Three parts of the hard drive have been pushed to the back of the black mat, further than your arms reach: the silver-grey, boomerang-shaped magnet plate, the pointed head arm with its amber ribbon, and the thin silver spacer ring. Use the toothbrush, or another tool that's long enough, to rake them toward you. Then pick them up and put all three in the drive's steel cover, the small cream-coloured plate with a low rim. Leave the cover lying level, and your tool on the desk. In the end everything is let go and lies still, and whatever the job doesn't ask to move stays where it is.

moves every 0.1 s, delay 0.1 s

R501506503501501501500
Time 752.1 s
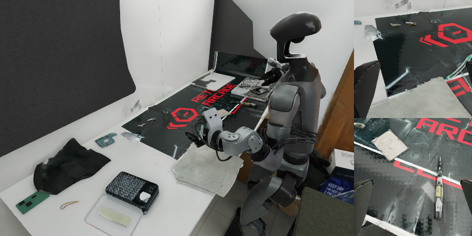C531 R603602501419558513520505598082e656598466 L511604400451526584586495551082e569615373

R502513505501502502500
R504529512503503505485
R506542518505505506485
R507551522507505506480e494514468
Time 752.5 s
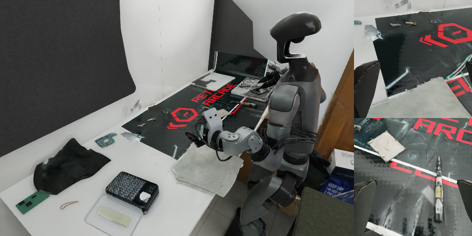C531 R604608503416552516523507597072e654602461 L511604400451526584586495551082e569615373

R507553522508505506486e492510478
R506545518507504506486
R504537515506503506492
R503525511505502503493
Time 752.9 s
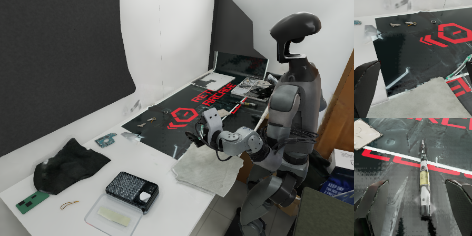C531 R607626510414544526530503595051e650607452 L511604400451526584586495551082e569615373

R502517507503501502500
R501507502
hold
R499498500
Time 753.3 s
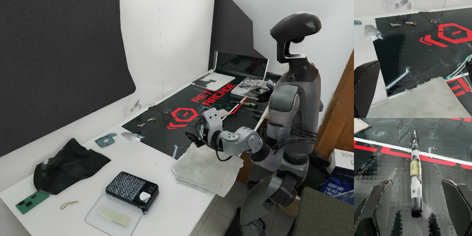C531 R608632513413541529532502595046e648609453 L511604400451526584586495551082e569615373

R498498500
R498498500
R498498500
R499498500
hold
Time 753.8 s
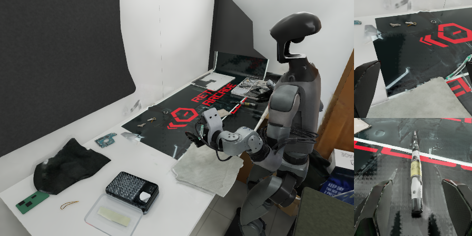C531 R607632513413541529532501595046e648609453 L511604400451526584586495551082e569615373

hold
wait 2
R499506501501500500495
R498512501501500500495
R498521502500501499491
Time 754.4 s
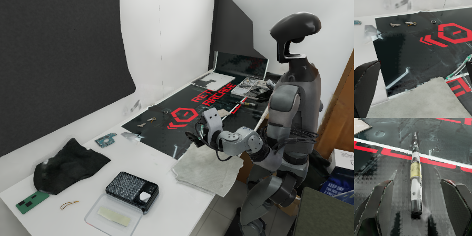C531 R607632513413540529531500595043e647609453 L511604400451526584586495551082e569615373

R498525502499501499493
R498522501499501500494
R499518500
R499511499
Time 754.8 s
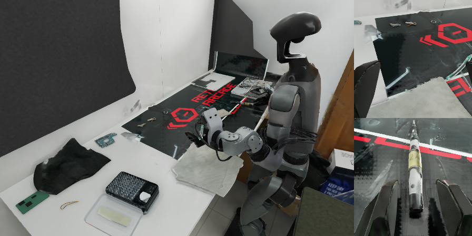C531 R606639514414541530532500595034e645610454 L511604400451526584586495551082e569615373

R500506499
R500502499499500499467
R500501499499500500467
R500501499499500500482
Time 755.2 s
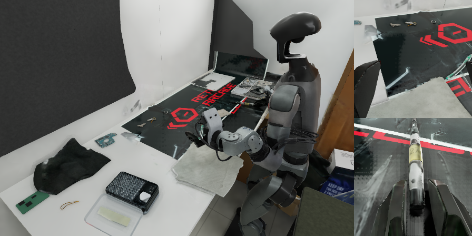C531 R606641514414541530533500595015e645611454 L511604400451526584586495551082e569615373

R500501499500500500486
R500501499500500500486
R500501499500500500486
hold
hold
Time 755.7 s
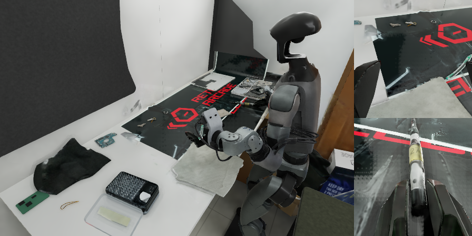C531 R606641514414541530533500595015e645611454 L511604400451526584586495551082e569615373

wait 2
R497492499
R494484499
R476475495500499498490
R459471491499498497490
R443478485499497495490
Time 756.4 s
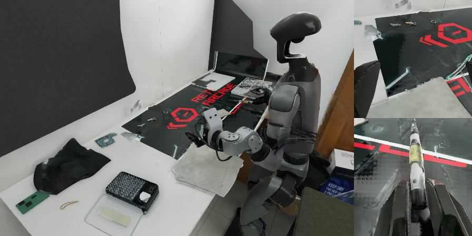C531 R599634512414542528532500595015e643611453 L511604400451526584586495551082e569615373

R435487483499497494490
R430493482499497494490
R430495482499497493490
R431496481498497492490
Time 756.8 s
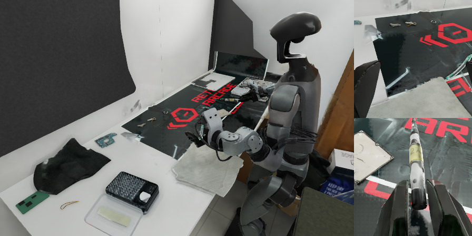C531 R574630506415547524528500596015e634614457 L511604400451526584586495551082e569615373

R432497480498497491490
R432497480499497491490
R433499480499497491490
R433500480498497491490
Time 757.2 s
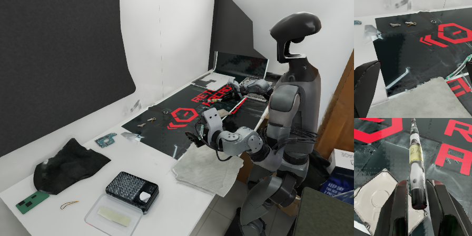C531 R549627500419554520524500597015e615613464 L511604400451526584586495551082e569615373

R432500481499497491490
R433499482499497491490
R435499483500497492490
R444499486500497493490
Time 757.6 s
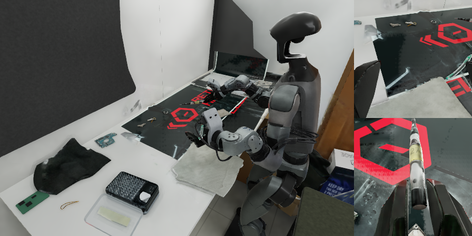C531 R525626494423562516520500598015e595605466 L511604400451526584586495551082e569615373

R451498488500497495490
R465497492500498496490
R475497493
R486495496
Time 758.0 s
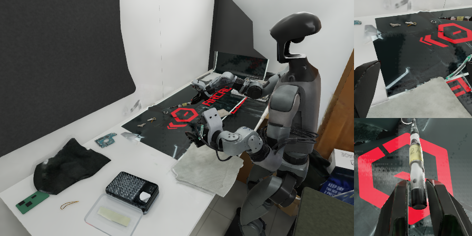C531 R513627491427567514519500598015e584596466 L511604400451526584586495551082e569615373

R490492497
R492488498503498503490
R491486497503498503490
R491485498503498503490
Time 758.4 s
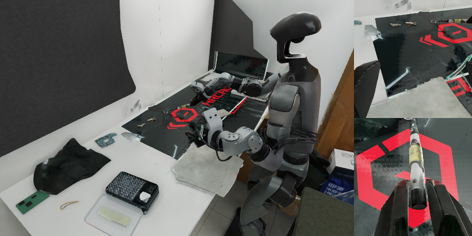C531 R512629491429569514519501598015e582594466 L511604400451526584586495551082e569615373

R492487498503498503490
R494491499502499502490
R497494500
R498495499
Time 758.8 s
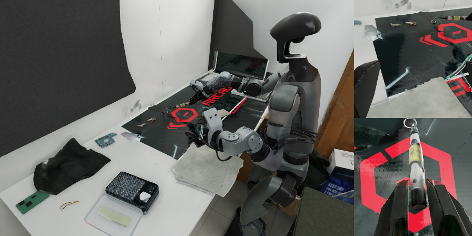C531 R510626491427567514519499598015e582593466 L511604400451526584586495551082e569615373

R499498499
hold
hold
hold
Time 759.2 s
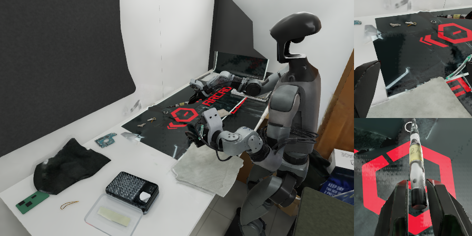C531 R510626491426566514518499598015e582593466 L511604400451526584586495551082e569615373

R500507500500500499490
R500515499499500498490
R499517498499499498490
R498516498499499498490
R498510499
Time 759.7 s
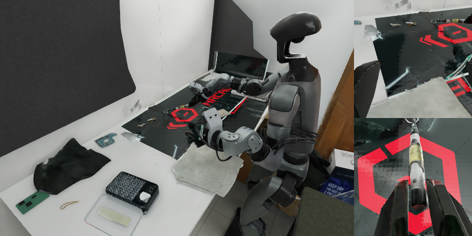C531 R510630490428568514517498598015e581593466 L511604400451526584586495551082e569615373

R500505500
R510503503
R519502506499499498490
R530501508499498497490
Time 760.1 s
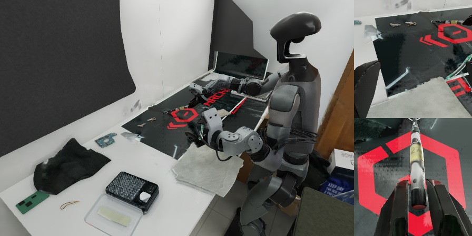C531 R511631490428568512516500599015e583594467 L511604400451526584586495551082e569615373

R537500510500497495490
R540499510500496495490
R541499509500496495490
R540499508499495496490
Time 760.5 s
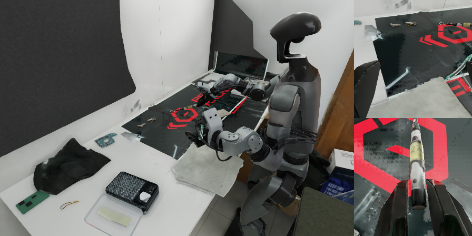C531 R525631494431572509512499599015e591601470 L511604400451526584586495551082e569615373

R540500507499495496490
R540500507499496495490
R541501507499496495490
R541501508499497495490
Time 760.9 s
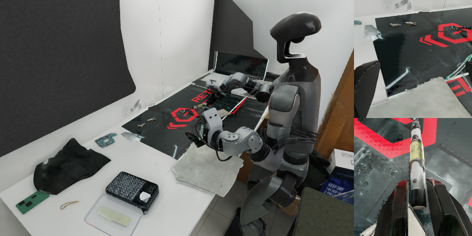C531 R538630497435576505505498600015e602604476 L511604400451526584586495551082e569615373

R541502508498497495490
R537501507498497495490
R535502507498497495490
R532502507498498495490
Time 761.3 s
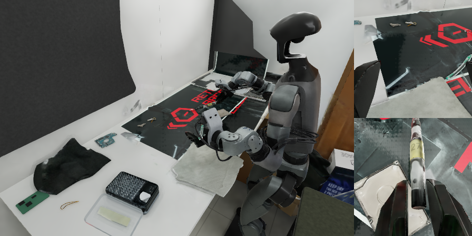C531 R550630500439579503501497600015e610604481 L511604400451526584586495551082e569615373

R530502507498499495490
R528502507498499496490
R528502508498500496490
R524501508498500497490
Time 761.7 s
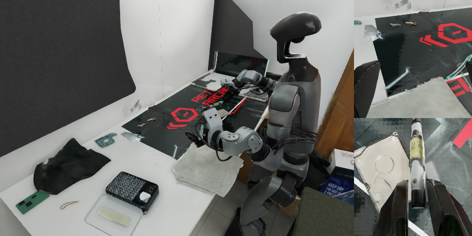C531 R559630501443582499496498600015e617603484 L511604400451526584586495551082e569615373

R521501508499501497490
R514500506498499501490
R510500505498498505490
R507498504497492513490
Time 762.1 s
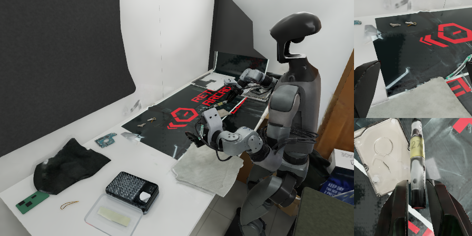C531 R564630502444583497492499600015e622602484 L511604400451526584586495551082e569615373

R504495505496488519490
R503493506496486521490
R502492507497488520490
R504494506498492514490
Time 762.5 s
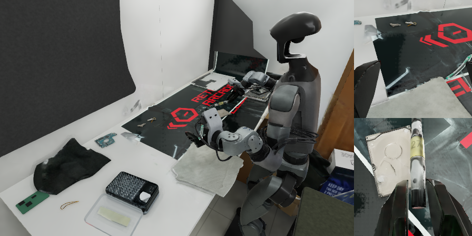C531 R564630502431570483476501597015e628604481 L511604400451526584586495551082e569615373

R505496505499496509490e511497501
R505498505499499505490e509496502
R506500505
R505501504
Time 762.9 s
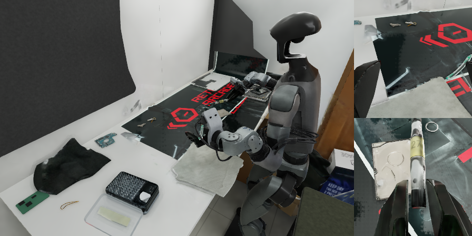C531 R563628502425562476469499595015e630604481 L511604400451526584586495551082e569615373

R506501504
R506501505
R505500505
R503499504
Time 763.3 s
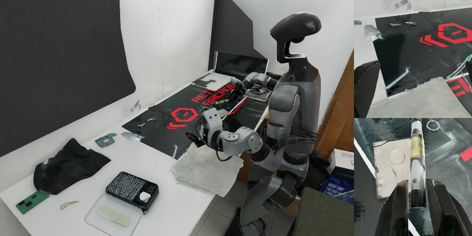C531 R564628502425561476469499595015e630604480 L511604400451526584586495551082e569615373

R502500502
hold
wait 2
R508502503500504500490
R516504505500507500490
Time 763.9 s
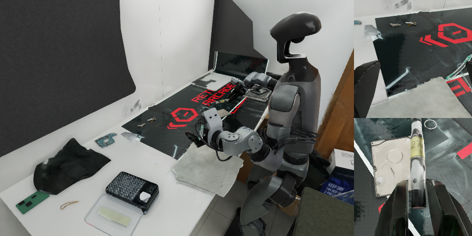C531 R566629503425562478471500596015e633604479 L511604400451526584586495551082e569615373

R534507509500515500490
R547509513500522501490
R558509516500527502490
R560507520501528502490
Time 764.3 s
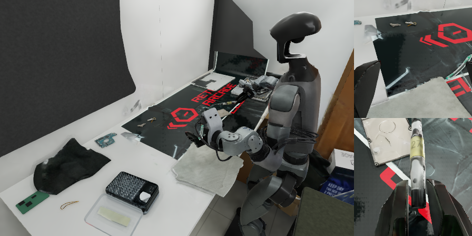C531 R579633506423563492491501600015e641606472 L511604400451526584586495551082e569615373

R558507520502527502490
R555507519502526502490
R543509515502520501490
R534511511502515501490
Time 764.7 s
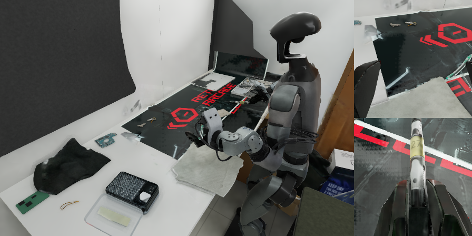C531 R599637512423562518523501597015e649606461 L511604400451526584586495551082e569615373

R520514506501508500490
R511515502500504500490
R505511500499501499516
R503507498499500499516
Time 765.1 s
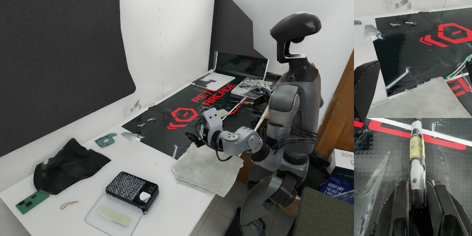C531 R605640514425560526533500594016e650607457 L511604400451526584586495551082e569615373

R501504497499500499512
R501504497
R501504497
R501504497
R501503497
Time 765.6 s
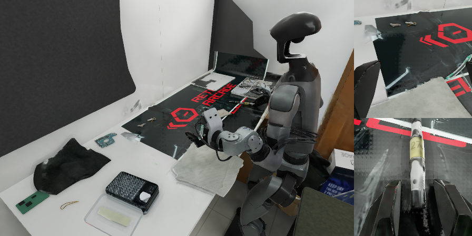C531 R606641514425560526533500594029e649607457 L511604400451526584586495551082e569615373

R501502498
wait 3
R500492500 L501505506499504500500
R500484500 L503509512497508500500
R494470499500495501508 L506521526494518500488
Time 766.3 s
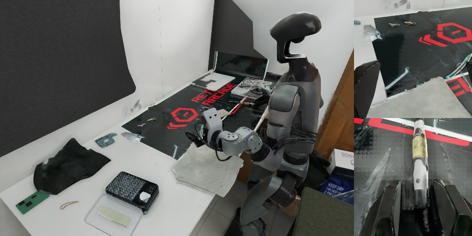C531 R605641514425561526533500594029e650607457 L512605401453526584587495549082e569615372

R487459499501490502508 L509530537491525501488e498494490
R481461498501486503513 L511536544489531501484e491491488
R478468497500484504510 L513537548489533501490
R482479498499487504508 L513537549490533500486
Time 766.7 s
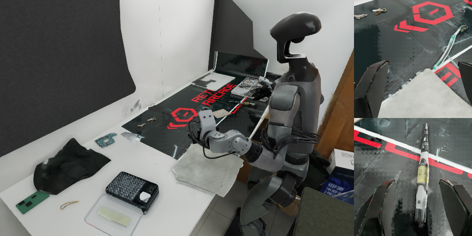C531 R601629513422560517521499598043e652604462 L514615413479537591598500522064e567613370

R488486499499490503500 L513539547489532501490
R494494499499495502500 L512535539490528500489e470489509
R496496500 L511531532491525500494e471488509
R498497500 L508521522494517499495
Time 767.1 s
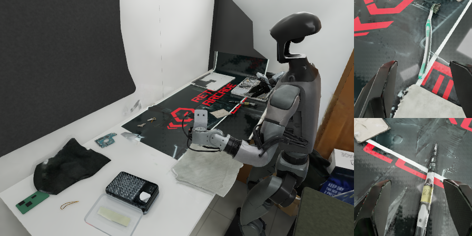C531 R598625513419559509511500599048e651602466 L518627429512548587599502485049e558611374

R498497501 L506514517497511499500
R498497501e503495503 L502506508499505500500
R499497501e503495503 L500501503e495496499
L499498502e497496498
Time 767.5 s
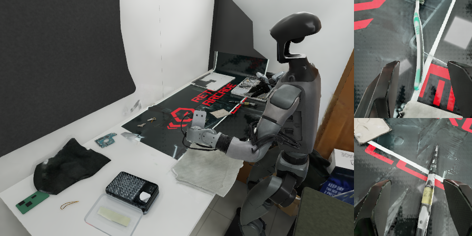C531 R597624513419558507509500600048e651602467 L520633434524552582596500472045e553609376

L499496502
L498496503
L498495502
L498496501
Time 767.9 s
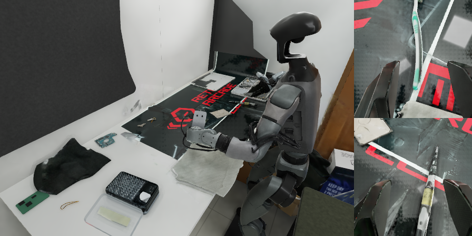C531 R597624512419558507509501600048e651601467 L520633434525552582596500471045e552609375

L498497501
L498497501
L498498500
hold
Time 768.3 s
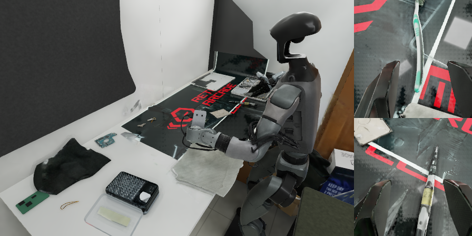C531 R597624513419558507510501600048e652601467 L520632434524551582596500472045e552609376

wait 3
L500506501500500500495
L500512503500500500495
L501520505499500500491
L503527505498501500493
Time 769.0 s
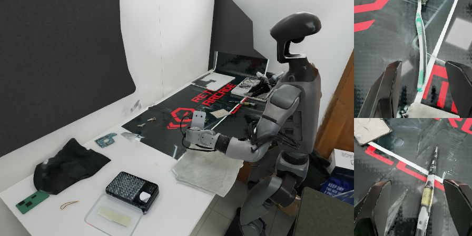C531 R597624513419558508510501600048e652601467 L519634435523551583596501472038e552609376

L503524504498501500494e499500503
L502519503e498499501
L503510502
L503505503
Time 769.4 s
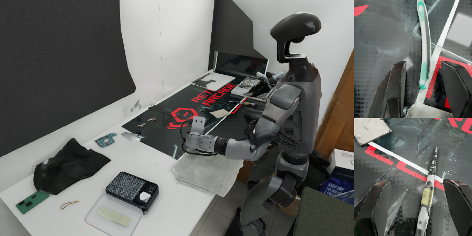C531 R597624513419558508510501600048e652601467 L519641436523552582596501472033e552609377

L503502502500501499467
L503502501500500499467
L503502501500500499481
L503501502500501499491
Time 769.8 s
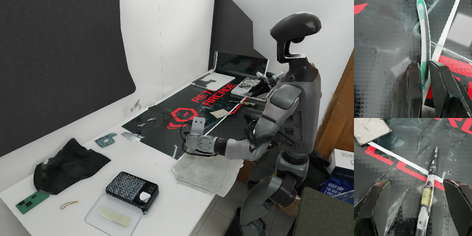C531 R597624513419558508510500600048e652601467 L519641436523552582596501472010e552609378

L503501501500501499491
L502501501500500499491
hold
hold
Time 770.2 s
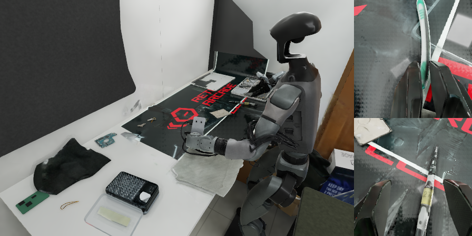C531 R597624513419558508510500600048e652601467 L520641436524552582596501472010e552609378

hold
hold
L498494500
L496487501
L485478504500495501491
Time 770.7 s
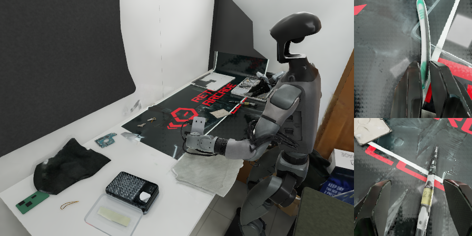C531 R597624513419558508510500600048e652601467 L520641436524552582596499472010e551609378

L474472507501490502491
L462479509501480501491
L455489510500473501491
L451495510500469501491
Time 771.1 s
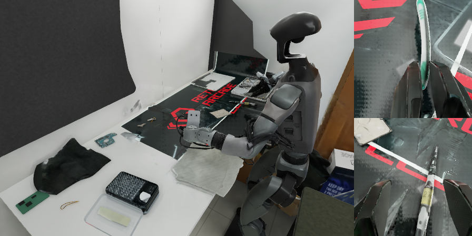C531 R597624513419558508510500600048e652601467 L510634440508552585600499491010e549608380

L449497510499469501491
L448498509499468501491
L448500507498468501491
L451500506498469501491
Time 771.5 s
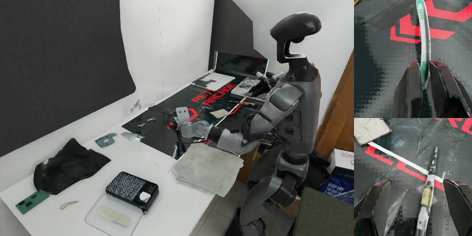C531 R597624513419558508510500600048e652601467 L495634444480552583597499524010e547608387

L452500505498469501491
L459500504498474501491
L465500502498478501491
L475499500499485501491
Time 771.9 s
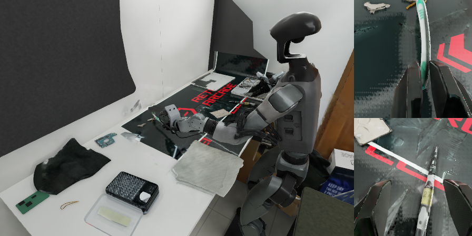C531 R597624513419558508510500600048e652601467 L480635447452554569582499557010e544606397

L482498501499490501491
L489495501500495502491
L493494502500498503491
L496493502500500503491
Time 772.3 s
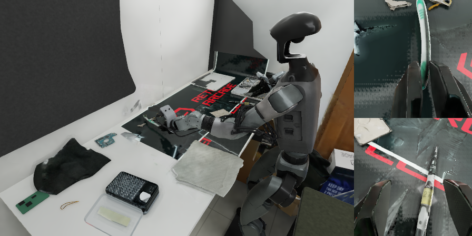C531 R597624513419558508510500600048e652601467 L476636447447555564576498565010e543604401

L497493503500501503491
L497493503
L497493502
L497494502
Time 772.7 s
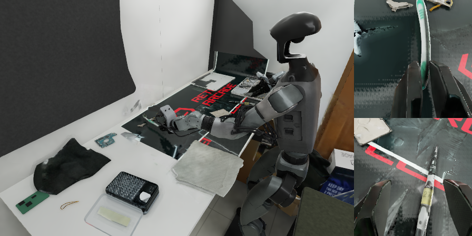C531 R597624513419558508510500600048e652601467 L476636447446555564576499565010e543604401

L498495502
L499497501
hold
hold
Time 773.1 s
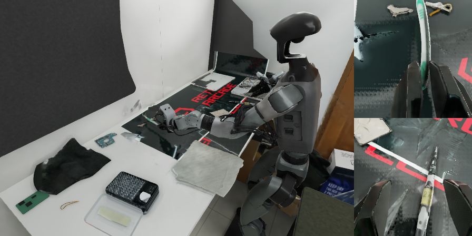C531 R597624513419558508510500600048e652601467 L475634447446554564577500564010e542604401

hold
L499506500499500499491
L499514501498500498491
L500518500497500497491
L501518500497500497491
L501512501
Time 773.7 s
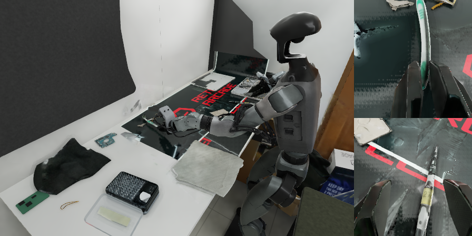C531 R597624513419558508510500600048e652601467 L475638447447556563577500564010e541603402

L501507501
L508505504
L515504508499502499491
L516503508499508499491
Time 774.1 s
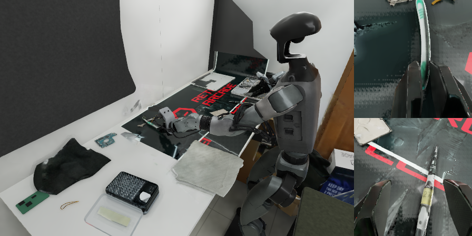C531 R597624513419558508510500600048e652601467 L477640449448557563577500564010e541602402

L513501507499514499491
L512502504499518499500
L514503503499519499500
L518503504499519499500
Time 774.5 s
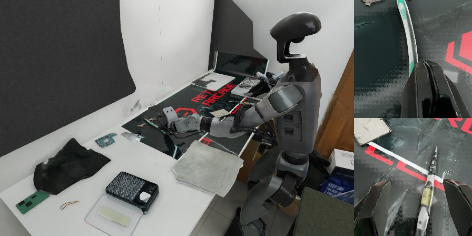C531 R597624513419558508510500600048e652601467 L480640450459558570586501550000e542603401

L500500500500500500500
L500500500500500500500
hold
L502501499
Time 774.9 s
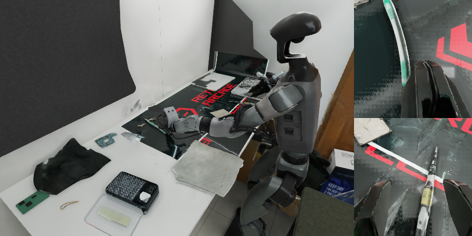C531 R597624513419558508510500600048e652601467 L482640451464558573590502543000e541602400

L501502500
hold
hold
hold
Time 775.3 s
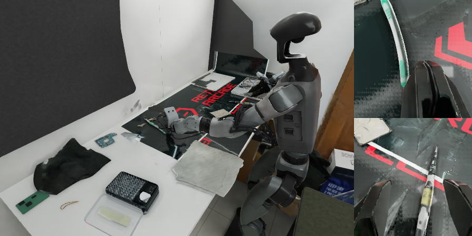C531 R597624513419558508510500600048e652601467 L482640451465558573591501542000e541602400

hold
L499493499500500500514
L498486499500500500508
L495486499503493501518
L493492498507485502513
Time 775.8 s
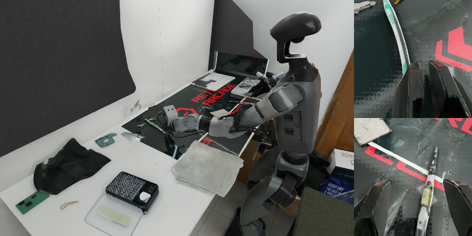C531 R597624513419558508510500600048e652601467 L481637450463558573590502544013e541603400

L490496498510480503522
L488497496510480504515
L488505497507486503506
L490512498504491502500
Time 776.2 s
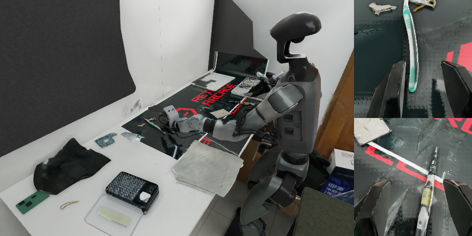C531 R597624513419558508510500600048e652601467 L479637450448550569580500560034e544606400

L494516499502496501500
L498515501
L499509501
L500505501
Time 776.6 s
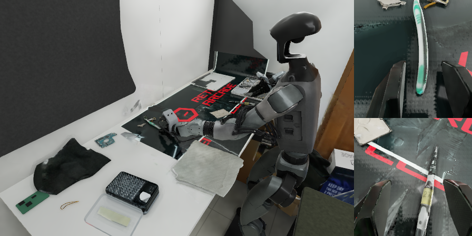C531 R597624513419558508510500600048e652601467 L477642450444547568577500564034e544606402

L500502500500499499466
L500501500500499499466
L501501500500500500480
L501500501500500500490
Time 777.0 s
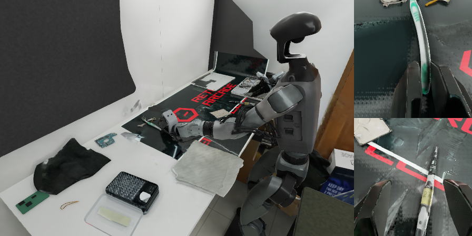C531 R597624513419558508510500600048e652601467 L476642450443548567576500565010e544605403

L501500501500500500490
L501501500500500500490
hold
hold
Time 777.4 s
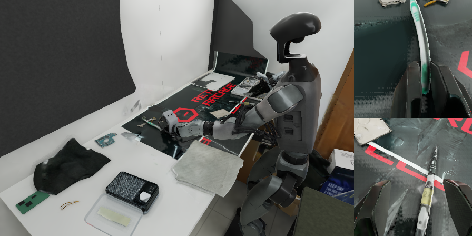C531 R597624513419558508510500600048e652601467 L477642450443547567576500565010e544606403

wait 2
L500500499498501498490
L501499500497502497490
L501499499496503496490
L501500499496503496490
L507501503497504497490
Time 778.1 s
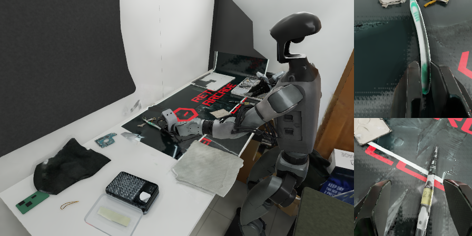C531 R597624513419558508510500600048e652601467 L476641450446550567578499563010e544605403

L513503507498504498490
L515502507498510499490
L514501507498515499490
L514501504498519499490
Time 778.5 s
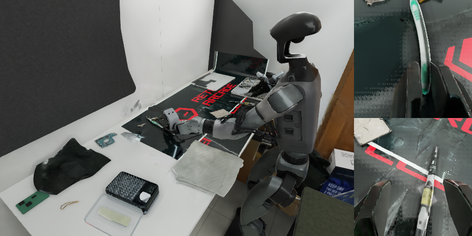C531 R597624513419558508510500600048e652601467 L480641452452552570582499557010e544605402

L515501505499519499490
L519501505499520500490
L522501506499520500490
L524500504499519500490
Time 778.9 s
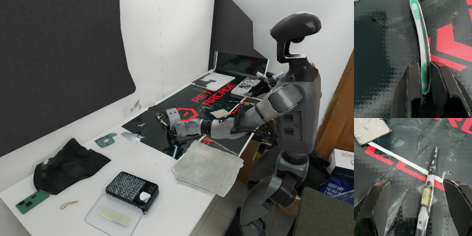C531 R597624513419558508510500600048e652601467 L487641454472553580594499534010e542604400

L524500502498519500490
L525500500498519500490
L526499500498519500490
L530500497498517500490
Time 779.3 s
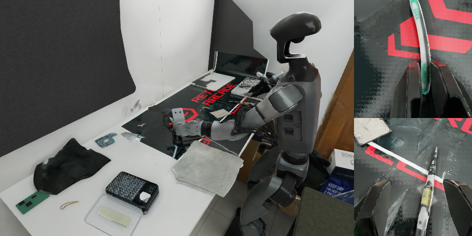C531 R597624513419558508510500600048e652601467 L496642454491555583599498512010e543605397

L534499496498515500490
L534498496498509500490
L533498497499504500490
L529498498
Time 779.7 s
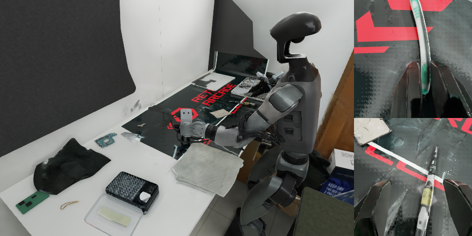C531 R597624513419558508510500600048e652601467 L507642452501557582600500498010e547609392

L527497498499500499490
L524498498
L523498498
L519498498
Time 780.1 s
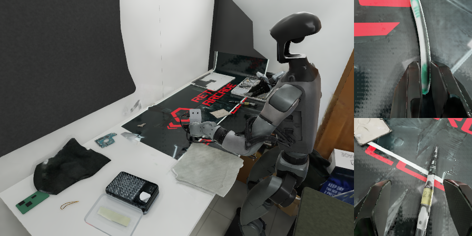C531 R597624513419558508510500600048e652601467 L516642451502558581600499498010e553613387

L516498498
L507494499502496500490
L500490500505492500490
L495489499506491500490
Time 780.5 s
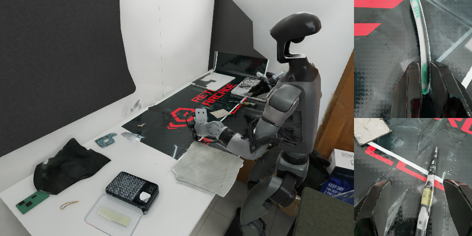C531 R597624513419558508510500600048e652601467 L520640451500557582600499500010e556615385

L493489498507491500490
L496493498504494499490e507504503
L498497499502497499490
L498500498
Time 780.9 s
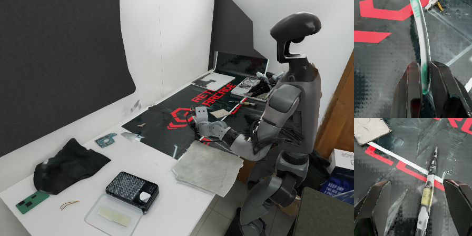C531 R597624513419558508510500600048e652601467 L519637451493551586600499508010e559616385

L498501497
L499501498
L499501498
hold
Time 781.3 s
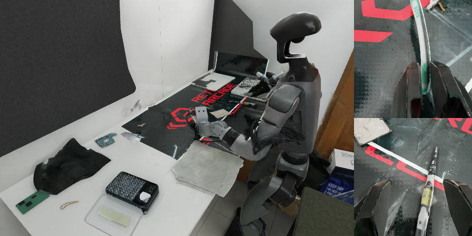C531 R597624513419558508510500600048e652601467 L519637451493551586600499509010e560616386

hold
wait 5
L491499499500495500490
L483499497500491500490
L463498494500480499490
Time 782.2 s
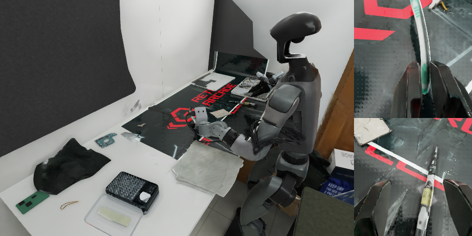C531 R597624513419558508510500600048e652601467 L516637450489551585599499513010e559616387

L447498491499473499490
L437498489499467499490
L434500486498465499490
L435501485498464499490
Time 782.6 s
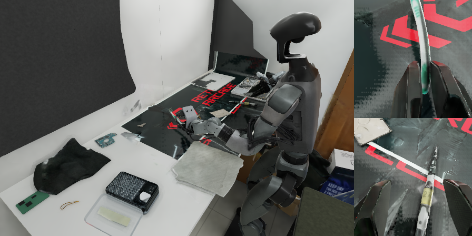C531 R597624513419558508510500600048e652601467 L499635449464551578591499542010e556615393

L435502484498465498490
L445503486499469498490
L453503488499474499490
L468502492498482499490
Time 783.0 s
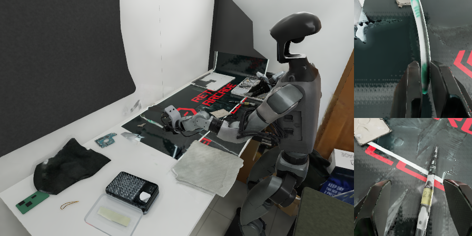C531 R597624513419558508510500600048e652601467 L476635444435553555563498577010e548609403

L478501495498488500490
L489499497499494501490
L495497500
L497494502
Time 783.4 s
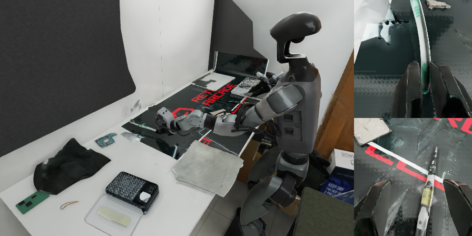C531 R597624513419558508510500600048e652601467 L471637442430554547554498584010e546606407

L498494503
L498494503
L498494503
L498495503
L499496502
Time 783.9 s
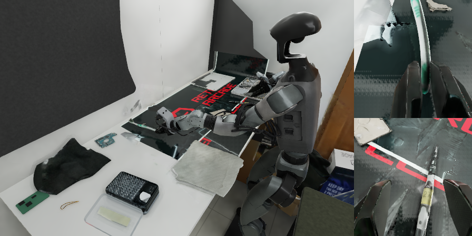C531 R597624513419558508510500600048e652601467 L470636442430554547554498584010e545606407

L499498502
L500498501
L500499501
hold
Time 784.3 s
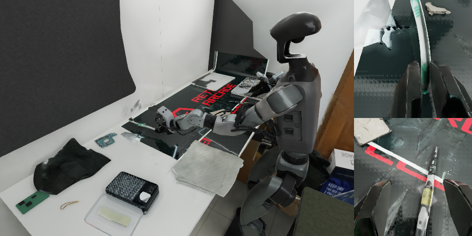C531 R597624513419558508510500600048e652601467 L470635442429553547555499584010e545605407

hold
hold
L500505500498500497490
L501509500497500495490
L501514501496499493490
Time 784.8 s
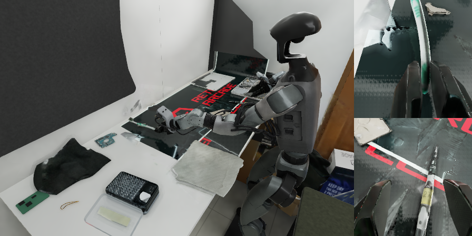C531 R597624513419558508510500600048e652601467 L470636442430554546555499584010e545605407

L502517501495499492490
L501516500495499492490
L501513499496499494490
L501508499498499496490
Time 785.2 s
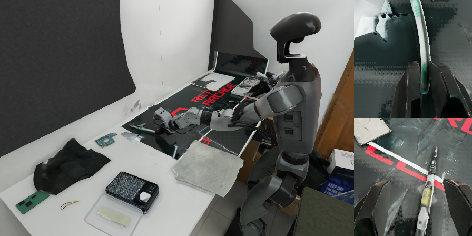C531 R597624513419558508510500600048e652601467 L470640443434562543554499584010e542601409

L503508499499499497490
L508506505
L512505512
L512504511499507498490
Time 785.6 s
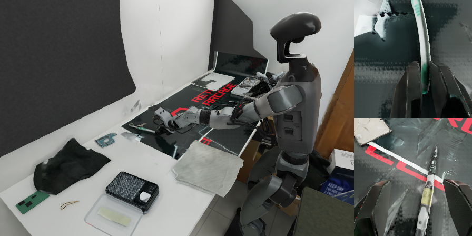C531 R597624513419558508510500600048e652601467 L471641445435564542553499585010e541600409

L510503507499513499490
L509503503499518499490
L509502504500519499490
L511502504500519499490
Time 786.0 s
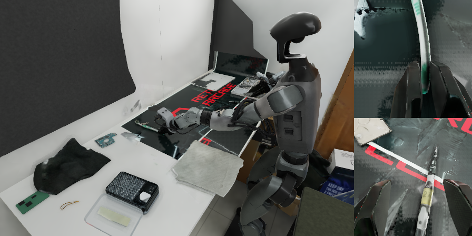C531 R597624513419558508510500600048e652601467 L474641447444564552567499574010e542601408

L513502505500519499490
L514502504499519499490
L515501505499519499490
L517502504499518499490
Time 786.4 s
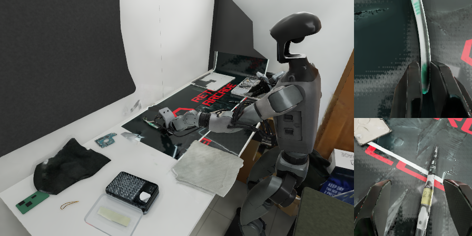C531 R597624513419558508510500600048e652601467 L478641448456565562581499559010e540600405

L518502503500518499490
L518500502500518499490
L518500501500518500490
L519500500499518500490
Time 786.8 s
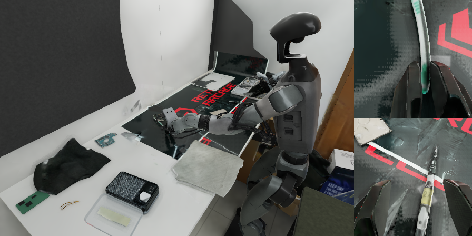C531 R597624513419558508510500600048e652601467 L484642448473566570593498537010e540601402

L520499500499519500490
L520499498499518499490
L521500497499518499490
L519500496499516499490
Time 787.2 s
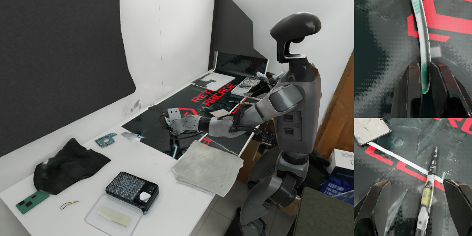C531 R597624513419558508510500600048e652601467 L491642448489567573599499516010e540601399

L518500496500515500490
L517500495500513500490
L517500494500512499490
L519499494499508499490
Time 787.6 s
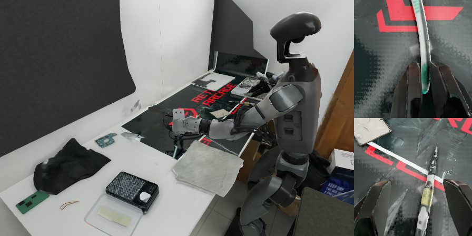C531 R597624513419558508510500600048e652601467 L496642446501568573600499500010e541602396

L520499493499505499490
L518499494500503499490
L515499494500502499490
L507494497504497499490
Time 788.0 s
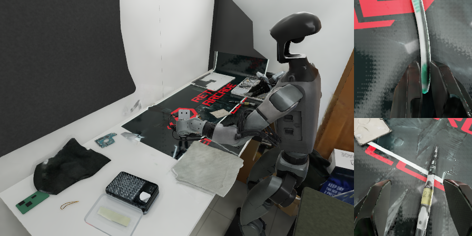C531 R597624513419558508510500600048e652601467 L503642444506570572600500492010e543606392

L500489498507492498490
L495486500509490498490
L493485500509490499490
L495491499506494499490
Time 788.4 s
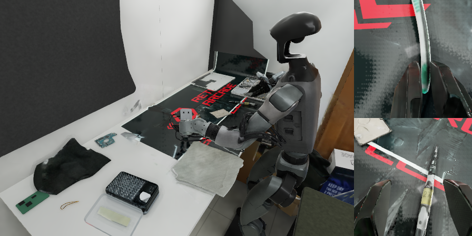C531 R597624513419558508510500600048e652601467 L504639444502566575600499498010e546608390

L497495499504496499490
L498498499502498499490
L498498498502498499490
L498499498
L498499498
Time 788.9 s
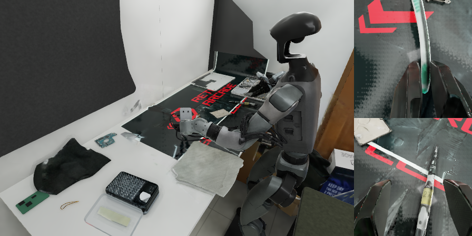C531 R597624513419558508510500600048e652601467 L503638444500563577600499501010e546608390

L499499498
hold
hold
hold
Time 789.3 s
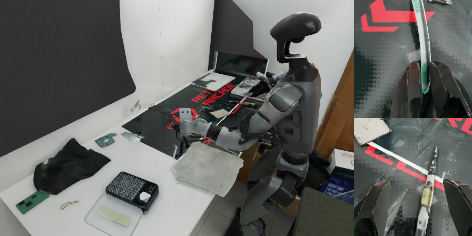C531 R597624513419558508510500600048e652601467 L503638444499563578600499502010e547609389

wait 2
L499501499498495500490
L498501498497491499490
L497502496494482499490
L495504494492475499490
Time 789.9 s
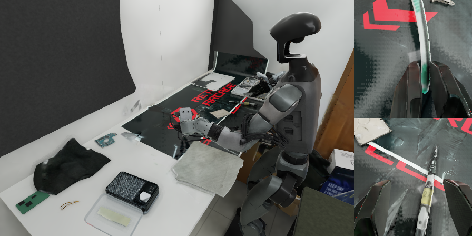C531 R597624513419558508510500600048e652601467 L503638444495564577600497509010e548610390

L495504494492475499490
L494504493492478499490
L495510493494487500490
L497514495497494501490
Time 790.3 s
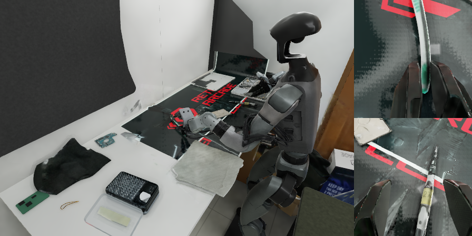C531 R597624513419558508510500600048e652601467 L502639442477570568594497535010e551612392

L498510497498499501516
L499506498499500501516
L499503499499500500512
hold
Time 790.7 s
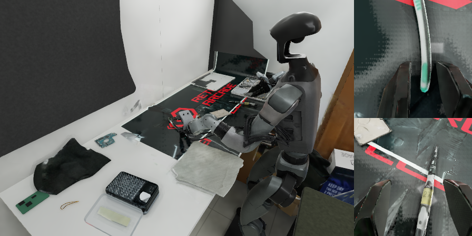C531 R597624513419558508510500600048e652601467 L502642441475571566592498538025e552613393

hold
hold
hold
hold
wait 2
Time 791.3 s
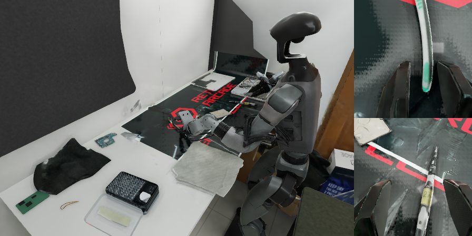C531 R597624513419558508510500600048e652601467 L501642441475571565592498538025e552613393

hold
L501492500
L501483500
L505478516499499500507
L509478532499497499507
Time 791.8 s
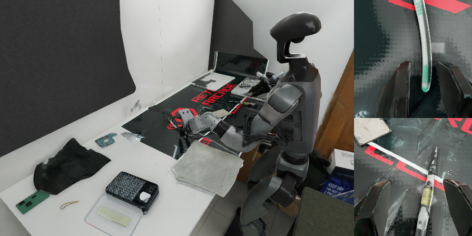C531 R597624513419558508510500600048e652601467 L501638443474571565592499539028e551612396

L513489549497495498513
L515500555496493498510
L514508549495493498511
L511509539495494499507
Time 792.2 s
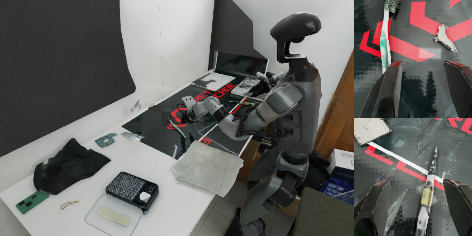C531 R597624513419558508510500600048e652601467 L507634463472572563590497543043e551609409

L506507525496496499506
L503504517497497499500
L500502507
L501501504
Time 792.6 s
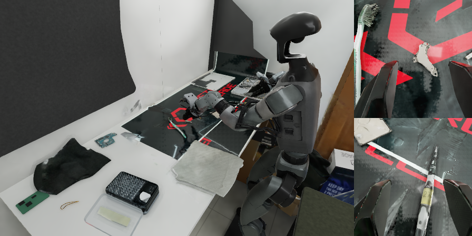C531 R597624513419558508510500600048e652601467 L508636470470575559588498547048e553607417

hold
L501499502
L502498503
L502498502
L501498502
L501498502
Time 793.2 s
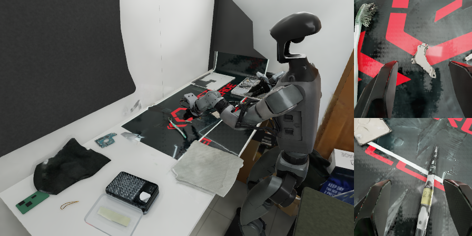C531 R597624513419558508510500600048e652601467 L508636470470575559588498548048e554606418

hold
hold
hold
L499505501
L499510502
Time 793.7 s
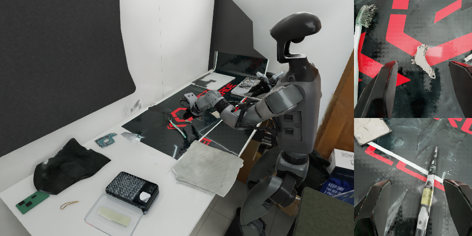C531 R597624513419558508510500600048e652601467 L508636470470575559588498548048e554606418

L498516504500499501495
L497521504500498500495
L498519504501499500495
L499515503
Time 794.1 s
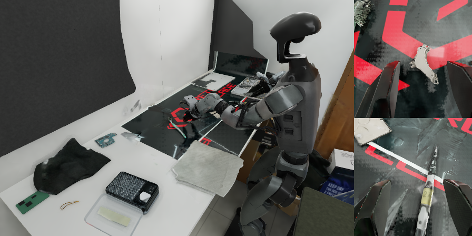C531 R597624513419558508510500600048e652601467 L508641472468575558587500548044e555606419

L500508502
L501505501
L502504499499499498478
L502504499499499498478
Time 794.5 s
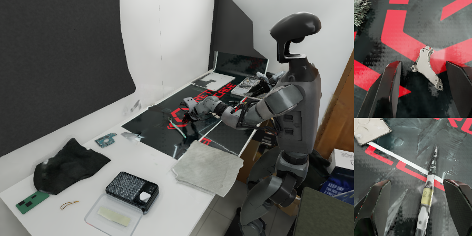C531 R597624513419558508510500600048e652601467 L507643473467574559588500548037e555607419

L502504498499499498487
L501504498499500499493
L501504498499500499493
L502504498499500499493
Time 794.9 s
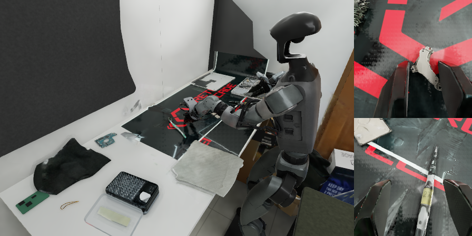C531 R597624513419558508510500600048e652601467 L507643473468574559587500549027e555606419

L501504498
L501504498
L501504498
L501503498
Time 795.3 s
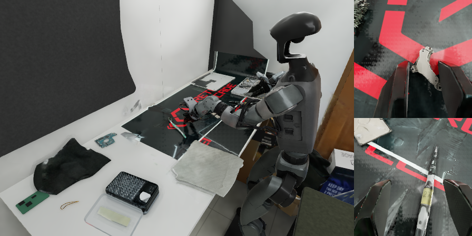C531 R597624513419558508510500600048e652601467 L507643473468574559587500548027e555606419

L502503498
L502503498
L501503498
L501503498
L501503498
L503494499500499499506
L505484500
L518478508500508500500
L529472519502518502500
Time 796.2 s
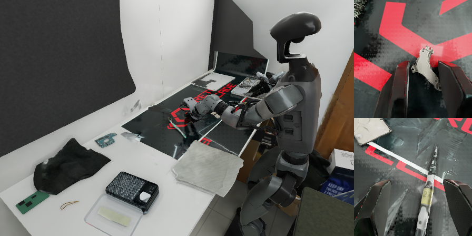C531 R597624513419558508510500600048e652601467 L510642471471577557587497549027e555607419

L542476529503528503500
L548483531503533504500
L554488533503536503500
L556488534504537503500
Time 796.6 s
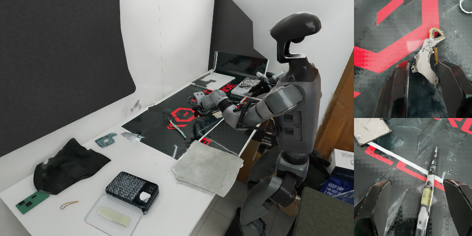C531 R597624513419558508510500600048e652601467 L524638478489576563598497521027e555607419

L554489533504535502500
L551490531504534502500
L539496525503527502500
L529501519503520502500
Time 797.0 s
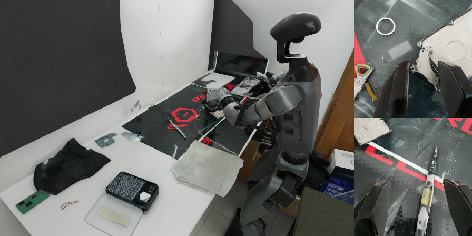C531 R597624513419558508510500600048e652601467 L541637488514576564598497482027e555605421

L515505512503511501500
L507505509504506501500
L503500508504504501500
L502496507504503501500
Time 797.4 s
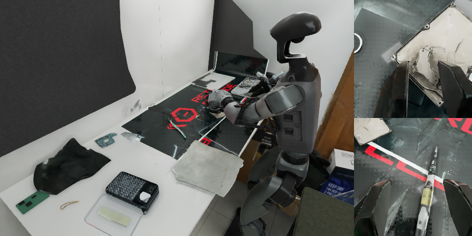C531 R597624513419558508510500600048e652601467 L547642490522576561595496470027e556604422

L501492507504502501500
L501490507504502502500
L501490507504502502500
L501490507504502501500
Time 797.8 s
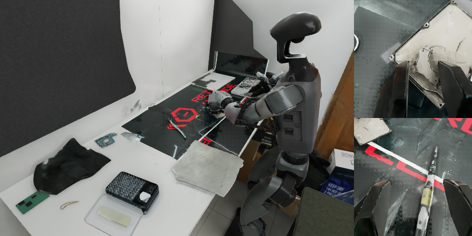C531 R597624513419558508510500600048e652601467 L547642490523576561595497469027e556604422

L500495506503501501500
L500500504
L499502502501500500514
L499501501501500500510
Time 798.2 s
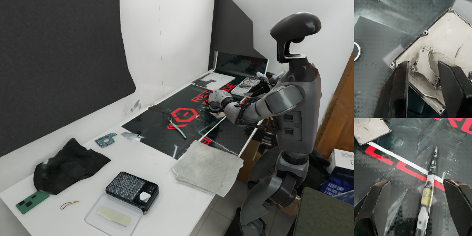C531 R597624513419558508510500600048e652601467 L548641492522574563595499468029e556604422

L500501500501500500505
hold
hold
L499498501
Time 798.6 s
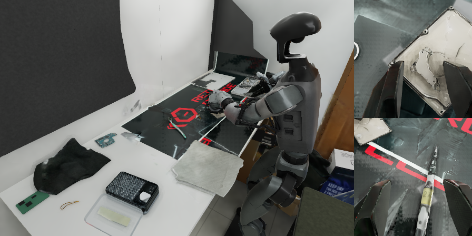C531 R597624513419558508510500600048e652601467 L548642492523574563595499468037e556604422

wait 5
L499492500
L500484500
R491502496500501499500 L494473489501498499500
R482503493500501498500 L489466479501496499500
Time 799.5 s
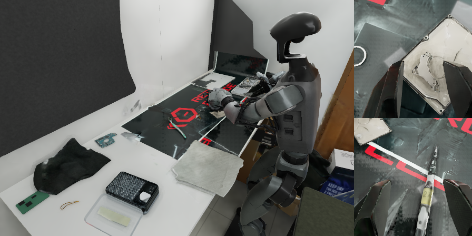C531 R597624513419558508510500600048e651602467 L547637492523573565595499468037e555605421

R461507484499502496505 L480471462504492499500
R446510479498503495505 L477480450506490499500
R436512473498504494506 L472484443508488499500
R434514471498504492500 L470480444510488499500
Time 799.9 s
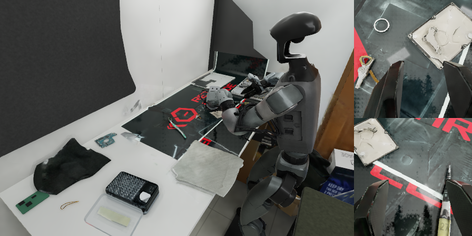C531 R579625507421560510513501599054e642605470 L538629475515569571598499480037e552609408

R434516469498504491505 L471480446510488499500
R435517468498504490500 L471481447509489499500
R436518468498504490505 L475484455508491499500
R437519470498503489500 L477486461507492499500
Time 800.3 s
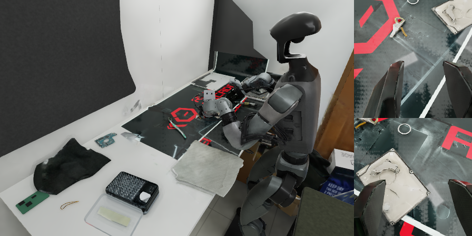C531 R554629497426566512519502598059e620609473 L527623456505562579600500493037e551612394

R437518471499503490505 L484491473505494499500
R437516472500503490500 L489494480503495499500
R445513476501503491500 L495498490
R452510481503502493500 L497501494
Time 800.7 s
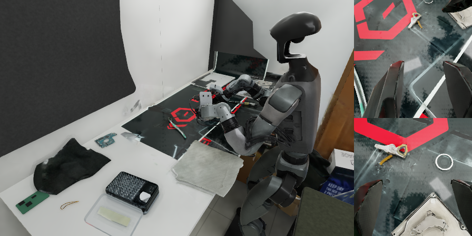C531 R534633488433573513523504597064e600608468 L523620449501557582600500499037e552613388

R467506488503501496500 L499503496
R476502491503500498500 L499503496
R485497495 L499504496
R489494496503498501500 L499504497
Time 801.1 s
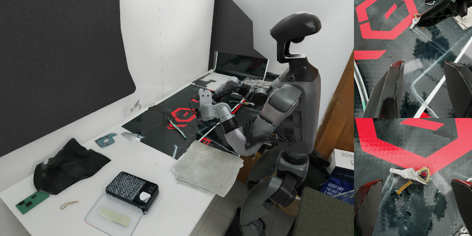C531 R525637484438577515526503596064e590603464 L523620449501557582600500499037e552613388

R491491496503498502500 L500503498
R491490496503497502500 L500502498
R491489497503497502500 L500502499
R491490495503497502500
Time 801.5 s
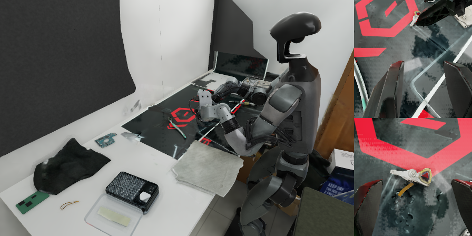C531 R524638484438577515527502596064e589603463 L523621448501558582600499500037e553613388

R494493496502498502500
R497496498
R497496499
R498498499
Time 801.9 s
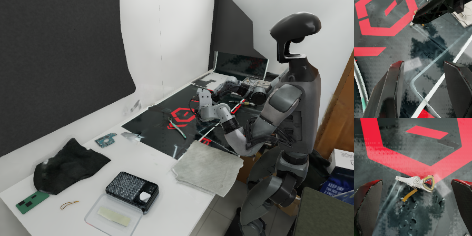C531 R523636484437576516525501597064e588602463 L523621448501558582600499500037e553613387

hold
hold
hold
R499505500
R498510500
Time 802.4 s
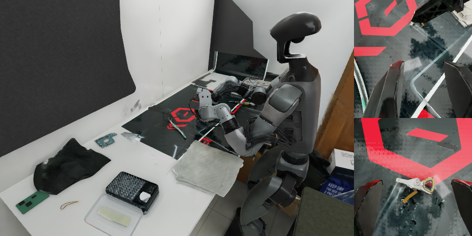C531 R522636484437576516525501597064e588602463 L523621448501558582600499500037e553613387

R496517501
R496521502500499499500
R498520502
R498514501
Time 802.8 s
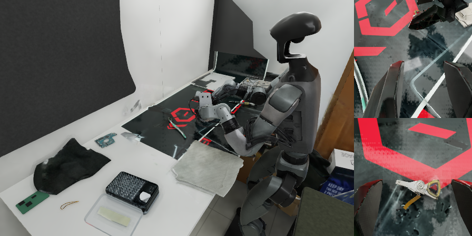C531 R521642483437576515523500597064e588602463 L523621448501558582600499500037e553613387

R498507502
R501505501
R504505500498501499475
R505505500498501498475
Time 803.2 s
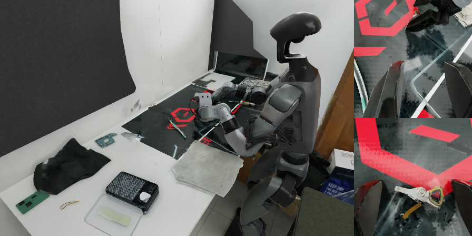C531 R519642484435575515523499597053e588601463 L523621448501558582600499500037e553613387

R504505500498501499486
R504505501499501498494
R504505501499501498494
R504505501499501498495
R504504500499501499505
R504504501
R503504500
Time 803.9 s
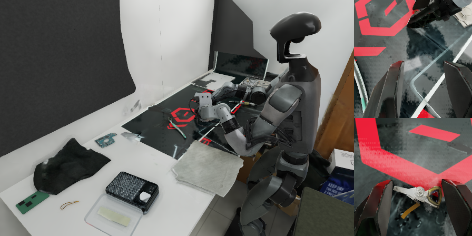C531 R519642484435575515523500597045e588601463 L523621448501558582600499500037e553613387

R503504500
R503504500
R503504500
R503504500
R503504500
R505497500
R506489500
R520480504500496499500
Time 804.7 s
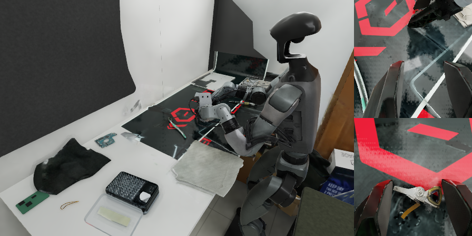C531 R520642484436576515524501597045e589602464 L523621448501558582600499500037e553613387

R530472506501490501500
R542473508502484504500
R548479504501479505500
R547485500500478506500
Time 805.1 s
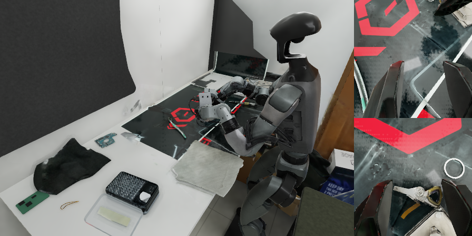C531 R539638490438578509514500599045e602606472 L523621448501558582600499500037e553613387

R541484499500478506500
R526491495500482506500
R517498498500487506500
R505502498500493506500
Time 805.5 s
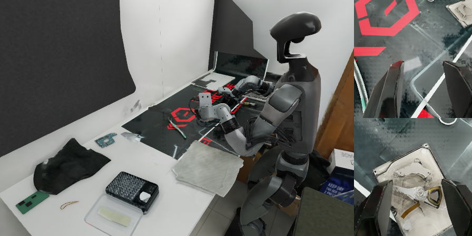C531 R553639490437578495493501600045e618607479 L523621448501558582600499500037e553613387

R499502502501496505500
R495499503501498504500
R496498503501499503500
R496496502
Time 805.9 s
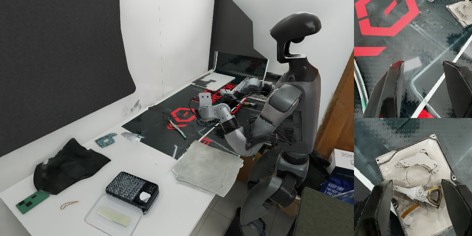C531 R554640490436576493491501600045e621607478 L523621448501558582600499500037e553613387

R497495501
R497495501
R497495501
R497498501
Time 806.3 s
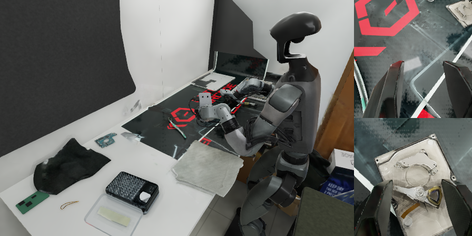C531 R554640490435576493490501600045e621608478 L523621448501558582600499500037e553613387

R498503501
R499504501500500501514
R500502502500501500510
R500500502501501500505
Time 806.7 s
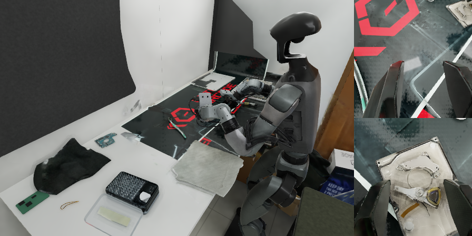C531 R553641490434575492489501599052e621608478 L523621448501558582600499500037e553613387

R500500502
R500499502
hold
hold
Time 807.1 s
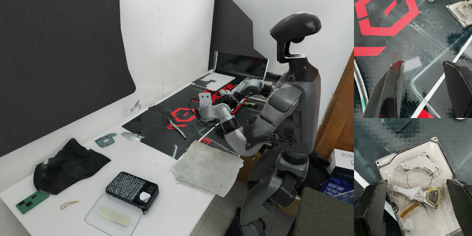C531 R553641490434575493490501599055e621608477 L523621448501558582600499500037e553613387

hold
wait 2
R500494500
R500487500
R490480505500504500500
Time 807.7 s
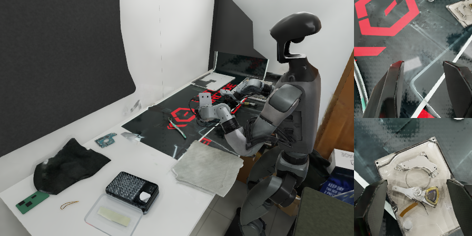C531 R553639490434575494491500600055e619607478 L523621448501558582600499500037e553613387

R479476509499507499500
R466487515499513497495
R461503520498517495495
R465512520498517494495
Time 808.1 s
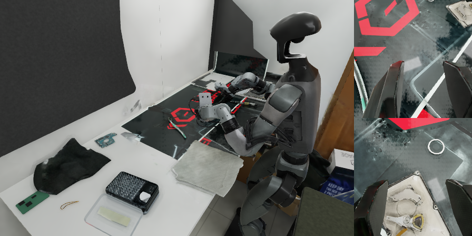C531 R541632494434575501502501600051e608604479 L523621448501558582600499500037e553613387

R472512520500515494500
R481508515501510496500
R487505510501506498500
R493502506501503499500
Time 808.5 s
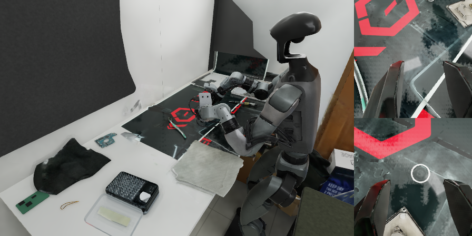C531 R534636499438578509516502599049e597601477 L523621448501558582600499500037e553613387

R495499502
R496497501
R496496500
R496496499
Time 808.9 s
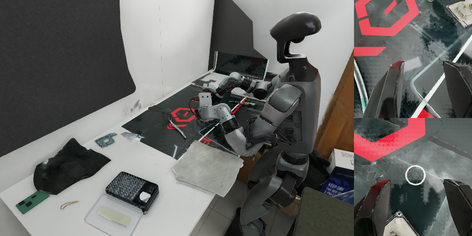C531 R533637500439579510519502598049e596600476 L523621448501558582600499500037e553613387

R496496499
R497497499
R498498499
R498499499
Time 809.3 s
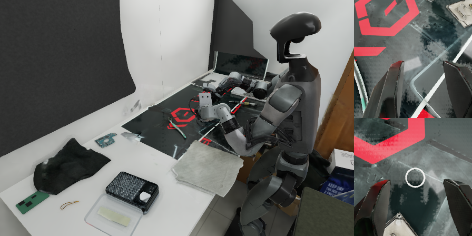C531 R532636500439578511519501598049e595600476 L523621448501558582600499500037e553613387

hold
hold
hold
hold
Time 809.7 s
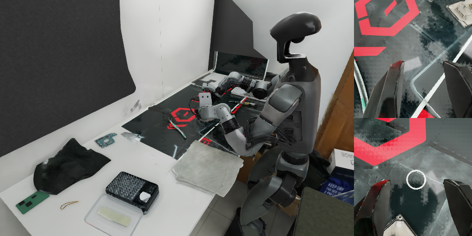C531 R532636500439578511518501598049e595600476 L523621448501558582600499500037e553613387

R500505500
R498510501
R496516502500500500493
R497521502500500500493
R497517502500501501495
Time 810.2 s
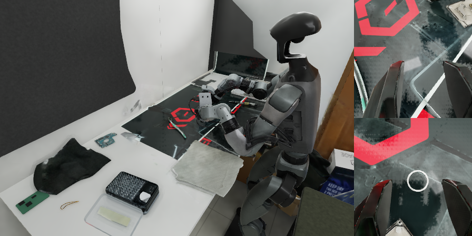C531 R531639500439578510517500598044e595600476 L523621448501558582600499500037e553613387

R497512502
R500508502
R502505502
R504505501499501498477
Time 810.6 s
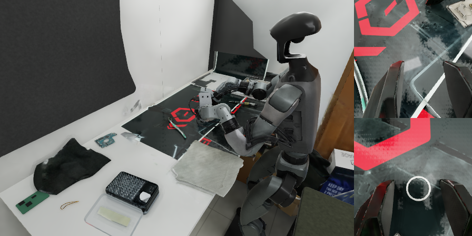C531 R529642500437577511517500598041e594600475 L523621448501558582600499500037e553613387

R504505500499501498477
R504505500499501498488
R504505500
R504505500
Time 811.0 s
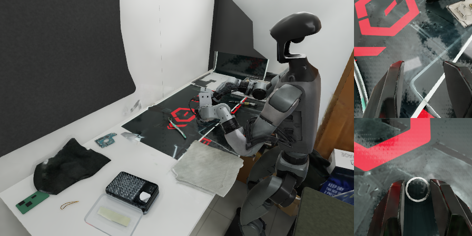C531 R529642500437577511517500598022e594600475 L523621448501558582600499500037e553613387

R504505500
R504504500499501498506
R504504500
R504504500
R503504500
R503504500
R503504500
R503504500
R503504500
R505497500
R507490499
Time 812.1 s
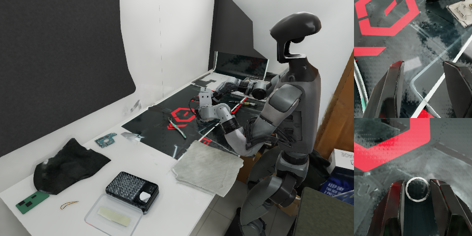C531 R529642500438577511518500598022e595601475 L523621448501558582600499500037e553613387

R520481495500497500500
R529473492501494502500
R541474487501490503500
R547481480501487503500
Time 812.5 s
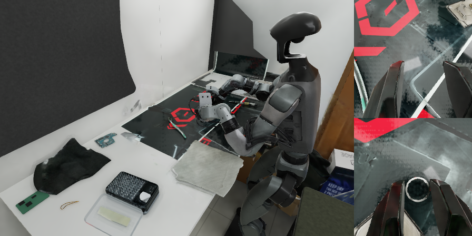C531 R542638500440580509516500599022e604604477 L523621448501558582600499500037e553613387

R547487479500486504500
R541487478500487505500
R528494484500490505500
R519500490500493504500
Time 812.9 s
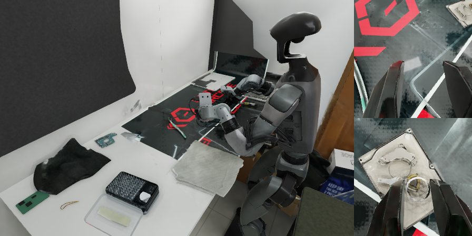C531 R558637494440580502504500600022e619607479 L523621448501558582600499500037e553613387

R507504496500495504500
R501505499501497503500
R498502500501498503500
hold
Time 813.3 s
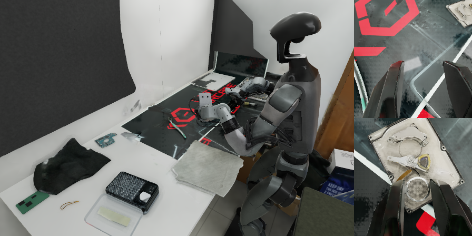C531 R561640492438578499499501600022e626608477 L523621448501558582600499500037e553613387

hold
hold
hold
hold
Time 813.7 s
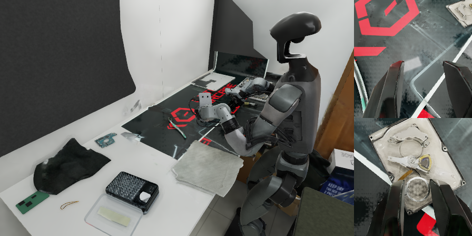C531 R561640492437578499499500600022e626608476 L523621448501558582600499500037e553613387

R499502501
R499505501
R500505501500501500514
R500503500500501500510
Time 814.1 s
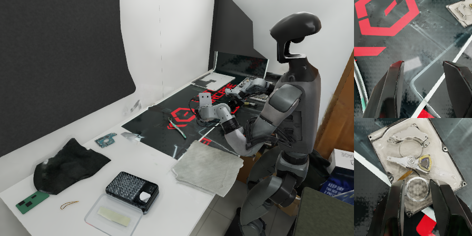C531 R561641492437577499499500600027e626608476 L523621448501558582600499500037e553613387

R500501500500500500505
hold
hold
hold
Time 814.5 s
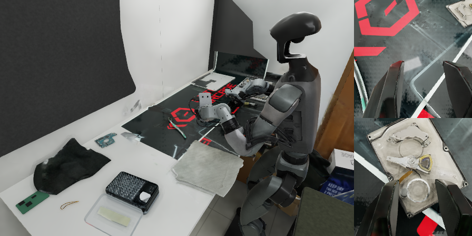C531 R561641492437577499499500600033e626608476 L523621448501558582600499500037e553613387

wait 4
R500492500
R500483500
R508469505500500503500
R515459511499500507500
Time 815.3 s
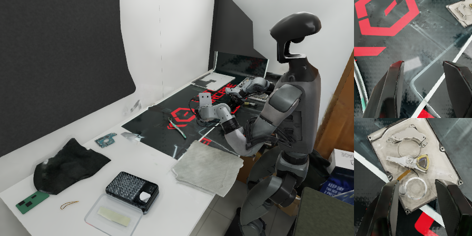C531 R562638493437578500499500600033e627608477 L523621448501558582600499500037e553613387

R529461521499500514500
R539467528498500518500
R537471530500499519500
R529471530502499518500
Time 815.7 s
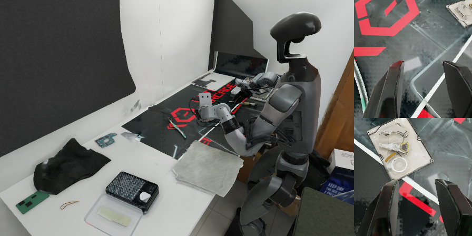C531 R575627501426567498500502600033e639605476 L523621448501558582600499500037e553613387

R519478522502499513500
R514485515501500509500
R507492507500500505500
R504496503
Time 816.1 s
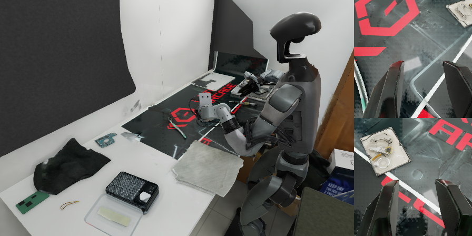C531 R581621507418557499499500600033e644603473 L523621448501558582600499500037e553613387

R501498500
hold
hold
hold
hold
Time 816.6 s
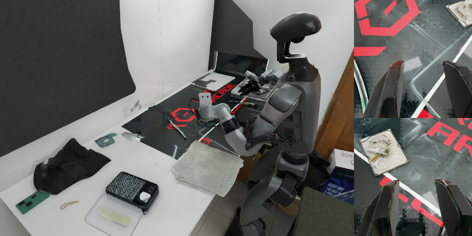C531 R581621507418557499499500600033e644603473 L523621448501558582600499500037e553613387

hold
hold
hold
hold
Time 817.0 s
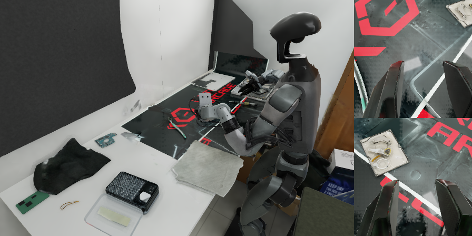C531 R581620507417556499499501600033e644603473 L523621448501558582600499500037e553613387

hold
hold
hold
hold
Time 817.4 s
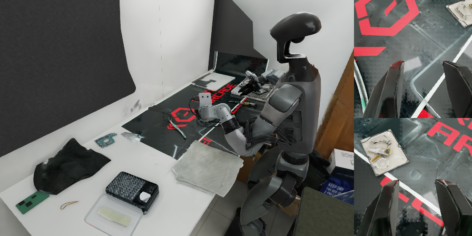C531 R581620507418557499499501600033e644603473 L523621448501558582600499500037e553613387

hold
hold
hold
hold
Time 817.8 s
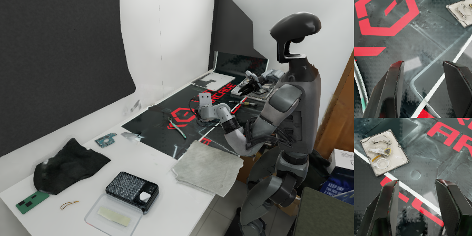C531 R581620507418557499499501600033e644603473 L523621448501558582600499500037e553613387

done
